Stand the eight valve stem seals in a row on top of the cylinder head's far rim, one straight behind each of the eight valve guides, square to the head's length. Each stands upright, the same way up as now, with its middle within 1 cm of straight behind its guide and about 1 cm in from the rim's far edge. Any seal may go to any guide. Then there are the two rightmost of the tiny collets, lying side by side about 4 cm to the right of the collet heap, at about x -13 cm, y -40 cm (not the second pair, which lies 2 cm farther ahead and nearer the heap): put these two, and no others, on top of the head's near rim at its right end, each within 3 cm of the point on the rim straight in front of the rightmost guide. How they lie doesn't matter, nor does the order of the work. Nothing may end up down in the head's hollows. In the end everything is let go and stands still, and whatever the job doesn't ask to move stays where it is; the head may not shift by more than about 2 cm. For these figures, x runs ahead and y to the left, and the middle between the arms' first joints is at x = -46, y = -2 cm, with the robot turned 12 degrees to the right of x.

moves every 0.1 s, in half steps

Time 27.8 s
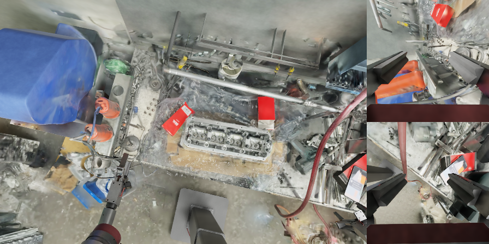C580 R667781205507596529589481542082e703737157 L438776260521534592493594467082e396730122

R500500500500500500460 L500500500500500500460
R497500503500498502460 L500500500500500500460
R497500503500498502460 L500500500500500500460
R498500500500500500463 L500500500500500500468
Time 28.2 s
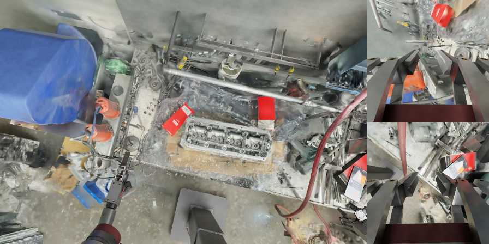C580 R667781205507596528589481542033e703737156 L438776260521534592493594467034e396730122

R498500500500500500478 L500500500500500500482
R497498503502500500490 L500500500500500500493
hold
hold
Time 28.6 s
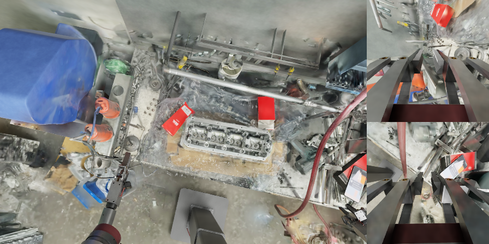C580 R667781205507596529589481541017e703737157 L438776260521534592493594467022e396730122

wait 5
L501500504500500498500e499504502
L505498513502496489500e496516511
L512494526503492477500e495534522
L519494539503490470500e491550533
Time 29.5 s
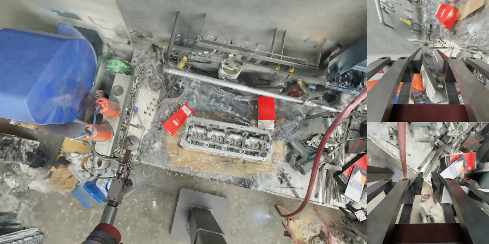C580 R667781205507596529589481541017e703737157 L440776264520531593506594468022e396735125

L526494549501488461500e490562547
L534496556499486453500e494572561
L540502565498484449500e497580575
L547508571496486448500e498584591
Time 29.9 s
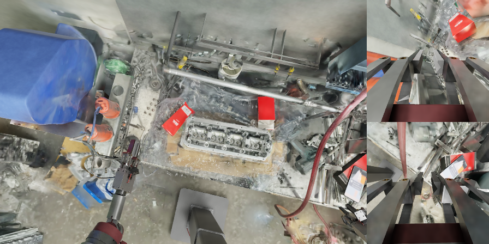C580 R667781205507596529589481541017e703737157 L446777275519526595542585468022e395750138

L556516575492488446500e504582604
L561522578488488447500e508576615
L566528579485488452500e513568626
L568530579482490459500e517556636
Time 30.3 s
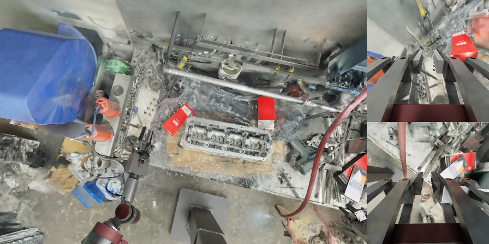C580 R667781205507596529589481541017e703737157 L457784289520528594570562466022e396764158

L566528579481490463500e523544643
L559530579479488470500e527530644
L547526579479486478500e529514643
L532520577480484484500e530498639
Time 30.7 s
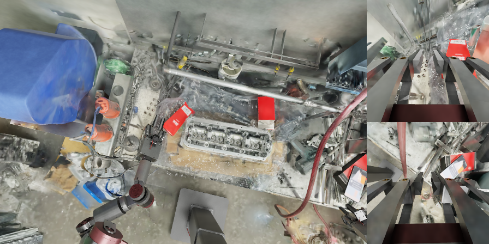C580 R667781205507596529589481541017e703737157 L470794305518542589587536465022e402770191

L515510574483482490500e528486629
L498502570486480493500e526474619
L484496565487478497500e522466606
L473486562489476498500e522462595
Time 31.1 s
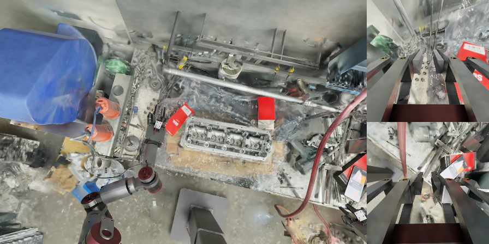C580 R667781205507596529589481541017e703737157 L468797318507552585593528476022e407765214

L467482553492478500500e517460580
L463480544494480501500e513464563
L465480535496482501500e509468549
L473482525496486501500e506476536
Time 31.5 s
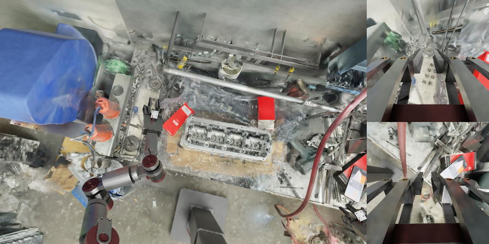C580 R667781205507595529589481541017e703737157 L461794326494557582595528488022e409758226

L483488514498492500500e505486519
L495494505e499494506
hold
hold
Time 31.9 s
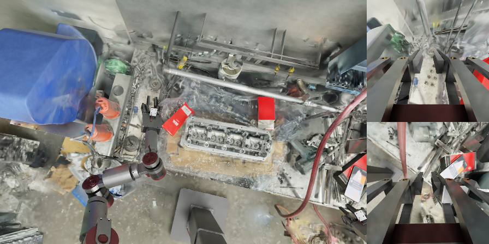C580 R667781205507595529589481541017e703737157 L460793327492557582596528490022e410756229

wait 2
L500510502498498499500e503498503
L505532505492490492500e515496513
L508556508486480483500e530490522
L511570510482470477500e542486531
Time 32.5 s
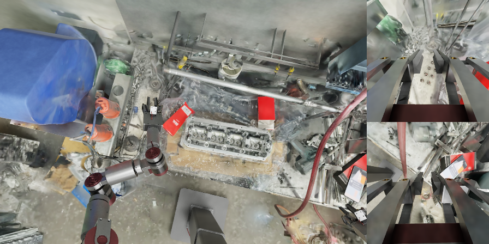C580 R667781205507595529589481541017e703737157 L459803328488564576598519500022e414755232

L509572510482464475500e551482533
L507562511484462475500e551478533
L504548509487462478500e548476532
L502532508490468484500e541478525
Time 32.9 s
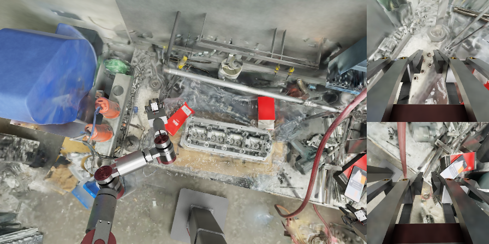C580 R667781205507595529589481541017e703737157 L459816330480575563596503527022e423751238

L501514506495482489500e524486515
L505502503499494496500e507494504
hold
hold
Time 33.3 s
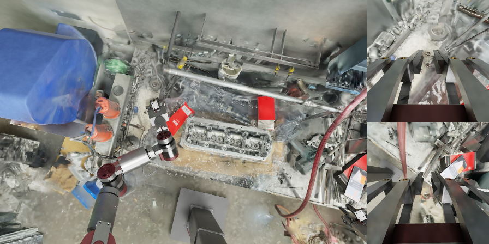C580 R667781205507595529589481541017e703737157 L460817330479576561595501532022e426749240

hold
hold
L496516511e504500499
L491544533e515502501
L488548536e516502500
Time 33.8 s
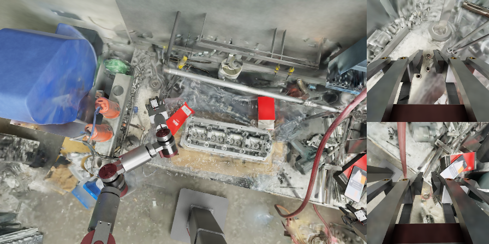C580 R667781205507595529589481541017e703737157 L458823334478576561594501533022e427749240

L498522517e508500500
L502504501
hold
hold
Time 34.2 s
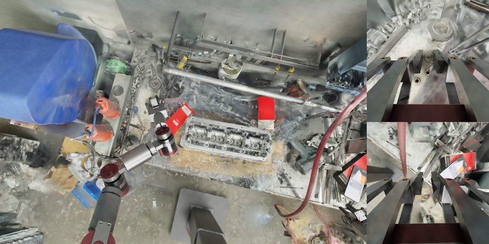C580 R667781205507595529589481541017e703737157 L458824336479576561595501533022e428749240

hold
hold
L500500500500500500487
L500500500500500500487
L500500500500500500492
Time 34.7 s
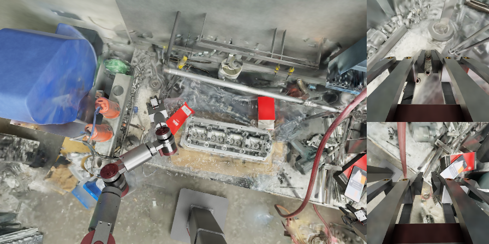C580 R667781205507595529589481541017e703737157 L458824336479576561595501533012e428749240

hold
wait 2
L503490493
L505480487
L503478487
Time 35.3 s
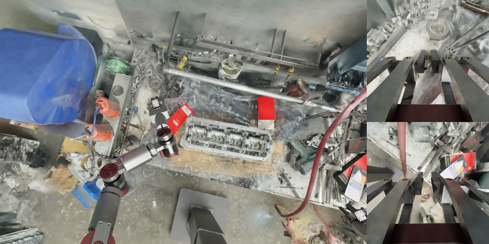C580 R667781205507595529589481541017e703737157 L460822334479577561595500532012e428749240

L503478487
L503478485
L502488491
L500496498
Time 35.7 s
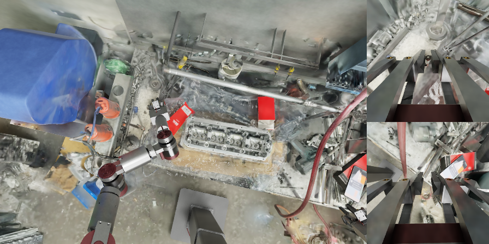C580 R667781205507595529589481541017e703737157 L461818331479577561595500532012e427749240

hold
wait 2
L522490505498504499500e510494506
L580460516493516497500e542474523
L650418527492530494500e578448537
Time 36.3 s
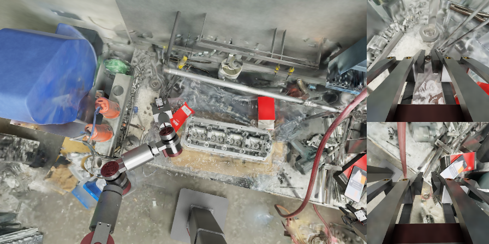C580 R667781205507595529589481541017e703737157 L470813333484579559597501524012e432745243

L699380526492540492500e602426540
L708358513494544491500e607412535
L683364501498540490500e585416523
L620404497501528494500e554442512
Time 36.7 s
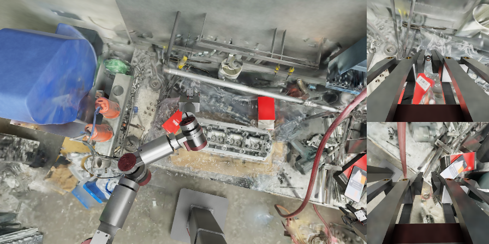C580 R667781205507595529589481541017e703737157 L508788335506582558600497494012e450730249

L551454498501510498500e523474503
L512490499
hold
hold
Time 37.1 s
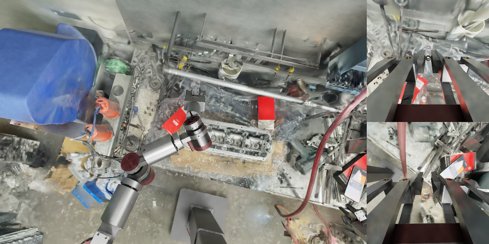C580 R667781205507595529589481541017e703737157 L512785335507581558600497492012e454727249

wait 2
L524500490500508500500e504500499
L588502465500528500500e527494492
L664502429500552500500e554488483
L717498392502568500500e574480473
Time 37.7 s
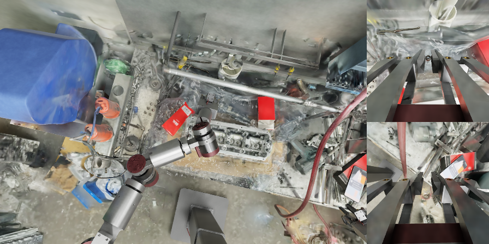C580 R667781205507595529589481541017e703737157 L535786325522581554594498465012e461726247

L739490362505574497500e584476464
L733480345507574496500e587474457
L701476347509566496500e578474455
L655474372509550494500e559478462
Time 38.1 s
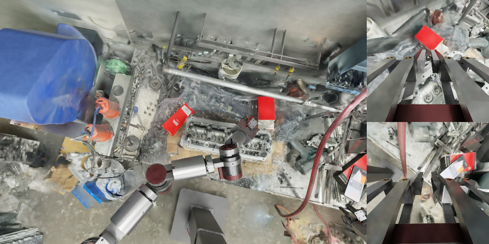C580 R667781205507595529589481541017e703737157 L579782295548578540564499424012e476721239

L594482417507530496500e537486473
L535492465504512499500e514494489
L507498494
hold
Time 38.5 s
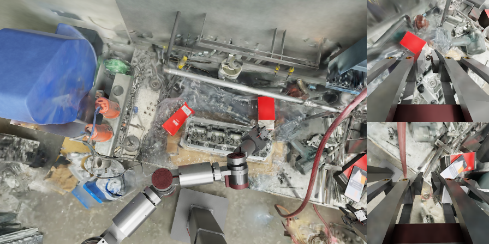C580 R667781205507595529589481541017e703737157 L587781287553576537557501418012e480720236

hold
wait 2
L500514500e501506498
L502542501e504518489
L500550502e505520487
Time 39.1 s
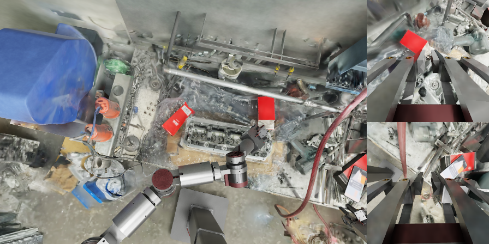C580 R667781205507595529589481541017e703737157 L587784289553576538557501418012e480721236

L498528500e504510493
L500508498
hold
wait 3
L500506500e501500498
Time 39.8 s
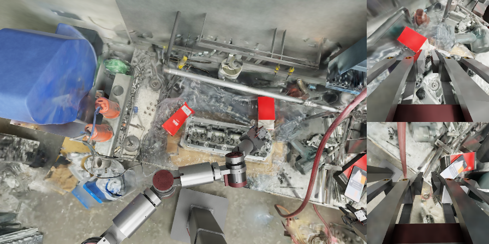C580 R667781205507595529589481541017e703737157 L587788288553576538557501418012e480723235

L500514500e503504495
L500514500e503506495
L500508498e501504498
hold
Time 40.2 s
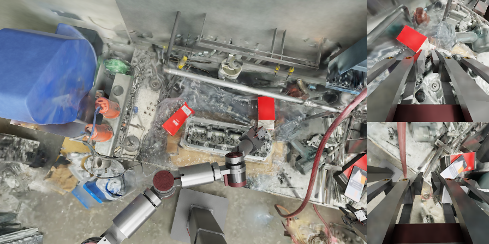C580 R667781205507595529589481541017e703737157 L587790288553576537557501418012e480723234

hold
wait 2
L500502500498500500510
L499502502498500500510
L500498500500500500507
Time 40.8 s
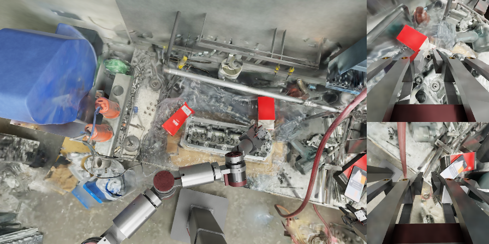C580 R667781205507595529589481541017e703737157 L587790288553577537557501418019e481723234

hold
hold
hold
L500488500
L500476500
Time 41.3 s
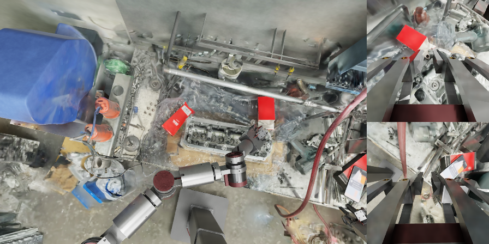C580 R667781205507595529589481541017e703737157 L587789288552577537557501418020e481723234

L500470502
L500470502
L500480502
L500480500e496476511
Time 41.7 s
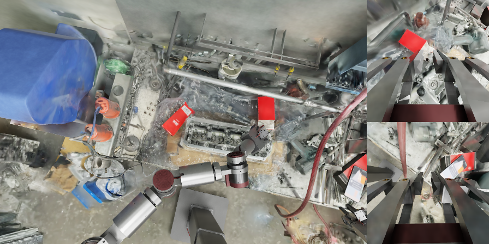C580 R667781205507595529589481541017e703737157 L588784287552577537557501418020e481720235

L500474500e495472513
L499470504
L500468502
L500480500
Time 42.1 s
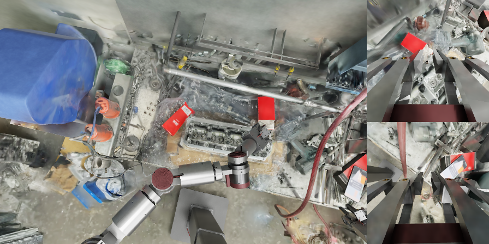C580 R667781205507595529589481541017e703737157 L588778288552577537557501418020e480716237

L500492502
hold
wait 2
L483506514498494500500e492504508
L433520555497480503500e467512524
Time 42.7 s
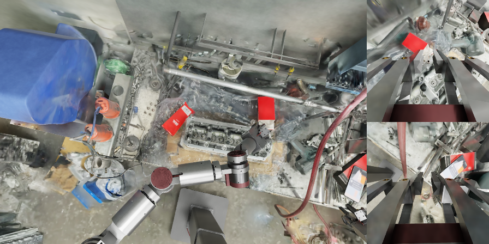C580 R667781205507595529589481541017e703737157 L585778290551577538560500420020e477716239

L366536603495464505500e432522544
L304550638494448508500e402532556
L253550656496436509500e381534554
L223538651502432510500e365534546
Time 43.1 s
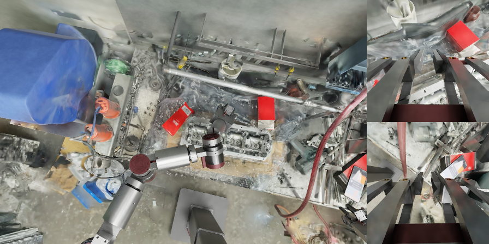C580 R667781205507595529589481541017e703737157 L543787318529581551587501450020e458722249

L214524630506434509500e362532532
L234510603510440506500e371524520
L286498570509452504500e397514507
L363496540507470503500e437508502
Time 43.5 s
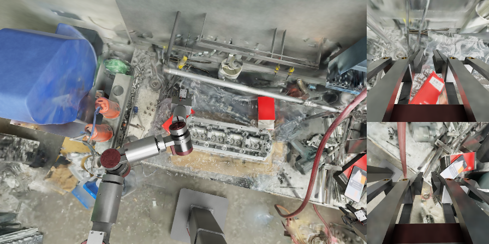C580 R667781205507595529589481541017e703737157 L497789336505578562599505486020e435726253

L446498515502488501500e475502500
L488500503
hold
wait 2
L485516499502498500500e489512496
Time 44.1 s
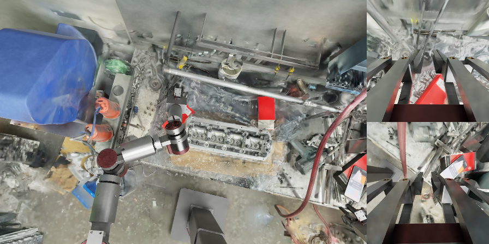C580 R667781205507595529589481541017e703737157 L491789337502577563599505491020e431728252

L454554496506490499500e466538485
L417596486508484498500e441564468
L396620469510482498500e422574455
L393624453507484496500e414570446
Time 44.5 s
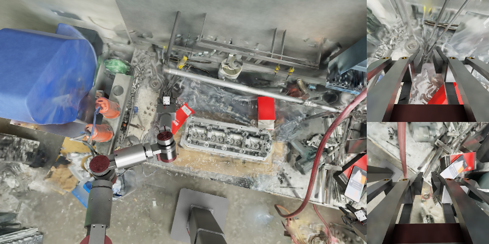C580 R667781205507595529589481541017e703737157 L475807334497573569600501504020e421738247

L410600449505490497500e424552448
L439566459504494499500e448532463
L473530480e478512485
L493508496
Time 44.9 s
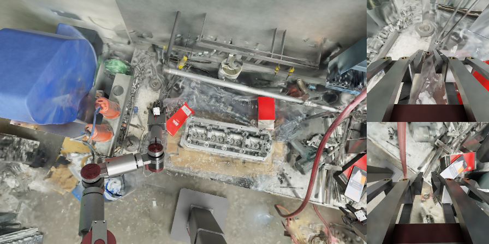C580 R667781205507595529589481541017e703737157 L465818327495571570600500508020e411745240

hold
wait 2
L500510510e504502499
L500530529e518510498
L501542539e528516496
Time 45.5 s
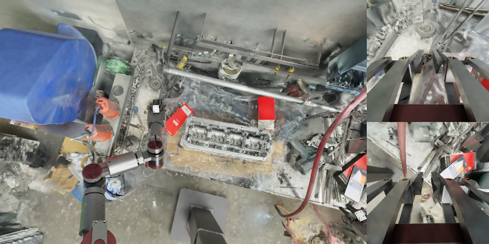C580 R667781205507595529589481541017e703737157 L464822332494571570600500508020e413745240

L502536528e524514497
L501518512e512506497
L504504501
hold
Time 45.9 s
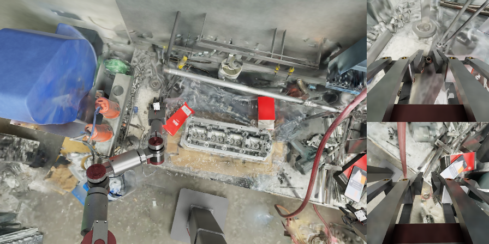C580 R667781205507595529589481541017e703737157 L464825335494571571600500508020e415747240

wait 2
L501500496e498500499
L504500491498502500500e497504497
L502500491e499506494
L501500496e499504496
hold
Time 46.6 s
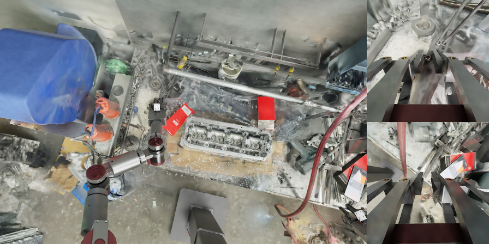C580 R667781205507595529589481541017e703737157 L465825333495571570600500507020e415748239

hold
hold
hold
L502500500500500500489
L500500498500500500489
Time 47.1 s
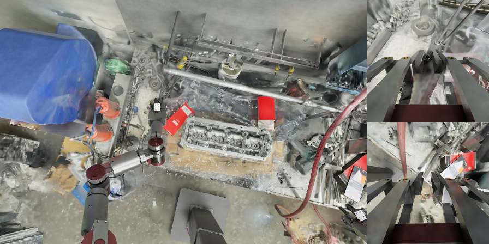C580 R667781205507595529589481541017e703737157 L465825333495571570600500507014e415748239

L500500500500500500492
hold
hold
hold
L500490492
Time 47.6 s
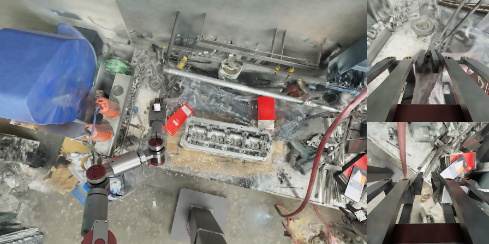C580 R667781205507595529589481541017e703737157 L465824333495571570600500507012e415748239

L501480485
L499478486
L499478486
L501476485
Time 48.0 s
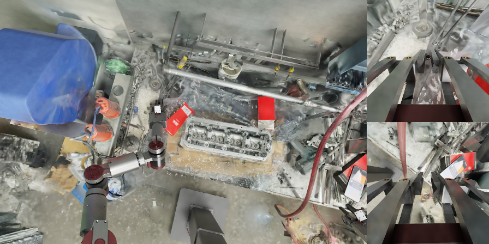C580 R667781205507595529589481541017e703737157 L466820330496571570600500506012e413747239

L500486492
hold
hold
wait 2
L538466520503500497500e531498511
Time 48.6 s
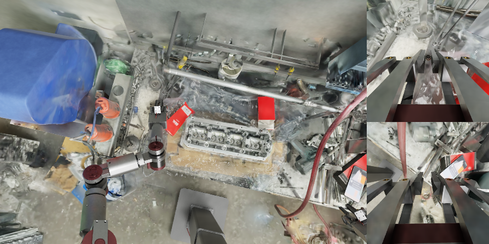C580 R667781205507595529589481541017e703737157 L466818330495571570600500507012e416746240

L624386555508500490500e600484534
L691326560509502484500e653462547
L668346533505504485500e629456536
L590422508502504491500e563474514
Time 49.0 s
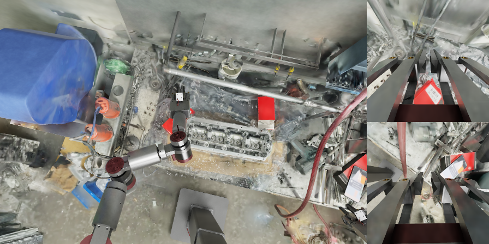C580 R667781205507595529589481541017e703737157 L496790338502568573600492505007e436741246

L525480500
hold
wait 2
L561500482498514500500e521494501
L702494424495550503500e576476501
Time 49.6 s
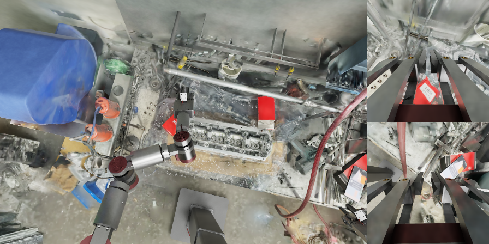C580 R667781205507595529589481541017e703737157 L506790335508569572600494496007e441739246

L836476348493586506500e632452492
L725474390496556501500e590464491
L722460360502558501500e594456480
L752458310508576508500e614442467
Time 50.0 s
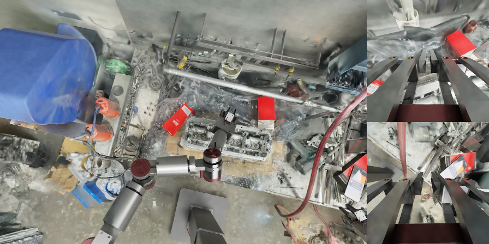C580 R667781205507595529589481541017e703737157 L561785305539571558584498446007e462731244

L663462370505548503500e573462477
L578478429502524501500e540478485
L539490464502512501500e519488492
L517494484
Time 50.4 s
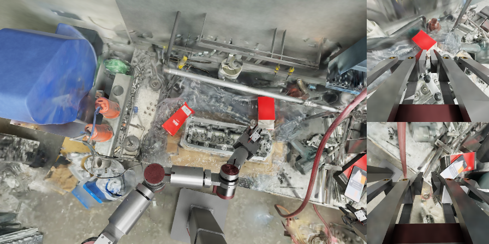C580 R667781205507595529589481541017e703737157 L579781289549571551573500431007e472726240

hold
hold
hold
L500500500500500500515
L500500500500500500514
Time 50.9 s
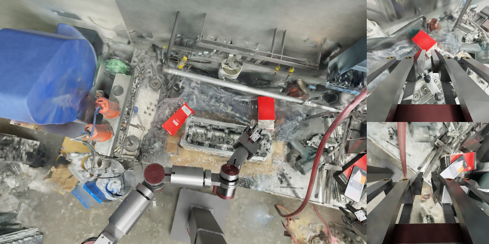C580 R667781205507595529589481541017e703737157 L579781289548571552573500431012e472725240

L500500500500500500510
hold
hold
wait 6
L462506538497490503500e486498511
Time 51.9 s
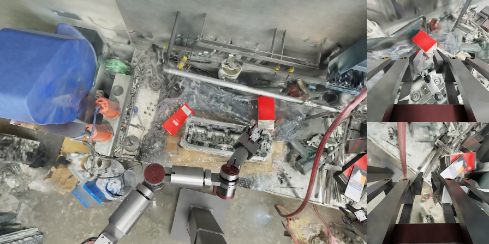C580 R667781205507595529589481541017e703737157 L578781290548571552574500432021e471725241

L362518620490466511500e454492533
L252526687480442519500e420484552
L327516622486460511500e444488534
L312512599484458510500e435486531
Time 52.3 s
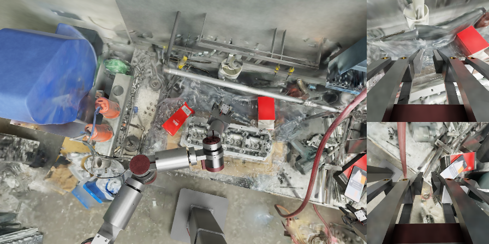C580 R667781205507595529589481541017e703737157 L539785318523581554591503458021e459723248

L260516597476448512500e420482535
L301506573481458506500e430486526
L418500527492484502500e470494511
L484500504
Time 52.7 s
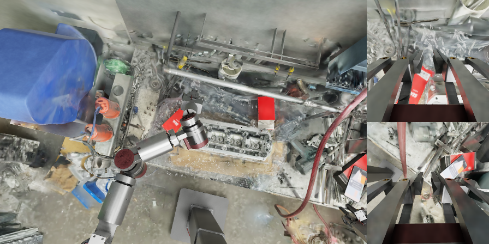C580 R667781205507595529589481541017e703737157 L508787330507587549598504479021e449721253

hold
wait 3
L490506509502498500500e490506500
L462524529508496498500e460520503
L426548546516496496500e420538502
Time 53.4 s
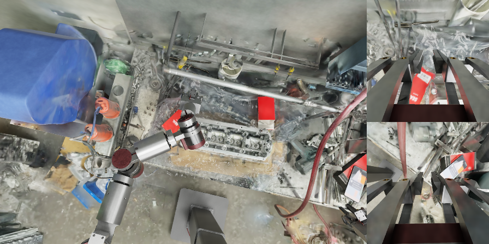C580 R667781205507595529589481541017e703737157 L508788331509585551598502479021e446722253

L395568545520496497500e384550494
L377582527518500498500e364550482
L374592498514506499500e355540470
L381594466508510498500e359526461
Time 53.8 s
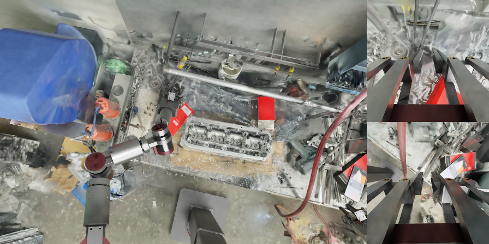C580 R667781205507595529589481541017e703737157 L484806336513577563598501478021e418732249

L399582443502512500500e377512457
L418566439498510500500e405502461
L451542456498506500500e445498474
L475520481e477498489
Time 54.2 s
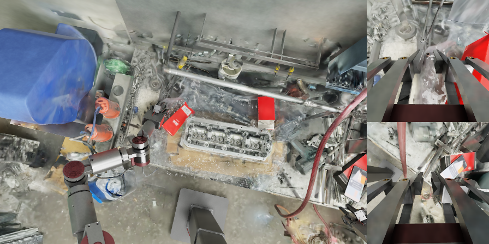C580 R667781205507595529589481541017e703737157 L471817326517577562596500473021e400733242

L491504498
hold
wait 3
L503510505e509506502
L511532520e526516504
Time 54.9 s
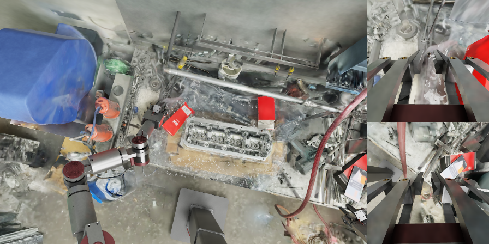C580 R667781205507595529589481541017e703737157 L470819327517577562596500473021e400734242

L517548529e538524505
L519538520e534520504
L512518506e517510502
L502504501
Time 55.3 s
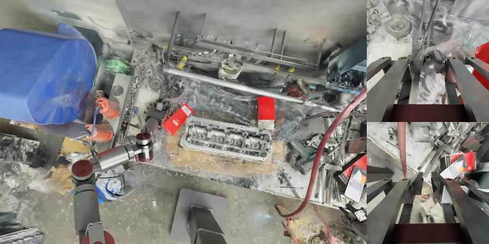C580 R667781205507595529589481541017e703737157 L473825331518577562596500473021e406737243

hold
hold
hold
L500500500498500500488
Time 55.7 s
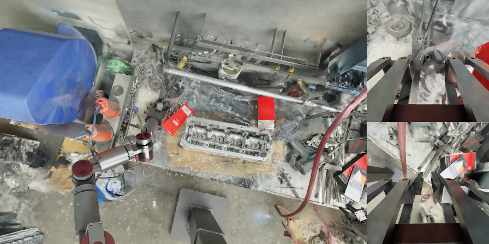C580 R667781205507595529589481541017e703737157 L473825331518577562596500472019e406737243

L500500500498500500488
L502500500500500500492
hold
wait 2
L497490495
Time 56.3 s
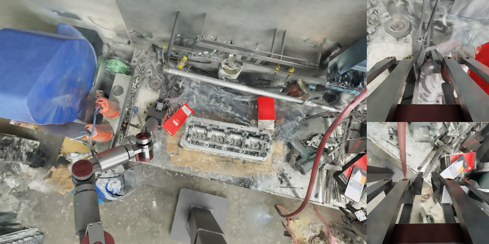C580 R667781205507595529589481541017e703737157 L473824331518577561596500472012e405736243

L495480487
L496476484
L494478485
L495478487
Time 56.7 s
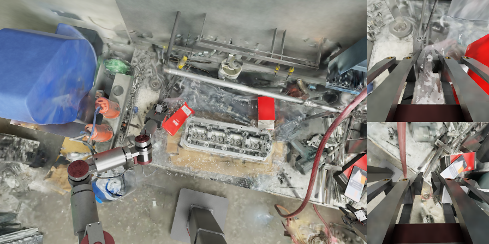C580 R667781205507595529589481541017e703737157 L473820327518577561596500472012e403735243

L496486493
L498496499
hold
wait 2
L507492513500496502500e516500509
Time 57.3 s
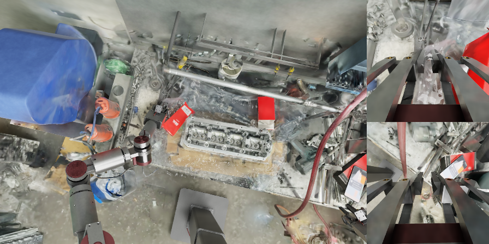C580 R667781205507595529589481541017e703737157 L472819327516577561596501473012e404734244

L526474541497488507500e565496530
L556444555493482514500e620480550
L590410541490482517500e661456555
L612388507485488516500e672434542
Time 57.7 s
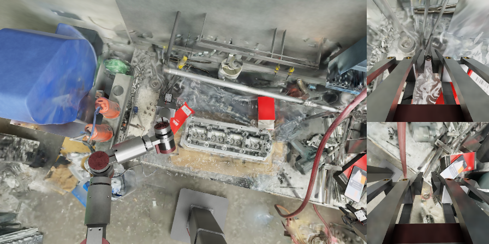C580 R667781205507595529589481541017e703737157 L481807335499582557598512485012e426729251

L608388477482494512500e647428523
L576420472487498507500e598446508
L542460486e541474501
L510490498
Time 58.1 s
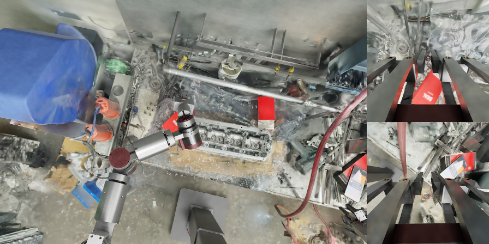C580 R667781205507595529589481541017e703737157 L495793332495586551598515485012e445719254

hold
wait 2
L543496492501508498500e516498498
L652484465506528490500e555490489
L770468417510552481500e597478477
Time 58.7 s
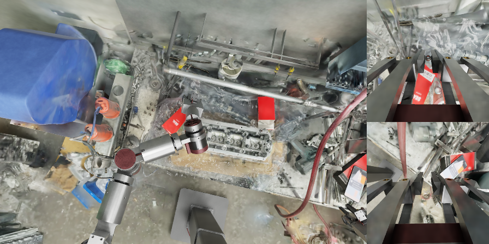C580 R667781205507595529589481541017e703737157 L514792327506584553595511472012e451718252

L832452363511566475500e620468462
L702466406507540484500e574478473
L683464386507538488500e572478467
L708460353509548486500e582474454
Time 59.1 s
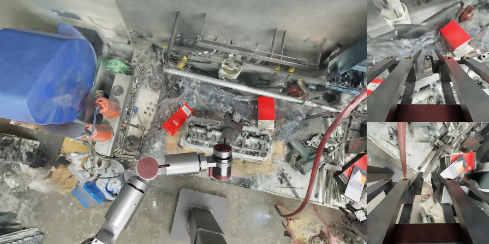C580 R667781205507595529589481541017e703737157 L564784302535579551580502441012e469713246

L664466367506540488500e563480461
L563484444501516496500e525492484
L514496489
hold
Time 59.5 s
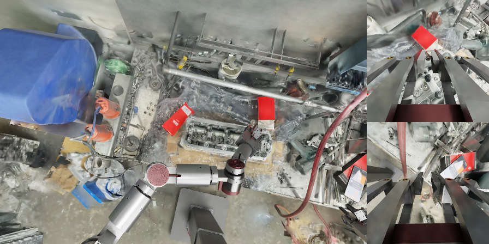C580 R667781205507595529589481541017e703737157 L579781289544577547572500431012e476711241

hold
hold
L498514500e500510498
L497540503e499524496
L495548503e501526494
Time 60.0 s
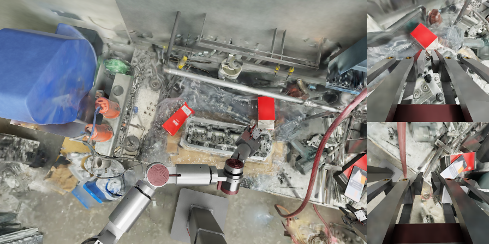C580 R667781205507595529589481541017e703737157 L579785289544577546572500431012e476713241

L496526501e501514496
L500506500
hold
hold
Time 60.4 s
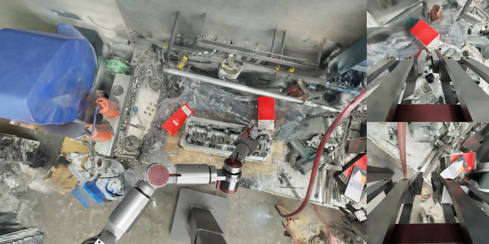C580 R667781205507595529589481541017e703737157 L578788290544577546573500431012e476715241

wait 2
L500504502e503504497
L503510505e505508495
L503510505e506508492
L502506500e503504497
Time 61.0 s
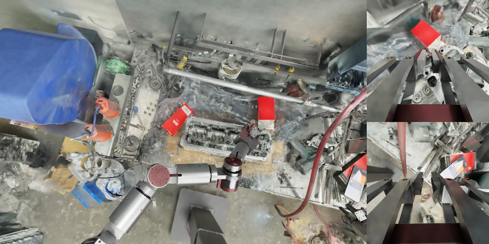C580 R667781205507595529589481541017e703737157 L578789291544577547573500431012e476716240

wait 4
L501502498e501502498
L502504491e501502498
L500504490e500502500
L499502496e500502500
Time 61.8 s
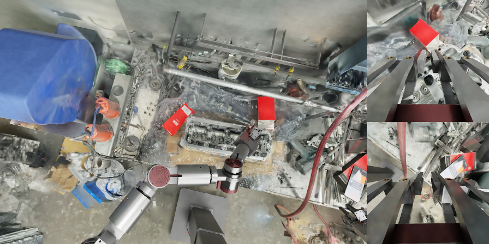C580 R667781205507595529589481541017e703737157 L579789290544577547573500431012e476717240

hold
hold
hold
hold
L500500500500498500510
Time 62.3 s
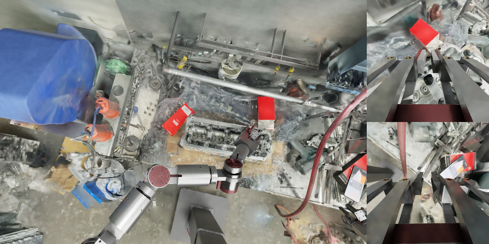C580 R667781205507595529589481541017e703737157 L579790290544577547573500431013e476717240

L500500500500498500510
L500500498500500500508
hold
hold
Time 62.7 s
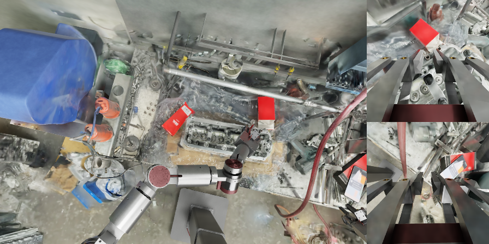C580 R667781205507595529589481541017e703737157 L579790290544577547573500431020e476717240

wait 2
L500488500
L500476500
L502470501
L500470502
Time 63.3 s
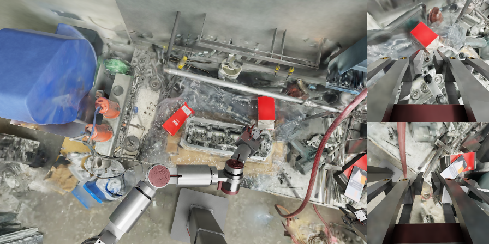C580 R667781205507595529589481541017e703737157 L579785289544577547573500432020e477715240

L500470500
L500482500
L502494500
hold
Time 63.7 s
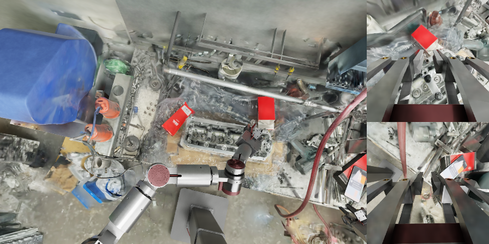C580 R667781205507595529589481541017e703737157 L579782289544577547573500432020e475713242

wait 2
L474498520498492499500e482506512
L407494575494468493500e441522536
L326482637492440485500e394540555
L271462670495426481500e365546554
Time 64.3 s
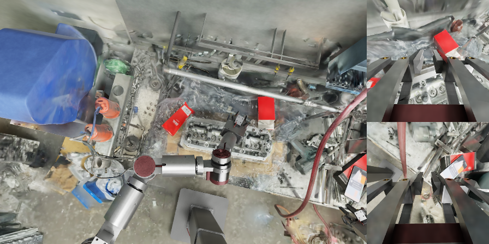C580 R667781205507595529589481541017e703737157 L555778308535576556590491457020e463718248

L260452660501426479500e367542539
L320462610503448485500e404528520
L421486547503480495500e459512508
L483500508
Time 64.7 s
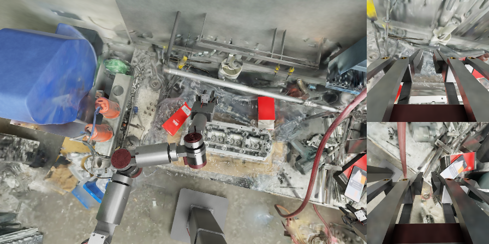C580 R667781205507595529589481541017e703737157 L525772327522572566597483485020e445723253

hold
hold
hold
L471524507499492502500e489512498
L392588521497474507500e459540493
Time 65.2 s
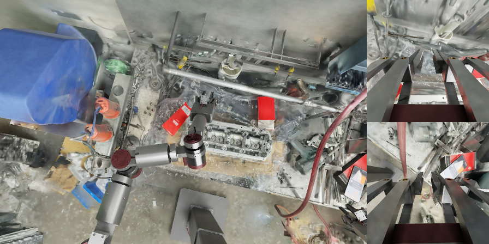C580 R667781205507595529589481541017e703737157 L525774327522573565598483487020e445724253

L300654522497456513500e420572482
L234688504499448521500e396586467
L332616494497470515500e435550476
L337598480500474516500e436542472
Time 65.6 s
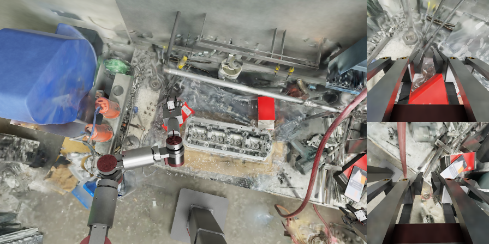C580 R667781205507595529589481541017e703737157 L483803329493574567598493518020e429737248

L308600471506468517500e423544462
L340582467504478518500e435534468
L430536483500492508500e472514486
L485508497
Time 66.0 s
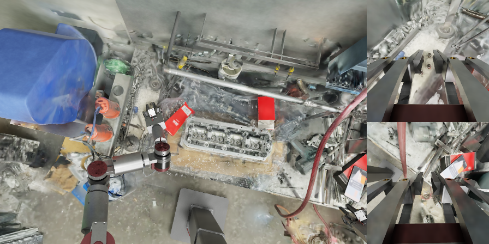C580 R667781205507595529589481541017e703737157 L455818325476571566594501533021e417744243

hold
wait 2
L500514510e506504499
L499542529e518510496
L497546531e519512495
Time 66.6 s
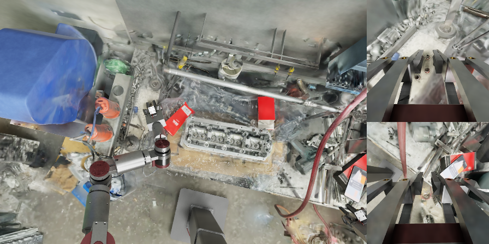C580 R667781205507595529589481541017e703737157 L455822329477571567594500533021e419744242

L499522515e510506498
L502504501
hold
hold
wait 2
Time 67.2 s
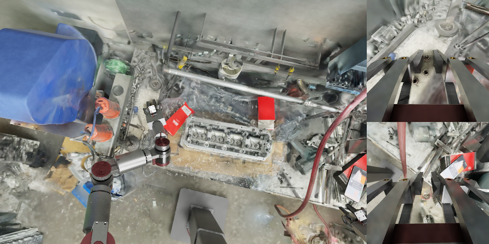C580 R667781205507595529589481541017e703737157 L455824330477571567594500533021e420745242

L498502500500500500488
L500500500500500500488
L500500500500500500492
hold
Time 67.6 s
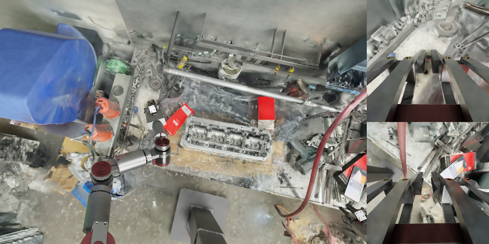C580 R667781205507595529589481541017e703737157 L455824330477571567594500533012e420745242

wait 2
L503490493
L503480487
L505478485
L503476487
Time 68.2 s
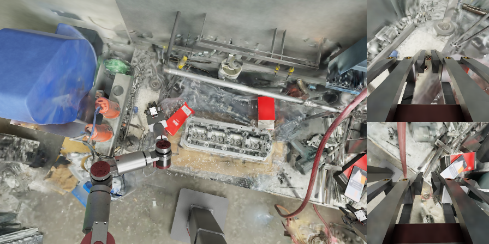C580 R667781205507595529589481541017e703737157 L457821327477571566595500532012e420745242

L505476487
L502486491
hold
hold
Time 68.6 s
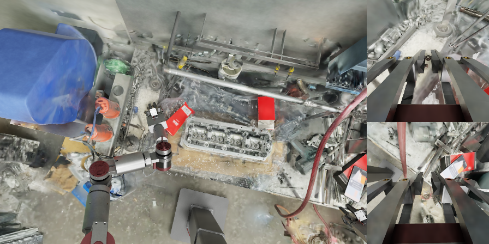C580 R667781205507595529589481541017e703737157 L457819325477571566595500532012e419744243

hold
L520490506498502499500e508494506
L571456514492510492500e525478521
L632414519488522482500e541456534
L678376516486532476500e553440541
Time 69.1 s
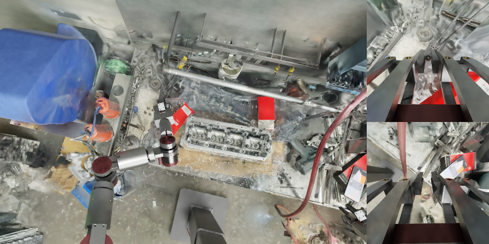C580 R667781205507595529589481541017e703737157 L475806328489577563598496521012e424738247

L690354505490538474500e557430540
L670360491493536477500e546436530
L610404487496524484500e531456519
L548456493500510492500e512480507
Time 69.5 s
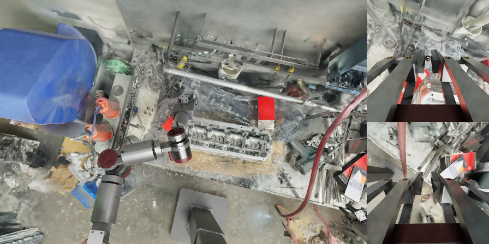C580 R667781205507595529589481541017e703737157 L504783327514580559599483500012e433727253

L508490500
hold
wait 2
L519502494500508502500e506500501
L571502477503528503500e520500499
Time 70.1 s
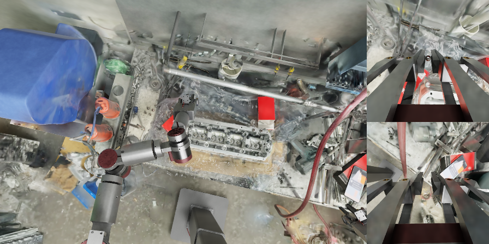C580 R667781205507595529589481541017e703737157 L507783326516579559599484494012e434727253

L629500454507552504500e534498498
L676500426512570506500e549496497
L695496403515578505500e558496493
L693490385519578504500e559496490
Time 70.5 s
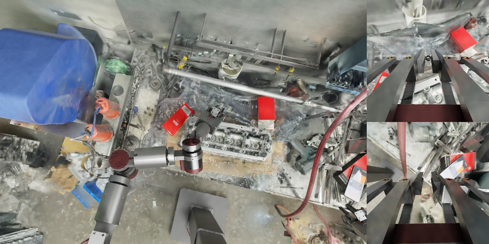C580 R667781205507595529589481541017e703737157 L543783310542575551582493443012e444726252

L668488383519570502500e555494489
L630490398516556500500e543496490
L577492435510534500500e527498494
L529496475504512499500e510498498
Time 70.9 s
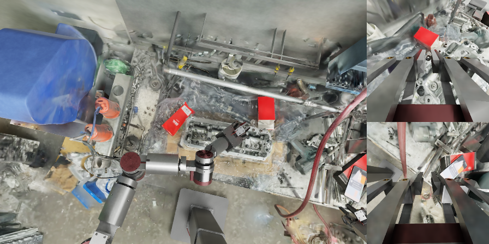C580 R667781205507595529589481541017e703737157 L567781292558571540557500418012e452726250

L507498494
hold
hold
hold
L499516502e500508498
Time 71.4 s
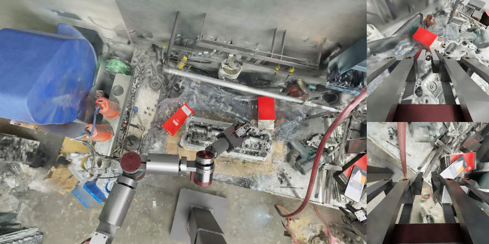C580 R667781205507595529589481541017e703737157 L567781291558571540557500418012e452726250

L497546507e498526490
L497556507e497530488
L498532500e499516494
L498508499
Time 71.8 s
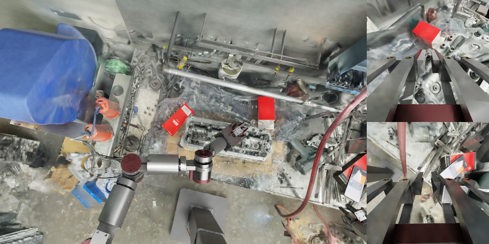C580 R667781205507595529589481541017e703737157 L566789293558571540558500418012e451730249

hold
hold
hold
L500500500500500500510
L500500500500500500510
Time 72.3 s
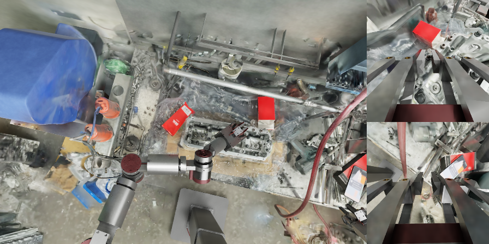C580 R667781205507595529589481541017e703737157 L566789293558571541558500418016e451730249

L500500500500500500508
hold
hold
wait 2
L500488500
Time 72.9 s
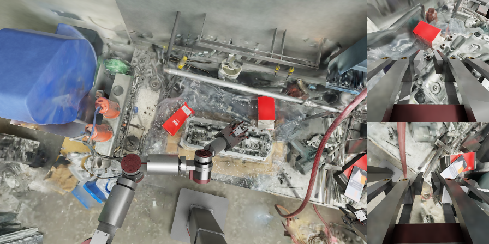C580 R667781205507595529589481541017e703737157 L566789293558571541557500418020e451729249

L500476500
L500472500
L502470500
L502470500
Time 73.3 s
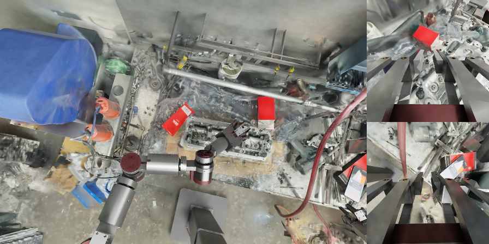C580 R667781205507595529589481541017e703737157 L567783292558571541557500418020e452727250

L500482502
L500494502
hold
hold
L502498500e500504498
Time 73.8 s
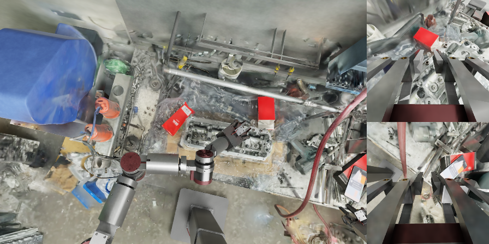C580 R667781205507595529589481541017e703737157 L567781293558570541557500418020e452726250

L506490499501500496500e499512496
L512480499502500491500e496524493
L513474505504498489500e497536486
L511468510503496485500e495548481
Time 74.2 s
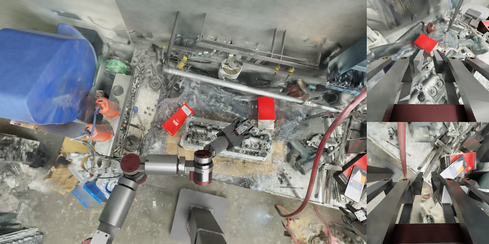C580 R667781205507595529589481541017e703737157 L569776294562565543558498419020e451732248

L499466521504492483500e490558476
L483468535504488481500e488566468
L463476552502482481500e489572460
L436490568498474484500e489574453
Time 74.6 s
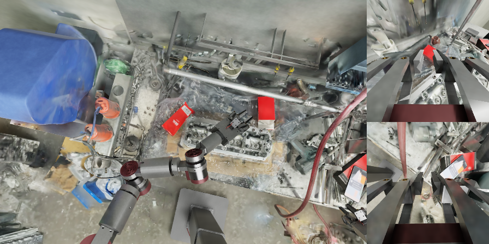C580 R667781205507595529589481541017e703737157 L563768304566555552566492425020e449745241

L407512577497468488500e487574445
L376534586496462491500e482574439
L345562585495458495500e480572433
L320588575492456502500e479568427
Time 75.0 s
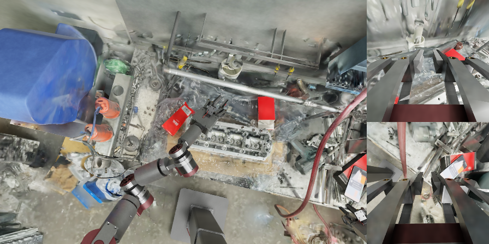C580 R667781205507595529589481541017e703737157 L535775322551552568584487447020e445759228

L298610557487452507500e480560424
L288624535484452510500e482554424
L287628512485456514500e483546426
L296626490483460516500e484538430
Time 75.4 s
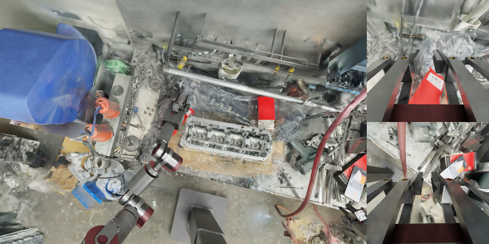C580 R667781205507595529589481541017e703737157 L492799329522562575597491479020e442770214

L317614473483466516500e488528439
L348594463485474516500e490522449
L387570465487480513500e493514463
L433542477491488506500e497508478
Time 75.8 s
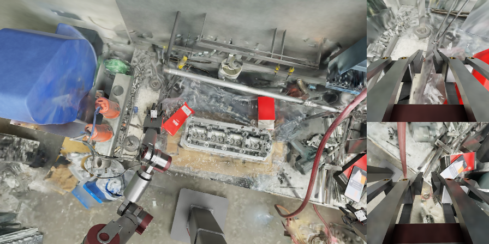C580 R667781205507595529589481541017e703737157 L463815324503570571600499497020e440774204

L475518489e498504490
L495508495
L497504497
L498504499
L498504499
L498504499
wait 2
L498516509e499500502
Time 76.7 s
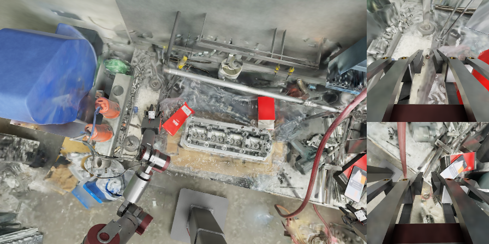C580 R667781205507595529589481541017e703737157 L461817323502571571600500498020e439774204

L496544526e494498512
L494548528e495496513
L493524514e497498507
L499502504
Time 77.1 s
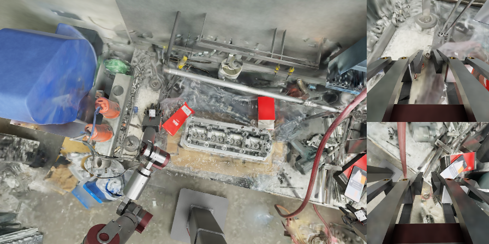C580 R667781205507595529589481541017e703737157 L461824326502571570600500498020e439774205

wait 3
L499500502e500500502
L499500506e499498504
L499500506e499498506
L499498504e499500502
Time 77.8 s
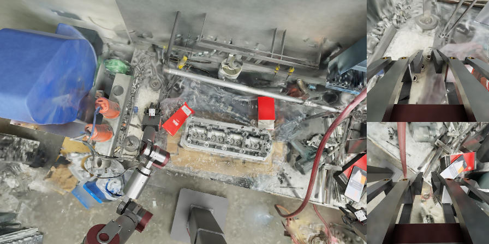C580 R667781205507595529589481541017e703737157 L461824327501571570600500498020e439774206

hold
hold
hold
hold
L500500500500500502488
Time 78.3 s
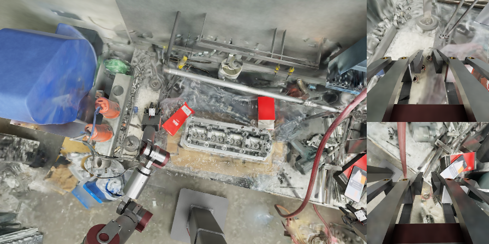C580 R667781205507595529589481541017e703737157 L460824328501571571600500498018e439774206

L500500500500500502488
L502500500500500500492
hold
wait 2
L499490494
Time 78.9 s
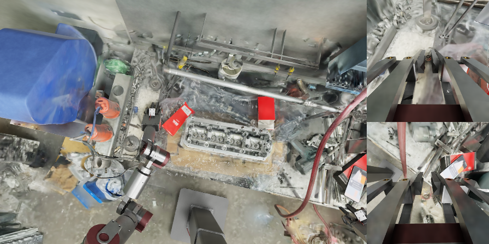C580 R667781205507595529589481541017e703737157 L460824328501571571600500498011e439774206

L499482486
L500480484
L500480484
L500478484e479502499
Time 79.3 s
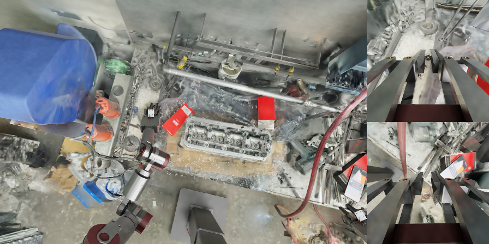C580 R667781205507595529589481541017e703737157 L461819325501570571600500498011e439774204

L502488489e478500501
L497498497
hold
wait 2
L500502500500500500506
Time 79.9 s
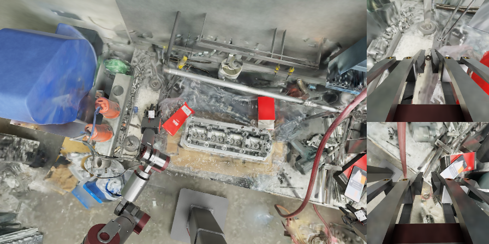C580 R667781205507595529589481541017e703737157 L460818324501570571600501498012e437774206

L557460514504508493500e511492522
L675366527510526481500e535468570
L747296521513540478500e551444605
L694326502513534487500e543446589
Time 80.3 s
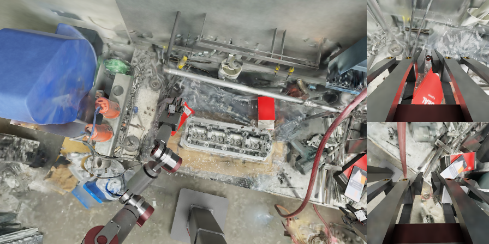C580 R667781205507595529589481541017e703737157 L495791326523565573597490478012e443768217

L588414498507516496500e522472540
L516480500
hold
hold
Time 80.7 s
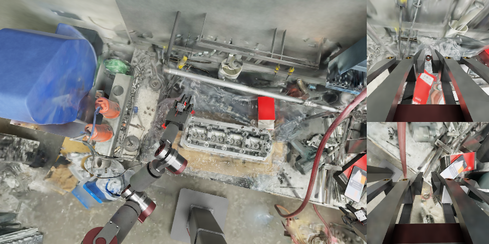C580 R667781205507595529589481541017e703737157 L502784326526563573596490474012e446765222

hold
L535496490500506500500e507496504
L618488460498526500500e529480518
L699478419497546505500e551460533
L730472385496554509500e567444540
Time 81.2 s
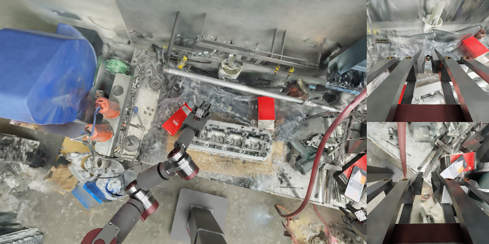C580 R667781205507595529589481541017e703737157 L530783314540566564588492453012e451760226

L706478372497552515500e570438537
L654486386502544516500e560444527
L588492428503528512500e537462516
L533494474501510506500e518482506
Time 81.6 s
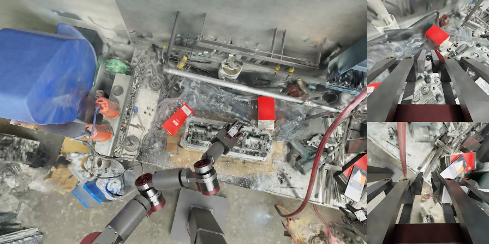C580 R667781205507595529589481541017e703737157 L558781294549571551573499432012e462750231

L507496496
hold
hold
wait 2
L498518500e496510491
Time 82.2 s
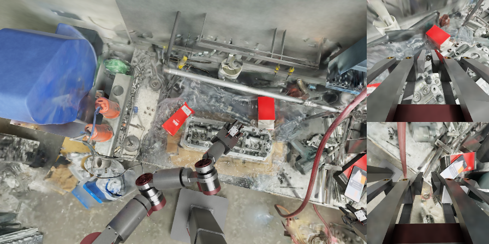C580 R667781205507595529589481541017e703737157 L558781294548571552573500432012e462750231

L496554501e489528478
L496564499e488530474
L497536497e492516485
L499510496
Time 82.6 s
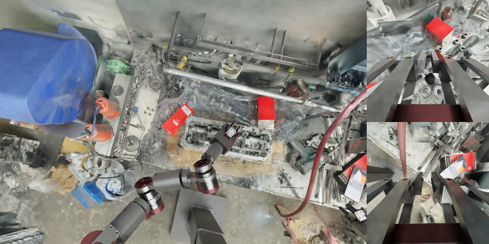C580 R667781205507595529589481541017e703737157 L557790294548571551573500432012e461754227

hold
hold
hold
L500500502500500500514
L500500500500500500510
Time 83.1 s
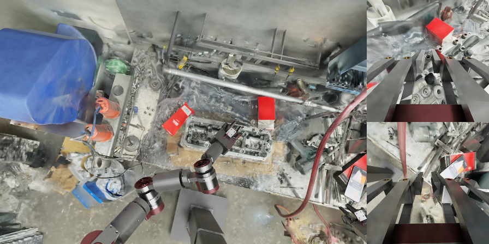C580 R667781205507595529589481541017e703737157 L557790294548571551573500432018e461754227

L500500500500500500506
hold
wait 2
L500488500
L500476500
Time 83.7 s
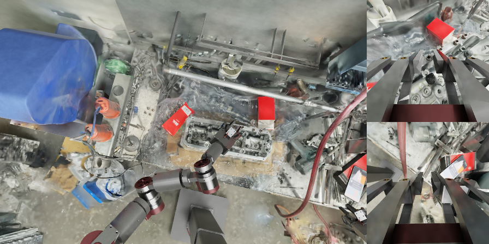C580 R667781205507595529589481541017e703737157 L557788294548571552573500432021e461753228

L500470500
L500470500e494478526
L502470501e493474530
L499482504
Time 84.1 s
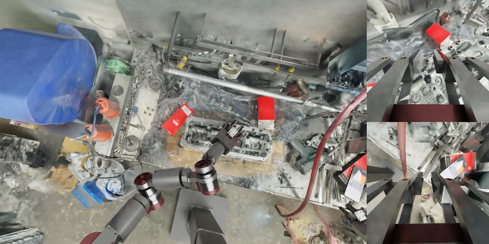C580 R667781205507595529589481541017e703737157 L558783294548571551573500431021e461750232

L499494504
hold
hold
L494498508500496500500e500502498
L475494533501488496500e497508495
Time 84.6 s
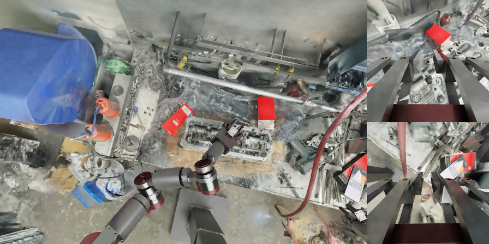C580 R667781205507595529589481541017e703737157 L557782294548571552573500432021e461749232

L449490561500476492500e494514491
L417496585498464490500e493520487
L385508598496454491500e492524483
L353526600492446492500e491528478
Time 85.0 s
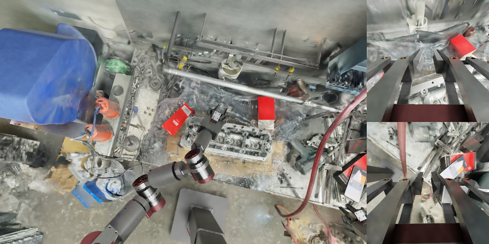C580 R667781205507595529589481541017e703737157 L536781315535568564590493458021e459754229

L324546590490442494500e490530474
L301566571489440496500e489534470
L289586545486438501500e490532467
L288600514482440504500e493530469
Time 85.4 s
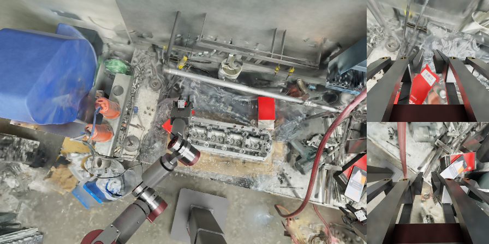C580 R667781205507595529589481541017e703737157 L493796328506574567599489503021e457761223

L298600489483446508500e495526468
L320594468482452510500e495524470
L350582457484460510500e497518476
L392560459487472507500e497514478
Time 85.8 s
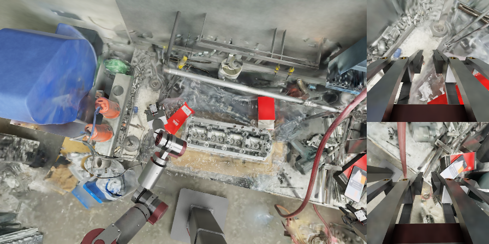C580 R667781205507595529589481541017e703737157 L458814322480581555593498536021e456765218

L438536471493484504500e499508486
L479514488498494500500e499504494
L497504497
hold
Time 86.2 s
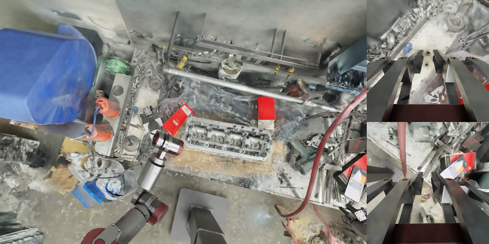C580 R667781205507595529589481541017e703737157 L452817319477582552591500541021e455766216

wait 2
L498510509e497498505
L493526522e491498512
L491526523e491498512
L494512512e495498505
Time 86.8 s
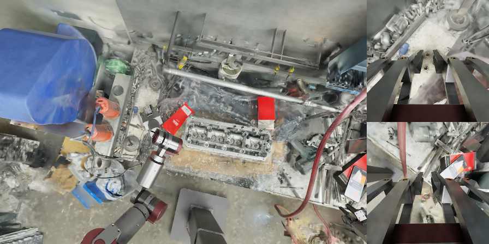C580 R667781205507595529589481541017e703737157 L451822322477582552592500540021e454766217

hold
hold
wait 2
L497504503e498500500
L492514510e495500505
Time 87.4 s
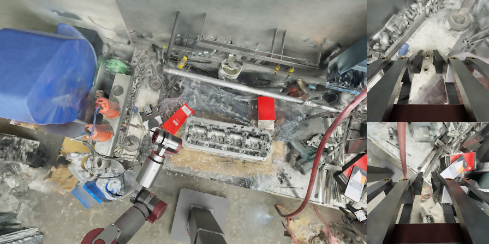C580 R667781205507595529589481541017e703737157 L451823323477582552592500540021e454766217

L492518510e493500506
L495510505e497500503
hold
hold
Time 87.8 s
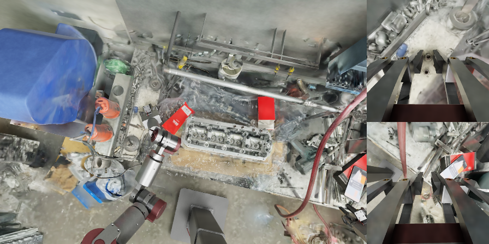C580 R667781205507595529589481541017e703737157 L450825324477582552591500540021e453766218

hold
hold
L500498500500500500487
L500500500500500500487
L500500500500500500493
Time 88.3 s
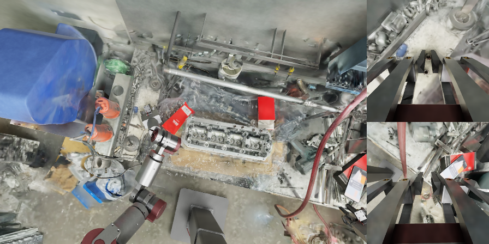C580 R667781205507595529589481541017e703737157 L450825324477582552591500540012e453766218

hold
hold
hold
L505490495
L506480488
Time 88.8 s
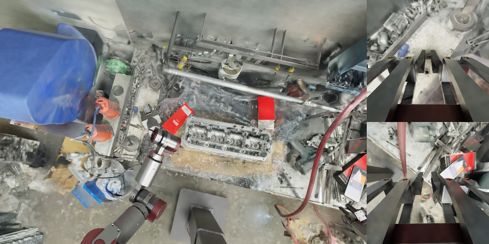C580 R667781205507595529589481541017e703737157 L450824324477582552591500541012e453766218

L507478484
L509478484
L509478484e485504499
L504488491e477504505
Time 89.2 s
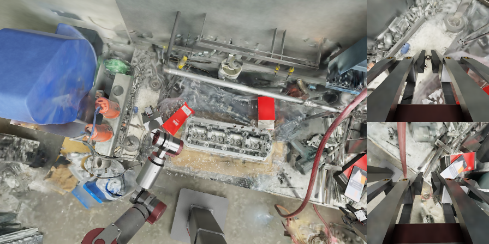C580 R667781205507595529589481541017e703737157 L453818321477582553591500540012e454766217

hold
hold
hold
hold
L513494503502502500500e500498502
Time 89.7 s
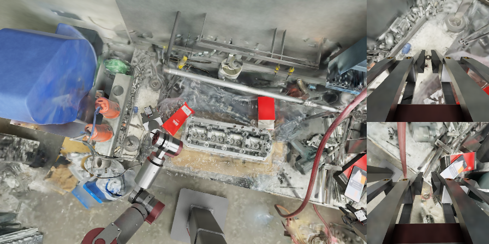C580 R667781205507595529589481541017e703737157 L453818321477582553592500540012e452766218

L544480514503510495500e505492511
L588458525504520493500e509484522
L628436530508526490500e514474532
L658422525507534488500e515468538
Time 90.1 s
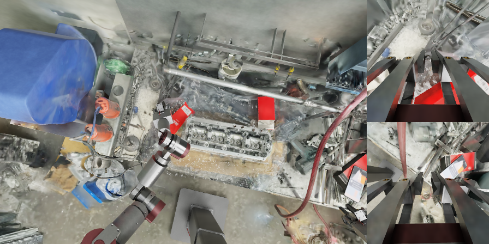C580 R667781205507595529589481541017e703737157 L474809325491581558597493525012e454762222

L677412510507542488500e518462541
L689406491506546490500e520456541
L686410471505548497500e522452542
L674420451506550501500e522450540
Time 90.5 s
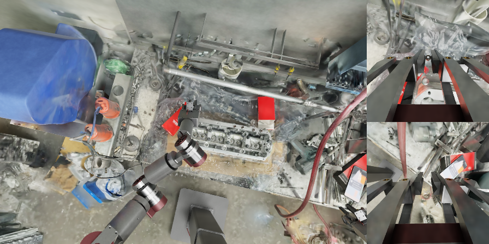C580 R667781205507595529589481541017e703737157 L513791321516578560599488490012e458753230

L657434435503550505500e520450534
L630452425502546510500e520448532
L605468422501540512500e517452527
L576482429501534514500e518458523
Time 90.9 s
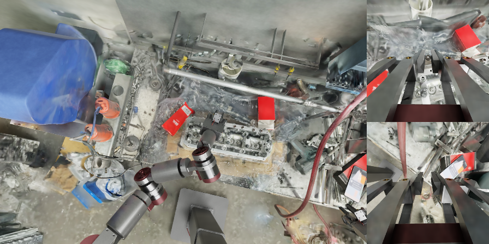C580 R667781205507595529589481541017e703737157 L539782304529580553591495459012e462744237

L552490441501526512500e514466515
L533498455498518511500e509474512
L517500476499512506500e506482507
L506498492e501494504
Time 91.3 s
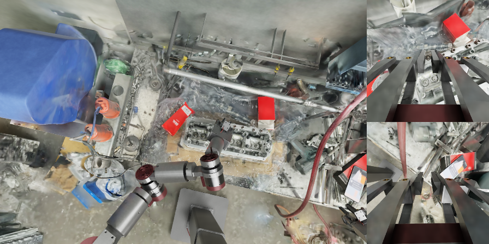C580 R667781205507595529589481541017e703737157 L545782297530582549586500448012e464739239

hold
hold
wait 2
L500518500e501508494
L502552500e496526484
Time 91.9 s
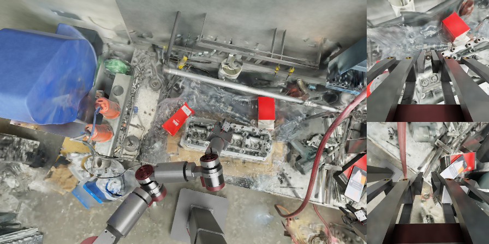C580 R667781205507595529589481541017e703737157 L545784297530582549585500448012e464740238

L503560495e496528482
L501534494e498514490
L500510498
hold
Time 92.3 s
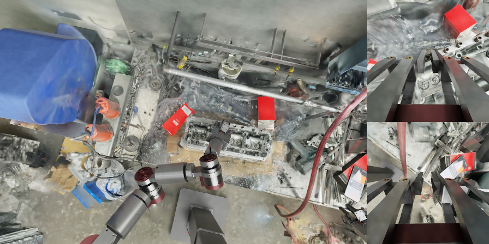C580 R667781205507595529589481541017e703737157 L545790296530582549585500448012e462743237

hold
hold
L500500500500498500510
L500500500500498500510
L500500500500500500508
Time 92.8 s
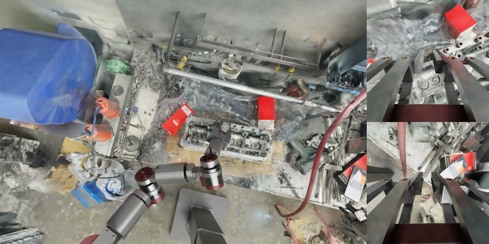C580 R667781205507595529589481541017e703737157 L545790296530582549586500448020e463743236

hold
hold
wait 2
L500488500
L500476500
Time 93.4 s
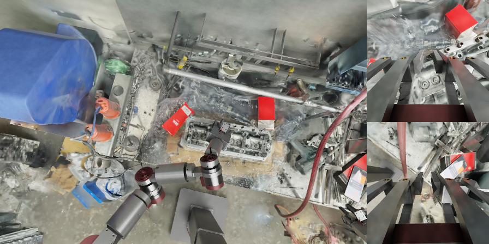C580 R667781205507595529589481541017e703737157 L545790297529582550586501449021e463743237

L500470500
L502470500
L502470500e498474519
L500482500e494478518
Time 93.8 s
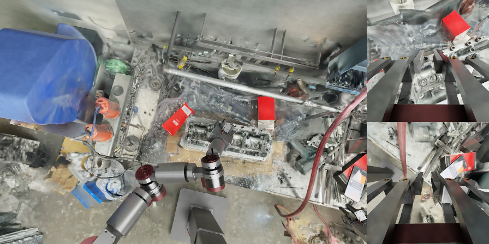C580 R667781205507595529589481541017e703737157 L546784295530582549586500448021e464739239

L499494504
hold
hold
hold
L495500505500496500500e500500500
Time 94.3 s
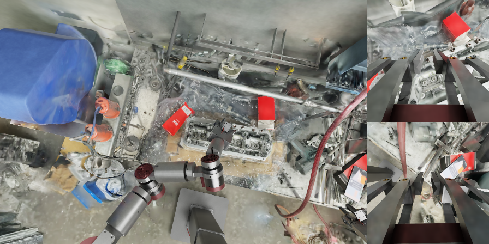C580 R667781205507595529589481541017e703737157 L545783296529582550586500449021e463738240

L481500525499486496500e500504498
L460502550499472494500e499510496
L440508567500460492500e500512492
L417516577500450492500e500518490
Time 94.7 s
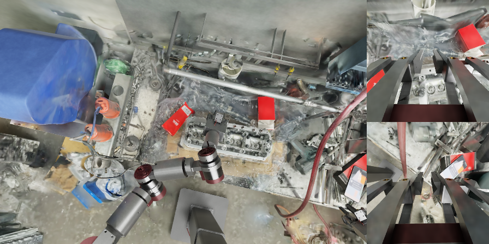C580 R667781205507595529589481541017e703737157 L535784308521581556596495471021e463740239

L391528581501442494500e501522485
L372538575501436494500e500524484
L354552563501432496500e500526484
L342562545500432502500e500526482
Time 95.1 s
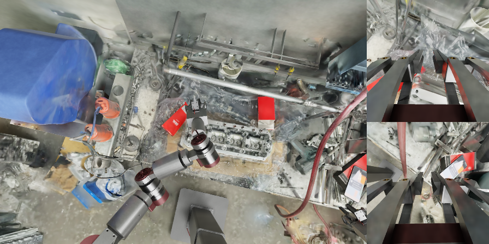C580 R667781205507595529589481541017e703737157 L506793324495580560597491521021e462745235

L337568522501434506500e501526479
L338570503502438508500e499528478
L347568486503444512500e499526478
L360564471503450514500e501524479
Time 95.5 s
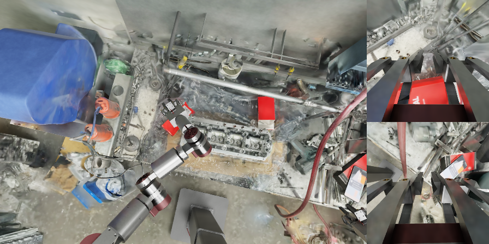C580 R667781205507595529589481541017e703737157 L473807324464577552578494562021e462750231

L378556463503458514500e501522479
L400548460501466514500e502518481
L422538463501474514500e503514485
L446524471502482510500e501510487
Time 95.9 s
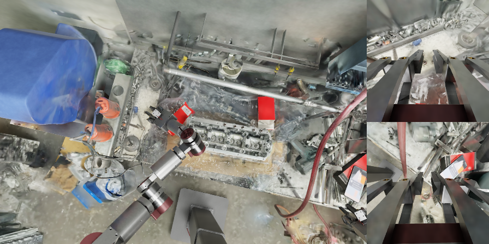C580 R667781205507595529589481541017e703737157 L453816316445572543561499579021e463754228

L471514482501492506500e500508492
L490506494e500502498
L498502499
hold
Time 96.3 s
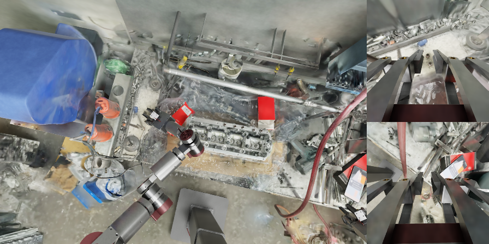C580 R667781205507595529589481541017e703737157 L450817315443571542559500581021e462755227

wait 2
L491514506e497498505
L473542518e489496513
L470548519e489496513
L482524510e496496507
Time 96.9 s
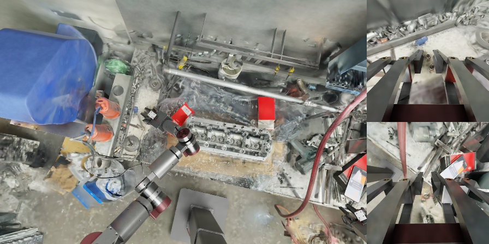C580 R667781205507595529589481541017e703737157 L446824317443571542559501580021e461755228

L497504503
hold
hold
hold
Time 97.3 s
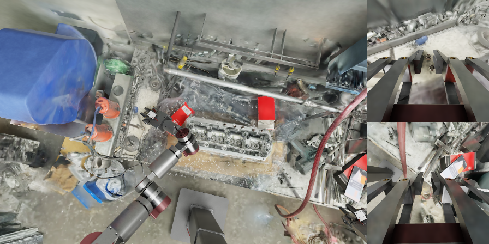C580 R667781205507595529589481541017e703737157 L446825317443571542559501580021e461755228

L498500500500498500488
L500500500500498500488
L500498500500500500492
hold
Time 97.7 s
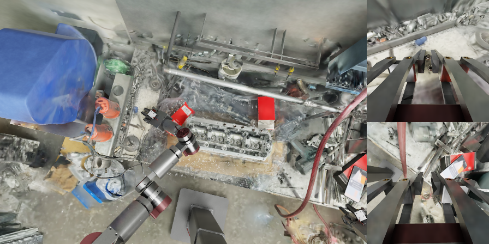C580 R667781205507595529589481541017e703737157 L447824318443571542559500581011e461755228

hold
hold
L505490497
L512480491
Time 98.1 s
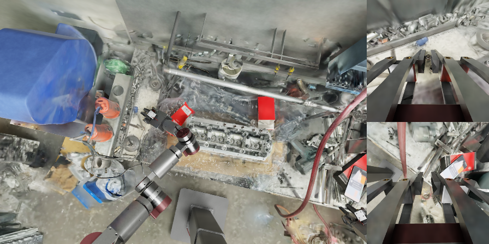C580 R667781205507595529589481541017e703737157 L446823317442571541558500581011e461755228

L514478491
L514480491
L512478491
L509488494
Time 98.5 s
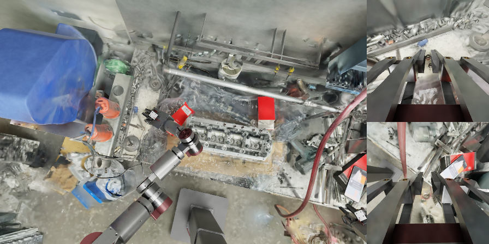C580 R667781205507595529589481541017e703737157 L449819315443571541558500581011e462755227

L503498497
hold
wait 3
L505496505500502498500e498502500
L519484518501508496500e493500504
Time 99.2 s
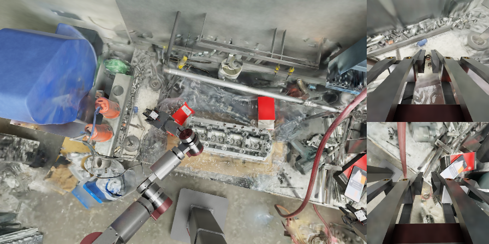C580 R667781205507595529589481541017e703737157 L450818315443571541559500581011e462755227

L541468536502518491500e487498507
L564454545504528489500e484498510
L586438552505538487500e482496512
L612426548505548487500e481494515
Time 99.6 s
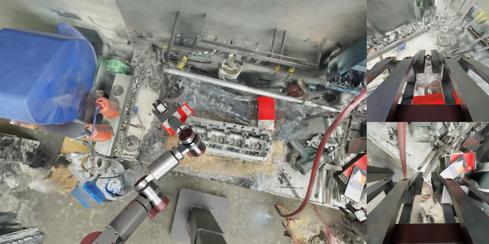C580 R667781205507595529589481541017e703737157 L467806326462574556578493562011e459754230

L634420537506556490500e479492517
L654416518507566494500e477490518
L664420489506572499500e475492516
L667430457507576503500e475494516
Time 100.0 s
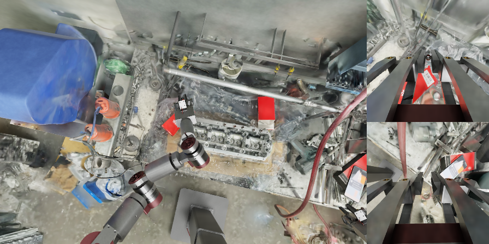C580 R667781205507595529589481541017e703737157 L501789326497572570598489515012e455752233

L662444429508578506500e476496512
L643462407506574509500e478496511
L618478397503566512500e482494510
L592490401503556512500e488494509
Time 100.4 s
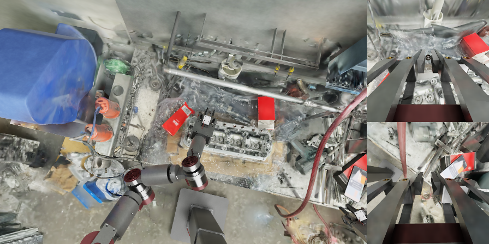C580 R667781205507595529589481541017e703737157 L529781307529570565593497462012e451751235

L564498422502542508500e489498505
L534502453501524504500e492500502
L512502481500508502500e496500501
L501500496
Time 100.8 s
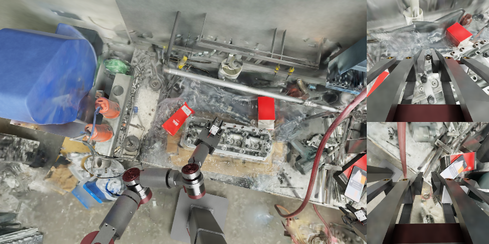C580 R667781205507595529589481541017e703737157 L536781298537571561586500448012e449751236

hold
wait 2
L500518502e494508493
L499552502e484522483
L496560499e481524482
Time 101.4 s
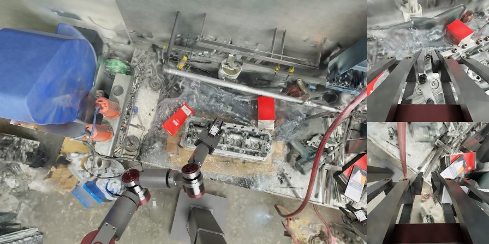C580 R667781205507595529589481541017e703737157 L536787298537571560585500448012e448753234

L493534497e489512490
L498508499
hold
hold
hold
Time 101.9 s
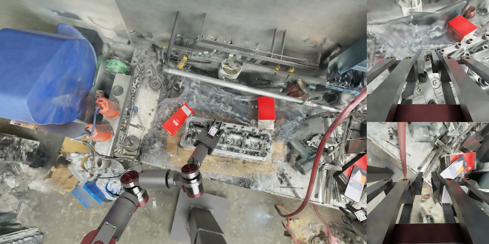C580 R667781205507595529589481541017e703737157 L536790298537571560585500448012e447755233

L500500500500498500510
L500500500500498500510
L500500500500500500508
hold
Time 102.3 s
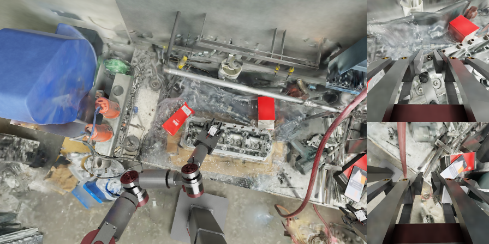C580 R667781205507595529589481541017e703737157 L535790298536571560586500449020e447754233

hold
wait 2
L500488500
L500476500
L500472502
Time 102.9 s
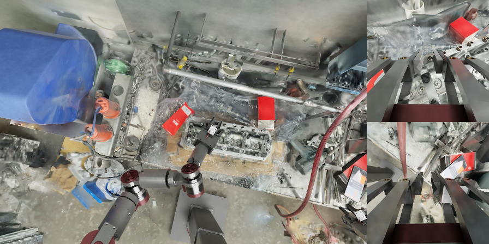C580 R667781205507595529589481541017e703737157 L535787299535571561586501449020e447753234

L500470502
L502470500
L502482500
L502494500
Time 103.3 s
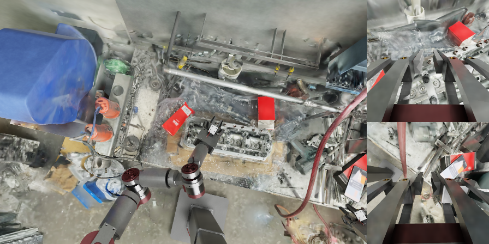C580 R667781205507595529589481541017e703737157 L535783299536571561586501449020e449752235

hold
hold
L494498510501496498500e500504498
L477494534501486494500e500510490
L450492561500472490500e502518481
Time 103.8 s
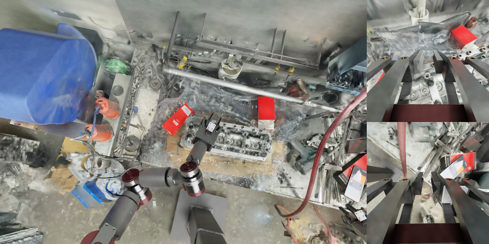C580 R667781205507595529589481541017e703737157 L531781304533569564589498455020e449753234

L422500580501460485500e504526472
L391520587499450486500e504534464
L357546581493444489500e507536457
L334570561493442496500e507538451
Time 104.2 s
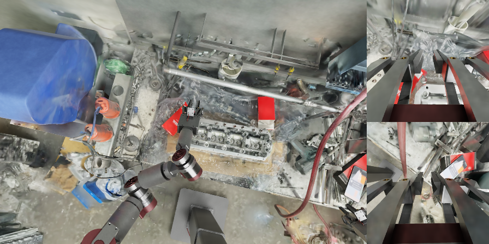C580 R667781205507595529589481541017e703737157 L505787322513568572599489492020e450760227

L321596533488442501500e508538447
L322612502485446506500e508534447
L337612478486452509500e507530449
L362602462486462511500e504524456
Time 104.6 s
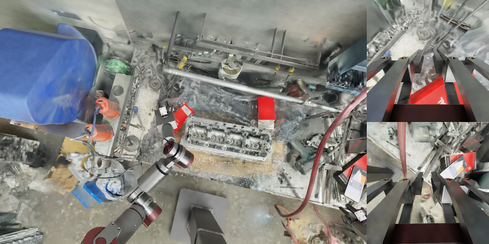C580 R667781205507595529589481541017e703737157 L469808322483575564595495531020e451766217

L398578460488474511500e504518464
L442548470491484506500e503510479
L480520486497494503500e502504491
L497504497
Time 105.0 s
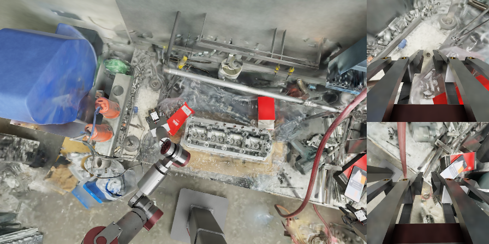C580 R667781205507595529589481541017e703737157 L458817317474577558591501540020e451769213

hold
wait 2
L497510507e493500504
L492528518e478500513
L486530520e475500514
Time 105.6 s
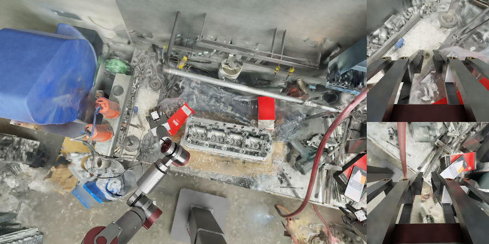C580 R667781205507595529589481541017e703737157 L458821319474577559591500541020e450768214

L488516509e485500508
L495504503
hold
hold
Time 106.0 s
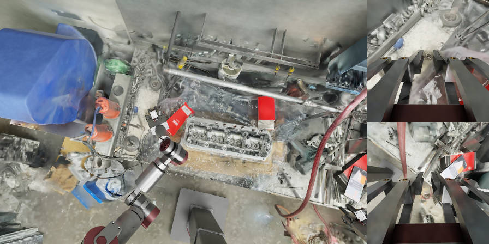C580 R667781205507595529589481541017e703737157 L457822320473577558591501540021e448768215

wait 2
L501504504e499500502
L499512513e496498507
L497514513e496498507
L497506507e497500503
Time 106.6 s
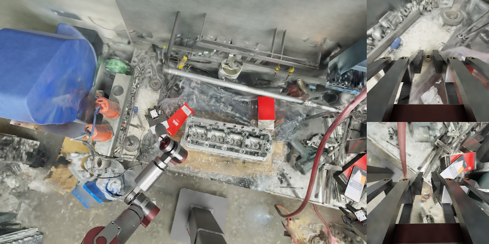C580 R667781205507595529589481541017e703737157 L457824321473577558591501540021e448768216

hold
hold
hold
hold
L500498502501500498488
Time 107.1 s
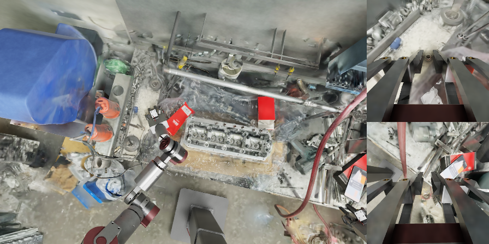C580 R667781205507595529589481541017e703737157 L457824322474577559591501540019e448768216

L500500502501500498488
L498502499500500500492
hold
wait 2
L503490493
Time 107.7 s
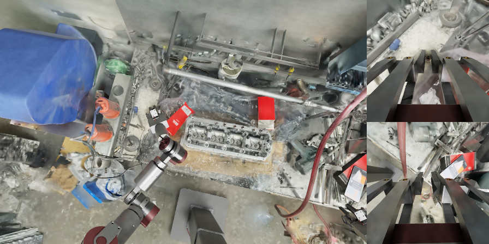C580 R667781205507595529589481541017e703737157 L457824322474576559591500540012e448768216

L506480488
L509478486
L509478486
L506486490e487498507
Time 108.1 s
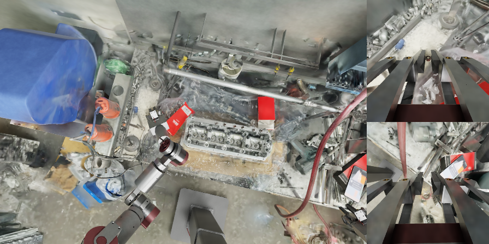C580 R667781205507595529589481541017e703737157 L458820319474577559591500541012e448768215

L504484491e484498510
L503480487
L505476487
L507478484
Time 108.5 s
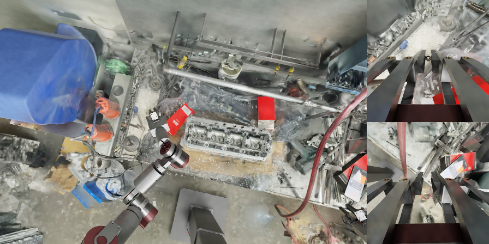C580 R667781205507595529589481541017e703737157 L458815317474577559591500541012e446768216

L506486490
L503496497e488496511
Le486496511
L496498501
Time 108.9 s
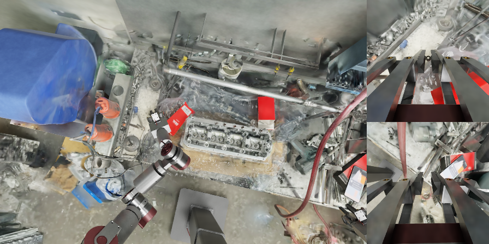C580 R667781205507595529589481541017e703737157 L460814315474576559592500540011e446768216

hold
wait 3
L509494504e501496506
L540476513503506495500e506490517
L578450527507512488500e506482527
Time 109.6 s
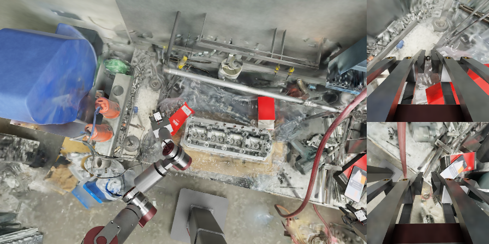C580 R667781205507595529589481541017e703737157 L465811317478576560593497538011e446766219

L610430530511516485500e510472541
L634412528512522483500e512462551
L650402519510528483500e513452556
L655400503509530488500e514444562
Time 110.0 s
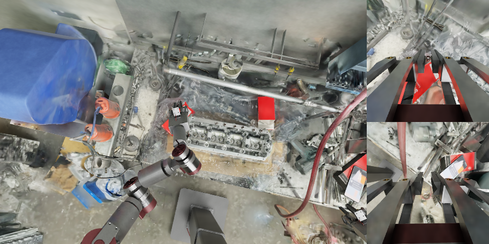C580 R667781205507595529589481541017e703737157 L495794321498573568596483520011e449758229

L651404486510532491500e514436562
L636416468507532494500e514430558
L615436457502530501500e515426556
L585458451500524508500e514422550
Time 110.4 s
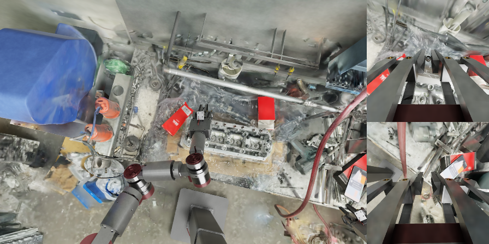C580 R667781205507595529589481541017e703737157 L522780312515572568598481498011e452744241

L557474452499520515500e512424544
L529490456500516516500e509428537
L506502464498510517500e503436530
L488510474496506519500e503444524
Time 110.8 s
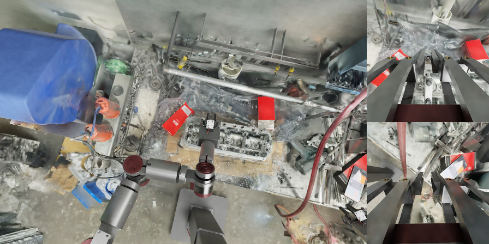C580 R667781205507595529589481541017e703737157 L527779302513575565599493488011e454730248

L479510482498502517500e502452518
L479508488499500513500e499466513
L485504497500500508500e497480507
L492500500e497492503
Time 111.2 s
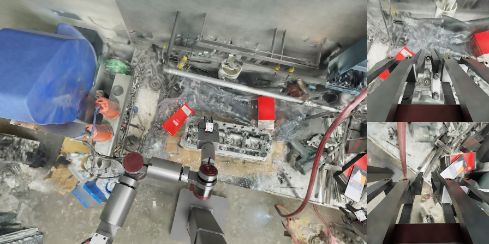C580 R667781205507595529589481541017e703737157 L524781300507577564599501488011e455724250

hold
hold
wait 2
L501518504e496510499
L499554506e492526494
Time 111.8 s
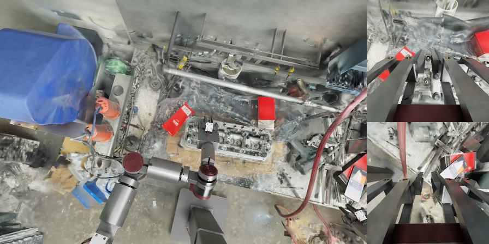C580 R667781205507595529589481541017e703737157 L524784300508577564599501487011e454724250

L497562505e490530492
L496534501e493518496
L498510500
hold
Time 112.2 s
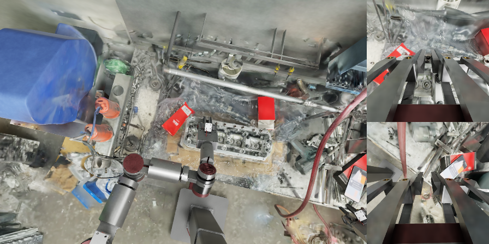C580 R667781205507595529589481541017e703737157 L524789301507576564599501488011e454727249

hold
hold
L500500498500500500511
L500500498500500500511
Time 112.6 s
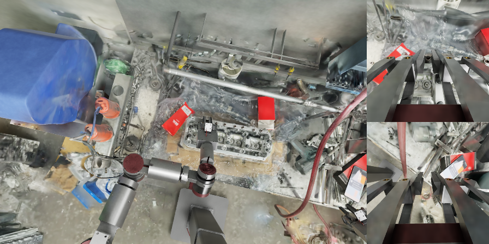C580 R667781205507595529589481541017e703737157 L524789301507576564599501488016e454727249

L500500500500500500508
hold
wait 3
L500488500
L500476500
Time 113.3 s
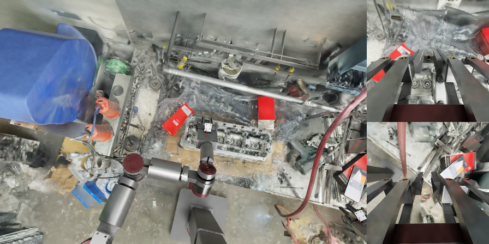C580 R667781205507595529589481541017e703737157 L523789301507577564599501488020e454727249

L500470502
L500470502
L502470500
L502482500
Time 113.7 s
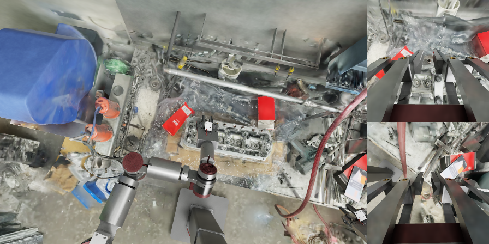C580 R667781205507595529589481541017e703737157 L523783301507576564599501488020e454724250

L500494500
hold
hold
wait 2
L499500506500496498500e500506498
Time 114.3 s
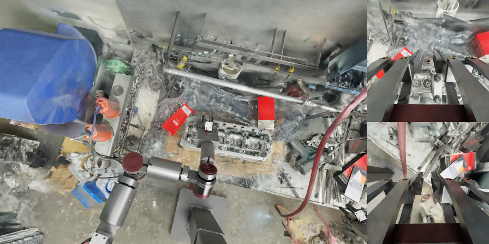C580 R667781205507595529589481541017e703737157 L523782302507576564599500489020e454725250

L490496529502486489500e499518494
L473498551502470483500e497536488
L442510569502456483500e501550479
L408534571500446484500e500562471
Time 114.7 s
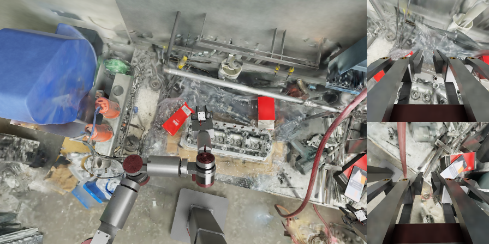C580 R667781205507595529589481541017e703737157 L514782314499575566598489514020e454732247

L368564559497438488500e496570466
L336594536495434497500e496574458
L318616503491436506500e495572454
L319622472486442511500e493564454
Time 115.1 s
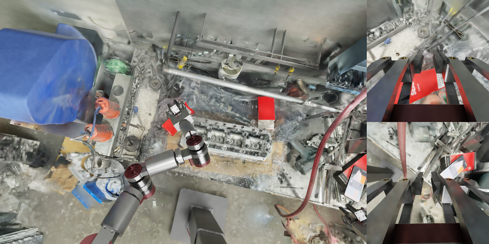C580 R667781205507595529589481541017e703737157 L479802321469577556580489559020e453746239

L336616450485452516500e494554458
L374590445489466515500e494542464
L423554460492480510500e495526477
L471522482497492505500e500510490
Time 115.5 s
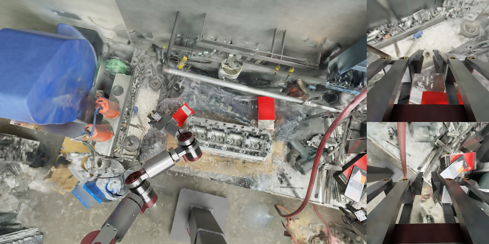C580 R667781205507595529589481541017e703737157 L456817312452577542566501575020e452754233

L495504497
hold
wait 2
L492514508e496502501
L472542523e492504500
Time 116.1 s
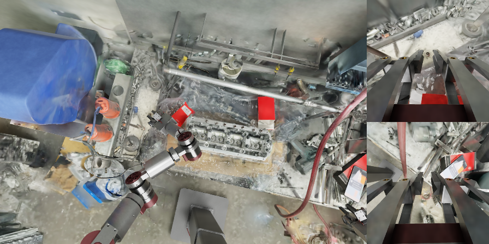C580 R667781205507595529589481541017e703737157 L455820313452577542566500575020e452754233

L469548524e492504500
L482524510e496502499
L497504503
hold
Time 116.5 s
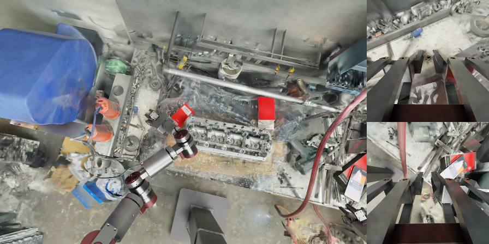C580 R667781205507595529589481541017e703737157 L452825315451577542565501576020e451754232

hold
hold
L500500500500500500488
L500500500500500500488
L500500500500500500492
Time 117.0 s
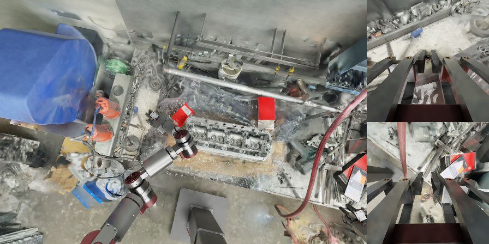C580 R667781205507595529589481541017e703737157 L452825315451577542565501576011e451754232

hold
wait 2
L505490495
L510482491
L512478491
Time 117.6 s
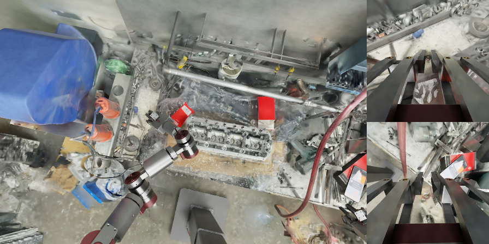C580 R667781205507595529589481541017e703737157 L453822314451577541565501576011e451754232

L512476489
L512476489
L507486494
L502496500
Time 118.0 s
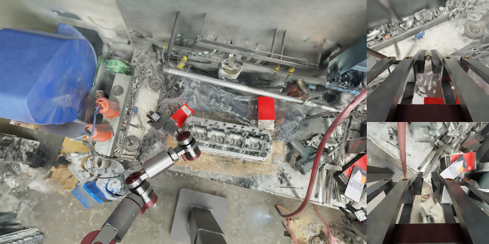C580 R667781205507595529589481541017e703737157 L454819313451577541565501576011e451754232

hold
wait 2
L512492506500504498500e501496504
L544468521503514493500e499488513
L584438536506526490500e495478522
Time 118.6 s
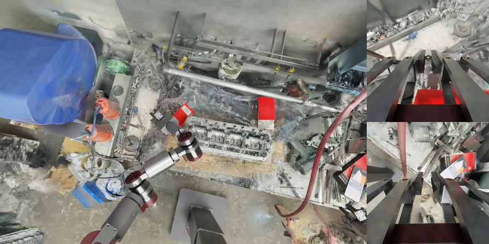C580 R667781205507595529589481541017e703737157 L462814315457578546571498570012e451753234

L618412540507540488500e495468530
L640396527507550488500e490462535
L647392505506558492500e488456538
L643402479506564499500e488454538
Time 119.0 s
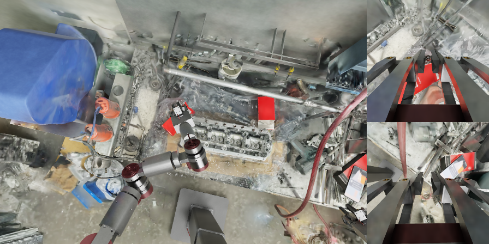C580 R667781205507595529589481541017e703737157 L492793318484577561593490536012e450745241

L627418456503564505500e487454534
L603440441501560512500e491454531
L576460437501552514500e489460525
L547476444501540512500e490472517
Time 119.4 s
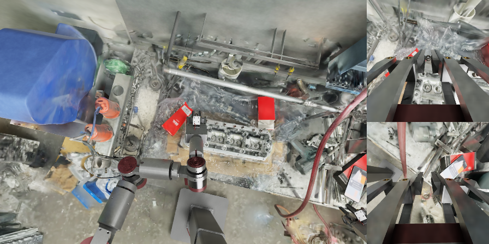C580 R667781205507595529589481541017e703737157 L512782306505577564600498495012e448736247

L523490466500524508500e492484510
L507496488501508504500e497494505
hold
hold
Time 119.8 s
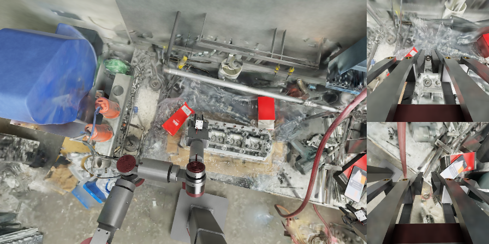C580 R667781205507595529589481541017e703737157 L514781303507576564599501487012e447735248

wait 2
L500518500e495508497
L500550500e491522490
L500558498e491526488
L499532496e494514493
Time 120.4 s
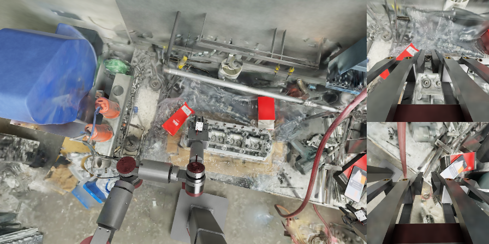C580 R667781205507595529589481541017e703737157 L514789302508577564599501487012e446738246

L500510498
hold
hold
hold
L500500500500500500510
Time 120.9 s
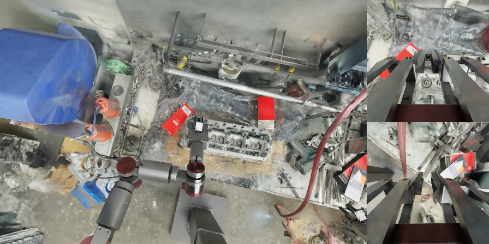C580 R667781205507595529589481541017e703737157 L514790302507577564599501487012e446738246

L500500500500500498510
L500500500500500498508
hold
hold
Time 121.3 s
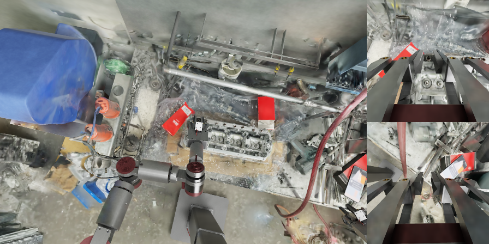C580 R667781205507595529589481541017e703737157 L514790302508577564599501487020e446738246

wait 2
L500488500
L500476500
L500472500
L500470500
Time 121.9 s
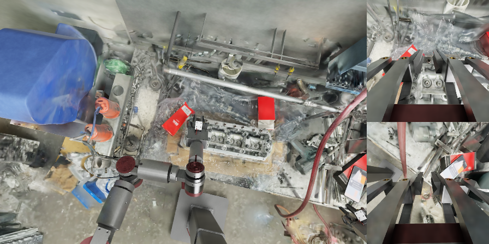C580 R667781205507595529589481541017e703737157 L514785302508576564599500488020e446736247

L502470501
L502470501
L500470500
L500476500
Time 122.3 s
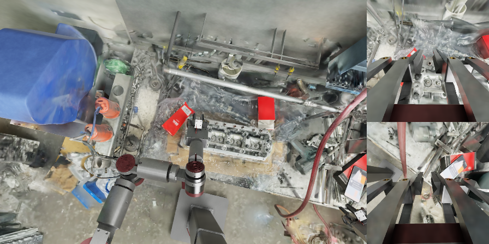C580 R667781205507595529589481541017e703737157 L513779303507576564599500488020e447734248

L502488500
hold
hold
hold
R503502497e504498493
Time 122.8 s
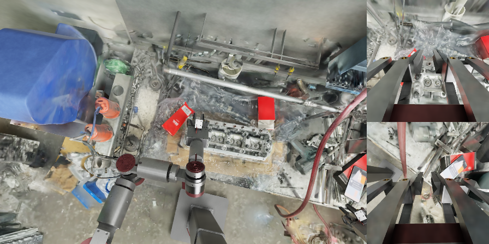C580 R667781205507595529589481541017e703737156 L513778303507576564599500488020e447733248

R507504488497500503500e510494481
R515506478493500504500e516488470
R523508468488502503500e523478458
R530506460486504503500e529466448
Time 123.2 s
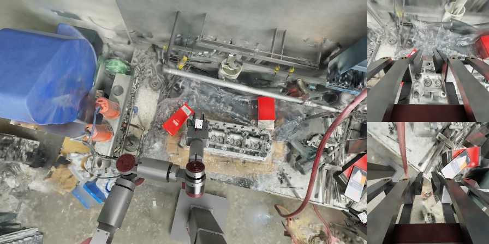C580 R670782201505597524590485542017e706733149 L513778303507576564599500488020e447733248

R537502456486504503500e530456435
R544498451486504503500e530444425
R546488450486506503500e529428423
R548480452486506501500e526408428
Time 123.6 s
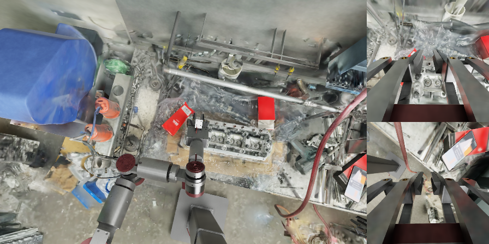C580 R677781191502599515591492541017e712720136 L513778303507576564599500488020e447733248

R549468464488504501500e518392436
R545460473489502498500e511376448
R539450491493500497500e500360465
R531448501490496494500e489356490
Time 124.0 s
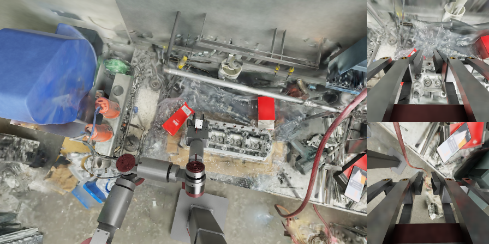C580 R685771189501600509591495542017e714695127 L513778303507576564599500488020e447733248

R518442525494492493500e477354518
R502448543494488493500e466360541
R483454561496484493500e453370564
R462466577497478495500e444384585
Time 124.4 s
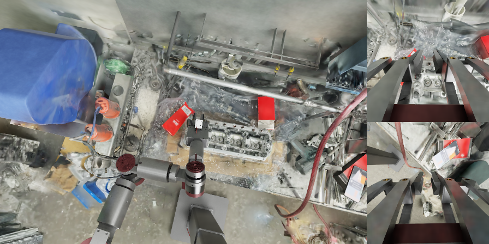C580 R684761198503600508587493550017e708670134 L513778303507576564599500488020e447733248

R437484584497474497500e434404604
R416502589496474499500e427424618
R396520590496472501500e420448625
R377538580495468505500e416470626
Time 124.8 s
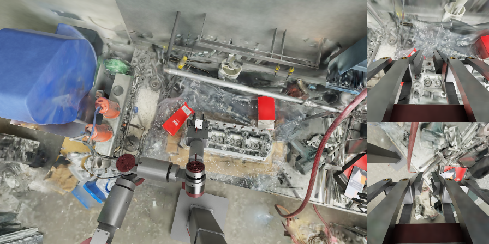C580 R667760218501600508575494566017e693654157 L513778303507576564599500488020e447733248

R364552569494468510500e417492622
R358564553494472512500e418512616
R355570538493474512500e422526604
R359572520493478514500e427536593
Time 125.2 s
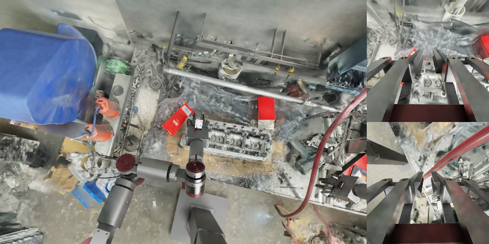C580 R633773231490599503558503582017e675656182 L513778303507576564599500488020e447733248

R370568508493480514500e435538575
R387558500493484512500e445540562
R406548493494488512500e456536547
R432536491496490509500e468526532
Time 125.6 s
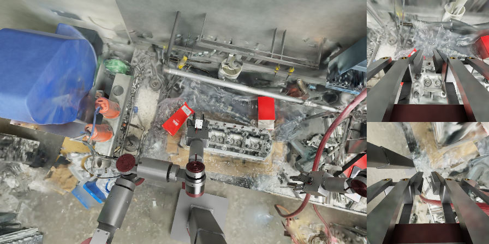C580 R611784232481598498547511587017e665663194 L513778303507576564599500488020e447733248

R461522493497494505500e480516519
R485510495e492508508
R496502499
hold
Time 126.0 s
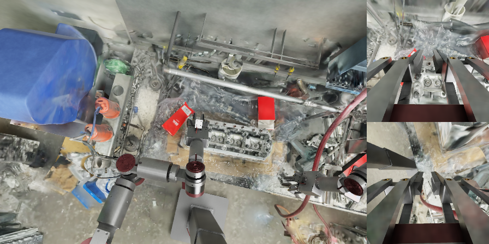C580 R607786231479598496546513588017e662666197 L513778303507576564599500488020e447733248

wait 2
R531542503499498488500e481512515
R596626508500488463500e441546545
R636672510502474446500e413576559
R605634502500474457500e425570546
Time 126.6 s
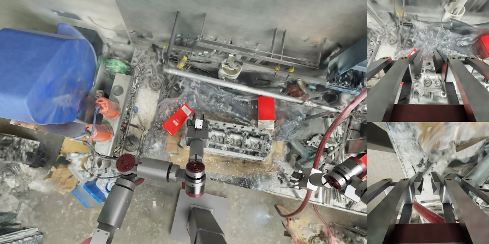C580 R627810233505600497538501593017e652673203 L513778303507576564599500488020e447733248

R544560496500486482500e464536521
R505514495
hold
hold
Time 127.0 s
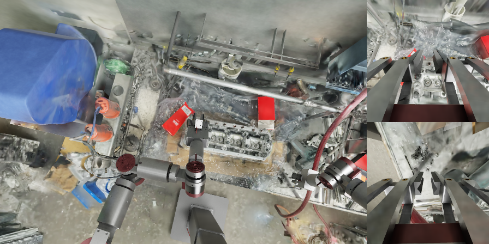C580 R630815233510599497534499594017e648678206 L513778303507576564599500488020e447733248

hold
R499524504e494522508
R493568506e484558518
R492578500e484568518
R495542495e490538511
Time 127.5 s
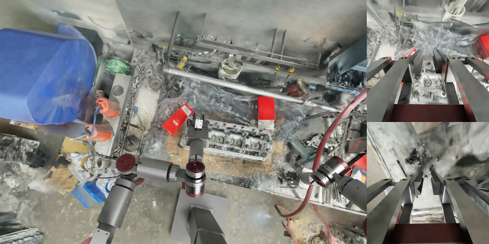C580 R629825234510599498534499594017e646685208 L513778303507576564599500488020e447733248

R499512494
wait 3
Re498502500
R502502500e498502500
R502504500e498502500
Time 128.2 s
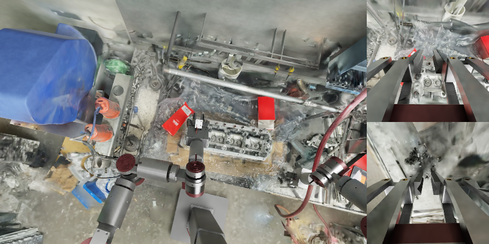C580 R629826234510599497534499594017e646687208 L513778303507576564599500488020e447733248

Re498502500
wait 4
R502500500e500502500
R501502498e500502500
Re498502500
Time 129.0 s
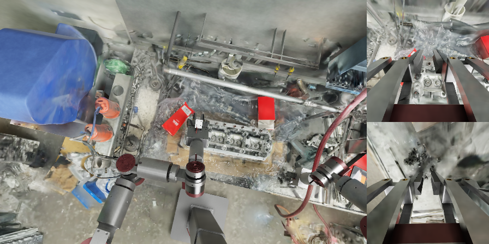C580 R629826235510599498534498594017e645687208 L513778303507576564599500488020e447733248

Re498500500
hold
hold
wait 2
R500500500498500500495
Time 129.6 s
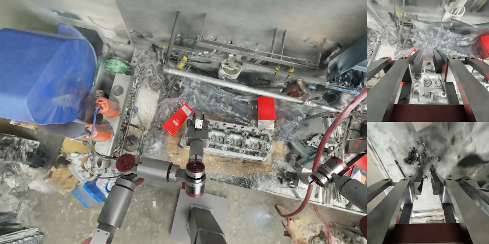C580 R629826234510599498534499594016e645687208 L513778303507576564599500488020e447733248

R500500500498500500495
R500500500500500500494
R502500500500500500495
R500500500500500500495
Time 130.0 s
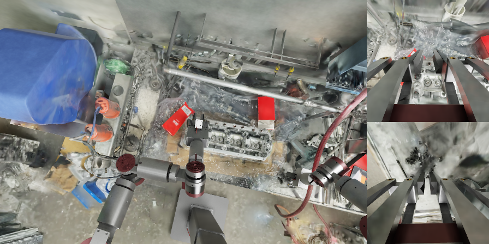C580 R629826234510599497533500594008e645687208 L513778303507576564599500488020e447733248

R500500500500500500495
R500500502500500500495
R499500504
hold
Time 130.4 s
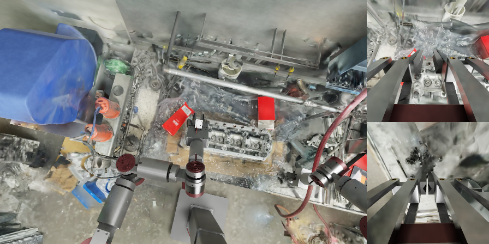C580 R629826234510599497534499594002e645686208 L513778303507576564599500488020e447733248

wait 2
R500488500500500500506
R500476500
R500470502
R499468504
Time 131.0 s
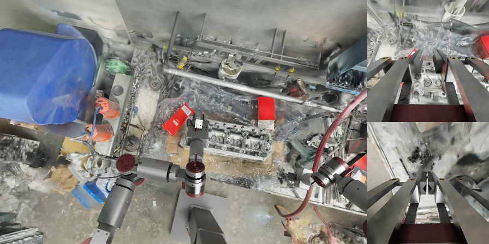C580 R629823233511599497533499594002e646684208 L513778303507576564599500488020e447733248

R499470502
R500470502
R500470502
R499476502
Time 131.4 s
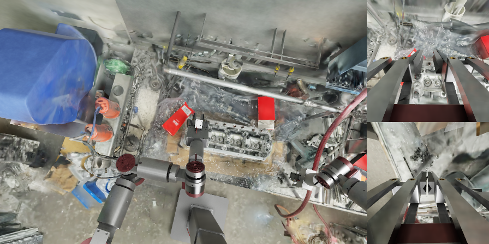C580 R629816233511599497534499594002e646678206 L513778303507576564599500488020e447733248

R499476502
R499472502
R499470504
R500470502
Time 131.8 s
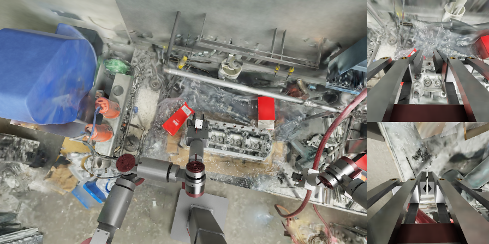C580 R629812234511599497534499594002e647675205 L513778303507576564599500488020e447733248

R500470502
R499470502
R499470502
R500476502
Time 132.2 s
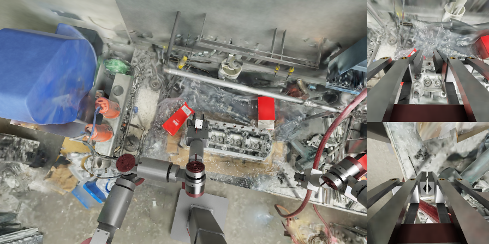C580 R629805234511599497534499594002e648670203 L513778303507576564599500488020e447733248

R499476502
R498474500
R499470502
R500470502
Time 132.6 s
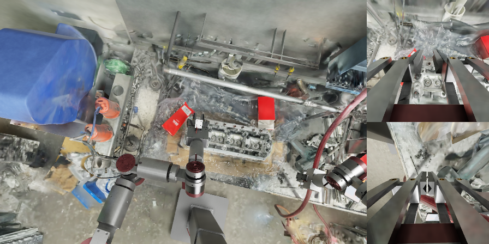C580 R629800234511599497534499594002e649667201 L513778303507576564599500488020e447733248

R499470502
R499470502
R498470500
R498476500
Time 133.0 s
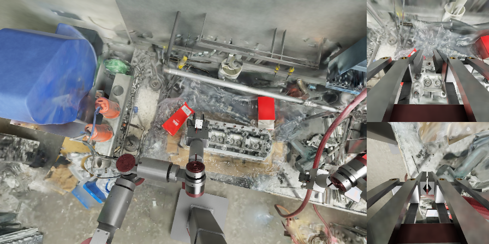C580 R629794234511599497534499594002e649664199 L513778303507576564599500488020e447733248

R499488502
R499496502
hold
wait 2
R475494514500494502500e491504504
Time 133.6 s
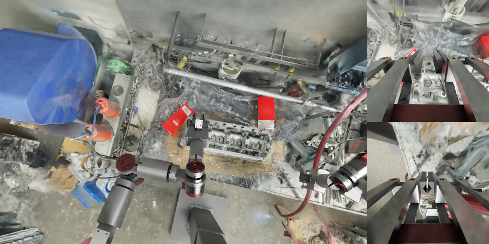C580 R629793233511599497534499594002e649663199 L513778303507576564599500488020e447733248

R412480545505484505500e461514511
R345462565511474510500e432524518
R309454561511470514500e417530515
R317456534507474513500e421532512
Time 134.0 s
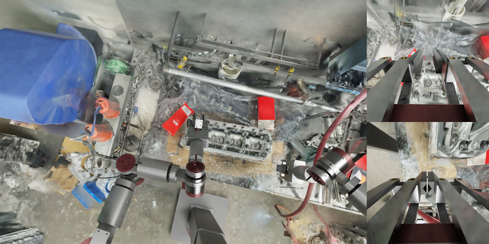C580 R597784247502600506517494598002e637667201 L513778303507576564599500488020e447733248

R378472514504484509500e444524507
R451492499501494504500e478508501
R491500496
hold
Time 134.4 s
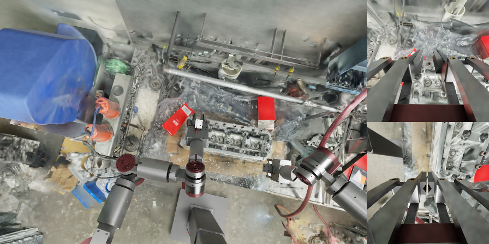C580 R585782247499600507512493599002e630671202 L513778303507576564599500488020e447733248

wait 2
R485500516501502504500e497514505
R456500547503506512500e488546517
R447506564501510514500e481572523
R465514545498512511500e483562516
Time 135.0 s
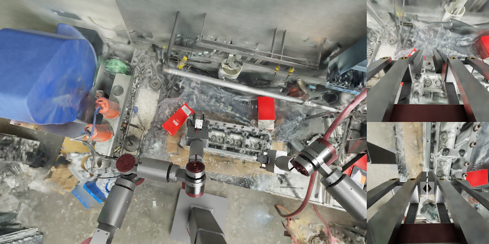C580 R578781257492599509518492598002e629678205 L513778303507576564599500488020e447733248

R487514513497506505500e494528508
R498504500
hold
hold
hold
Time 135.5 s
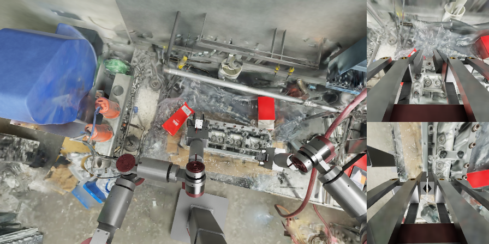C580 R577783258491599508519494598002e628682206 L513778303507576564599500488020e447733248

R500518498e500506502
R499550494e501520506
R498558490e499524506
R498532492e501514504
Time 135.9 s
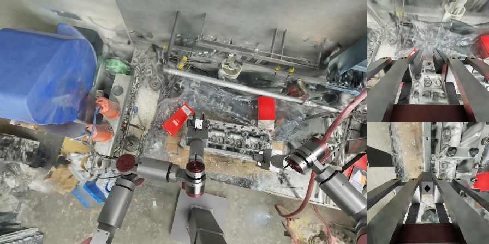C580 R577790257491599508519494598000e628685207 L513778303507576564599500488020e447733248

R499508496
hold
hold
hold
R500500500500500500514
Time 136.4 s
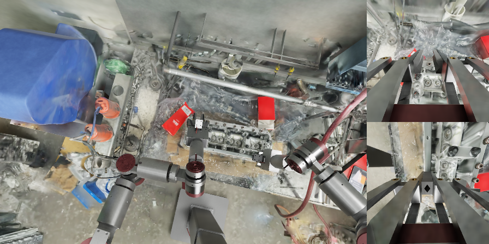C580 R577791257491599508519494598002e628685207 L513778303507576564599500488020e447733248

R500500500500500500510
R502502500500500500506
hold
hold
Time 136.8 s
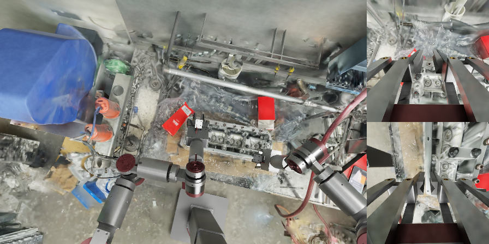C580 R576791257491599508519494598011e628685207 L513778303507576564599500488020e447733248

hold
R500498498500500500504
R500496498
R500486500500500500505
R500474502
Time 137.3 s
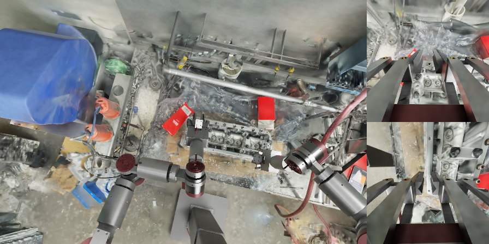C580 R576790256491599508519494598015e628685206 L513778303507576564599500488020e447733248

R500470500
R500482502
R499482502
R498474500
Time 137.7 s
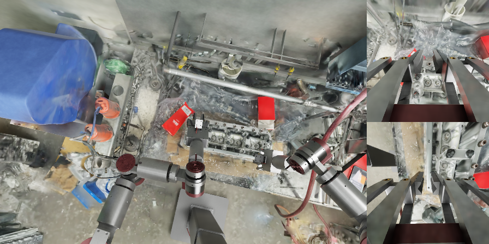C580 R577786256491599507519494598015e628682206 L513778303507576564599500488020e447733248

R500468500
R500468502
R499470502
R498470500
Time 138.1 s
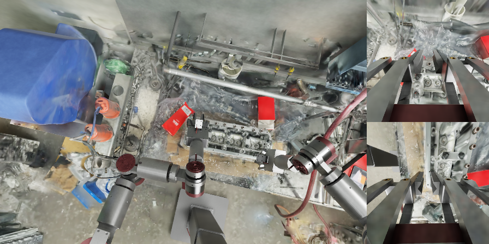C580 R577780256491599507519494598015e628679205 L513778303507576564599500488020e447733248

R500474500
R500486502
R499494502e502508501
hold
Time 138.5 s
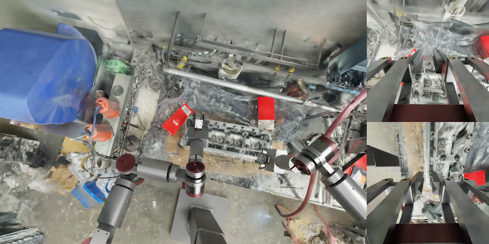C580 R576776257491599508518494598015e628678205 L513778303507576564599500488020e447733248

hold
hold
hold
hold
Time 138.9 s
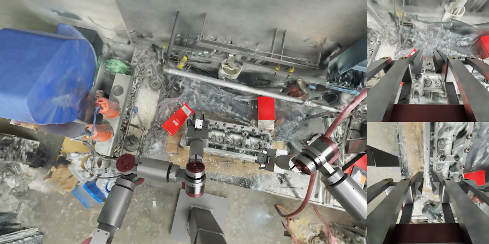C580 R576776257491599508519494598015e628679205 L513778303507576564599500488020e447733248

R504508493498500499500e502506501
R518530473491500496500e514518507
R535558447483500496500e530536514
R551578427478498495500e549552517
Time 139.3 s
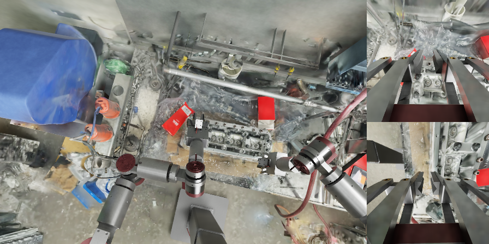C580 R581784249494600500518501598015e632684207 L513778303507576564599500488020e447733248

R562588412476498493500e559568517
R567586410476498493500e568580511
R572580420480498494500e575586503
R577574435488502494500e581588496
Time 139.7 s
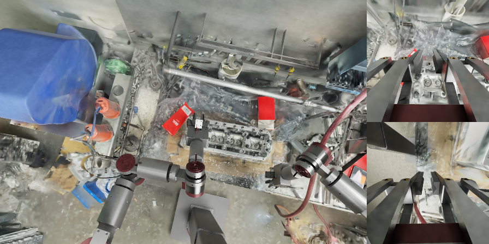C580 R595801231499599485517515597015e646700208 L513778303507576564599500488020e447733248

R582564454494504493500e583588485
R589556477502506491500e579584476
R594546497508512492500e577574470
R599536510512516491500e572564465
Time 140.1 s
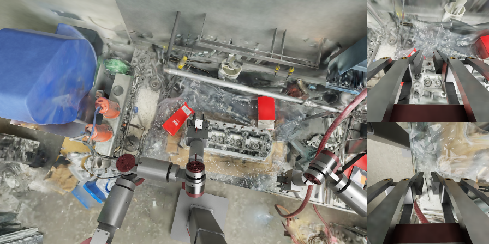C580 R612811228503599488524511597015e662716204 L513778303507576564599500488020e447733248

R599528518514516489500e562552465
R589518522514514489500e548540468
R572510518512512489500e535528475
R545506510507508494500e521516485
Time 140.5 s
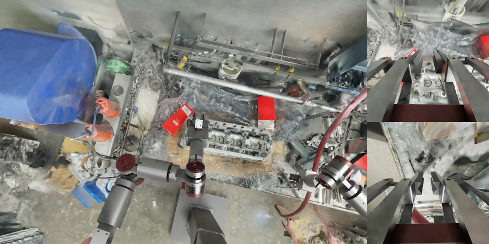C580 R628815232510599497533500595015e671724198 L513778303507576564599500488020e447733248

R517504504e509506494
R504502501
hold
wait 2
R500520502e496508499
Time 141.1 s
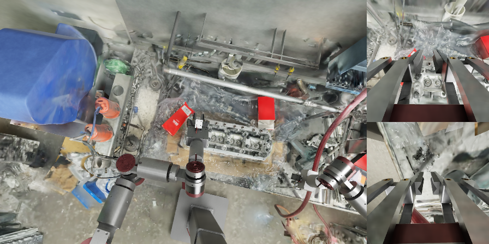C580 R630815233510599497534499594015e672725197 L513778303507576564599500488020e447733248

R500554502e490526494
R501562498e490530494
R499534494e493516497
R500508498
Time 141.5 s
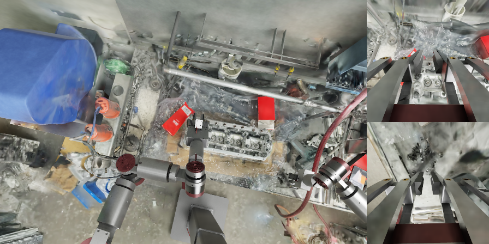C580 R630824232510599497534499594015e672729196 L513778303507576564599500488020e447733248

hold
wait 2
R500504500e496502501
R500512500e494506501
R500516500e494506499
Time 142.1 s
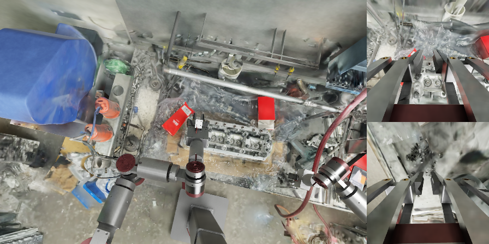C580 R630825233510599497534499594015e672729196 L513778303507576564599500488020e447733248

R500508498e494504501
hold
hold
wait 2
R500500500500500498495
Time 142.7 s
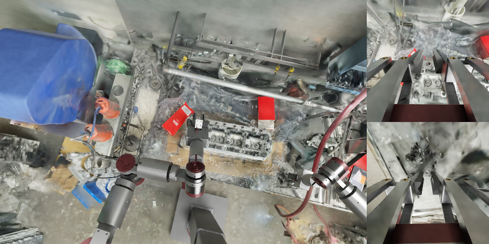C580 R630826233510599497534499594015e671730196 L513778303507576564599500488020e447733248

R500500500500500498495
R498500500500500500494
R500500500500500500495
R500500502500500500495
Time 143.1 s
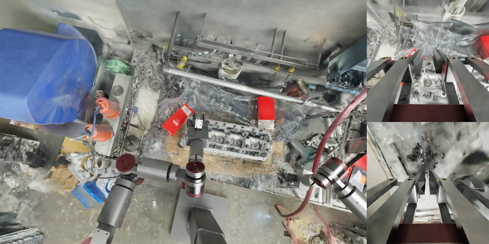C580 R630826232510599497533500594006e671730196 L513778303507576564599500488020e447733248

R502500501500500500495
R500500502500500500495
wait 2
R500500500500500500506
R502488500
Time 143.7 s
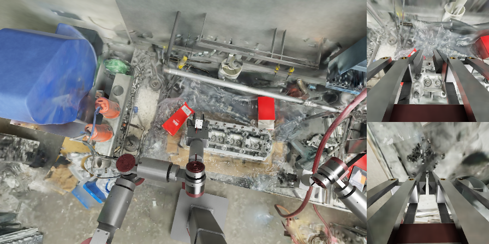C580 R630826232510599497533500594005e671729196 L513778303507576564599500488020e447733248

R500476500
R500472502
R500472502
R502470501
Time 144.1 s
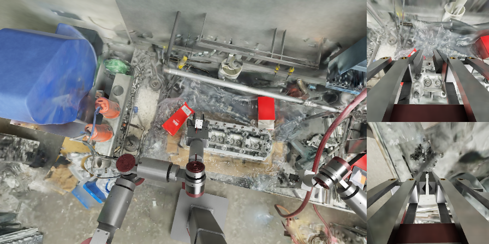C580 R630821232510599496533500594005e672727196 L513778303507576564599500488020e447733248

R502470501
R500470502
R500478500
R500478500
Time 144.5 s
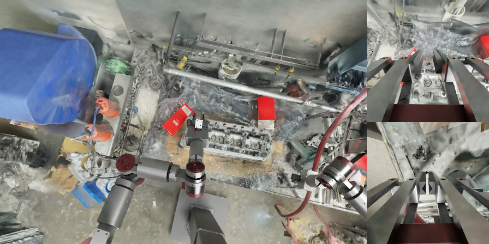C580 R630816232510599496533500594005e672725197 L513778303507576564599500488020e447733248

R500474500
R500470502
R500470502
R500470502
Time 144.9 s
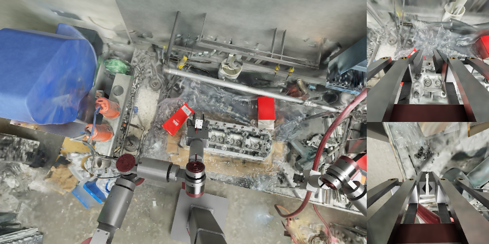C580 R630810232510599496533500594005e673722198 L513778303507576564599500488020e447733248

R500472500
R500470502
R502476501
R500478500
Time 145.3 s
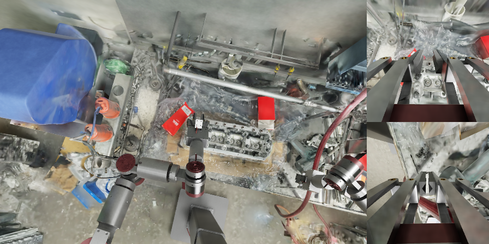C580 R630805232510599496533500594005e673720198 L513778303507576564599500488020e447733248

R500474500
R500470502
R500470502
R500472500
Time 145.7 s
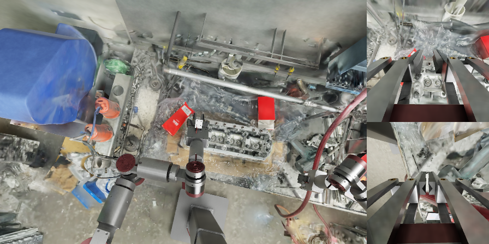C580 R630799232510599496533500594005e673717199 L513778303507576564599500488020e447733248

R500472500
R502470500
R502476500
R500490502
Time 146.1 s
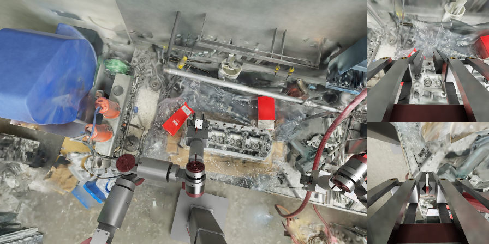C580 R630794232510599496533500594005e673714200 L513778303507576564599500488020e447733248

hold
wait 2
R491498506e491498504
R469494524502498501500e473496515
R439488547505496505500e450492524
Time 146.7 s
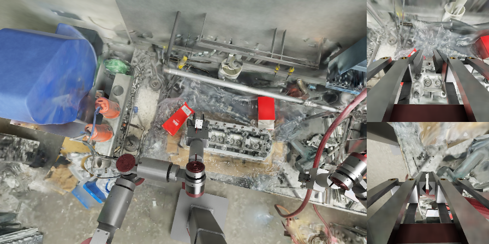C580 R626793235509600497533499594005e669713202 L513778303507576564599500488020e447733248

R414482561508494506500e427488531
R394478566508492506500e407482534
R383476564507490504500e394476531
R380474557507488504500e386472522
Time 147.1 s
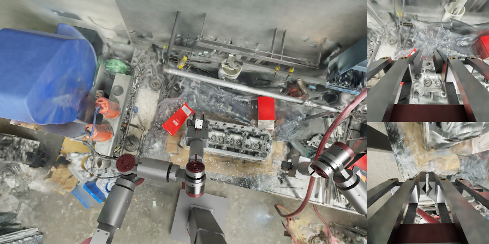C580 R605789249505600503528496596005e651710208 L513778303507576564599500488020e447733248

R383472544509488502500e388470514
R396476530508490498500e394470504
R412480520506488499500e407472499
R435486511504492499500e431478494
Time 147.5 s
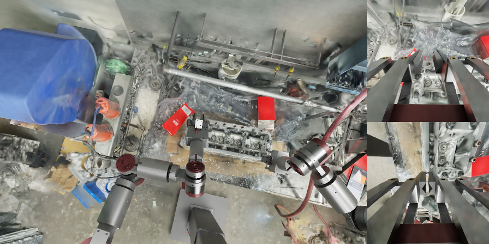C580 R586784256505600508521491597005e632704209 L513778303507576564599500488020e447733248

R462490503e455486494
R484496500e479494497
R496500499
hold
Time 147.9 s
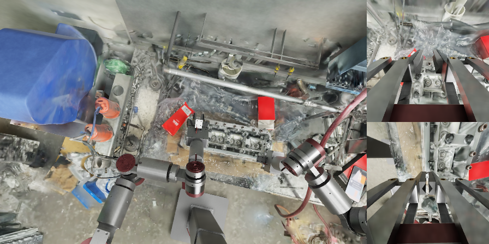C580 R583784256505599509520490598005e628703208 L513778303507576564599500488020e447733248

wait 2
R500512500e496506499
R502534500500498498500e498522499
R504540499e498526499
R503524497e500514500
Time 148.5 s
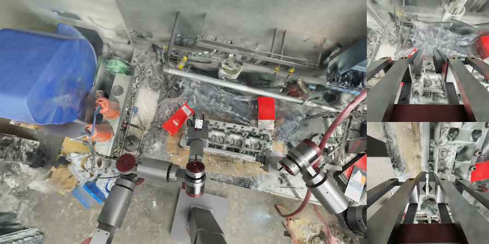C580 R583788256506599509519490598005e627706208 L513778303507576564599500488020e447733248

R500506498
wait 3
R502506500e502504500
R506514501e504512501
R506514501e504514501
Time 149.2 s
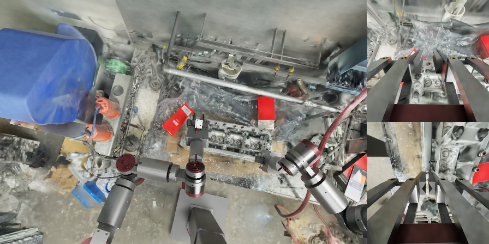C580 R583790256506599509518490598005e628707208 L513778303507576564599500488020e447733248

R504508501e502506500
hold
hold
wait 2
R500500500500500500514
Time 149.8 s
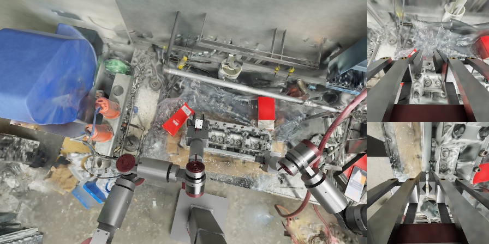C580 R583791256506599509518490598005e628708208 L513778303507576564599500488020e447733248

R500500500500502500507
hold
hold
hold
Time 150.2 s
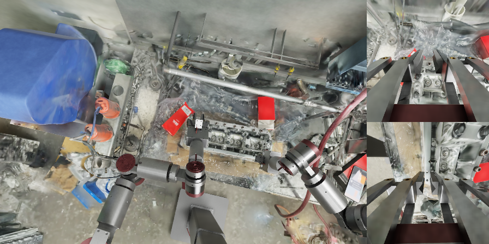C580 R583791256506599509519490598012e628708208 L513778303507576564599500488020e447733248

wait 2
R500498500500500500504
R500496500
R500486500500500500505
R500474500
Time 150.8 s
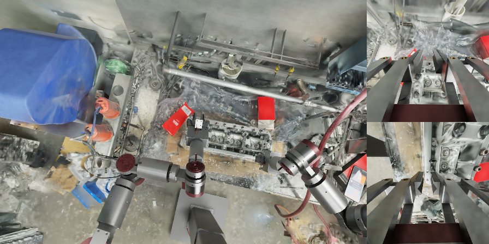C580 R583790256506599509519490598016e628707208 L513778303507576564599500488020e447733248

R498470500
R498470500500500500505
R500470500500500500505
R500470502
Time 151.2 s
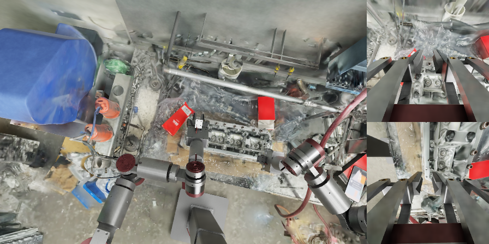C580 R584784256506599509519490598021e627704208 L513778303507576564599500488020e447733248

R500470502
R498470500
R498470500
R500474502
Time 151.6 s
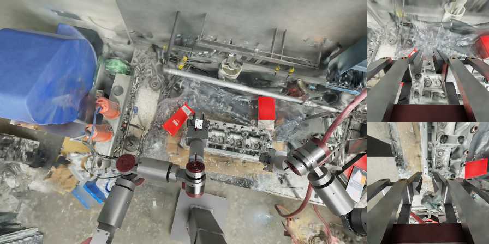C580 R584778256506599509520490598021e627700208 L513778303507576564599500488020e447733248

R500486500
hold
hold
hold
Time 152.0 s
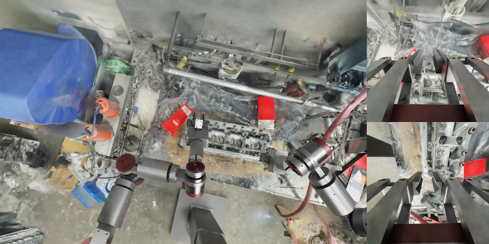C580 R584777256506599509519490598021e627700208 L513778303507576564599500488020e447733248

hold
hold
hold
hold
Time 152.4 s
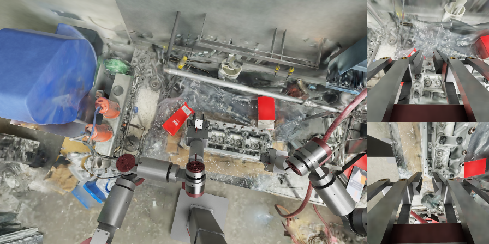C580 R584777256506599509519490598021e627700208 L513778303507576564599500488020e447733248

hold
hold
hold
hold
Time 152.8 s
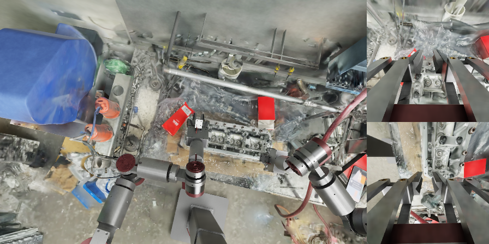C580 R584777256506599509519490598021e627700208 L513778303507576564599500488020e447733248

hold
hold
hold
hold
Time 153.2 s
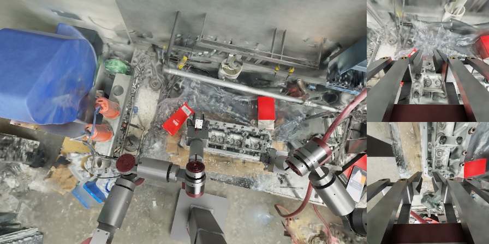C580 R584777256506599509519490598021e627700208 L513778303507576564599500488020e447733248

done
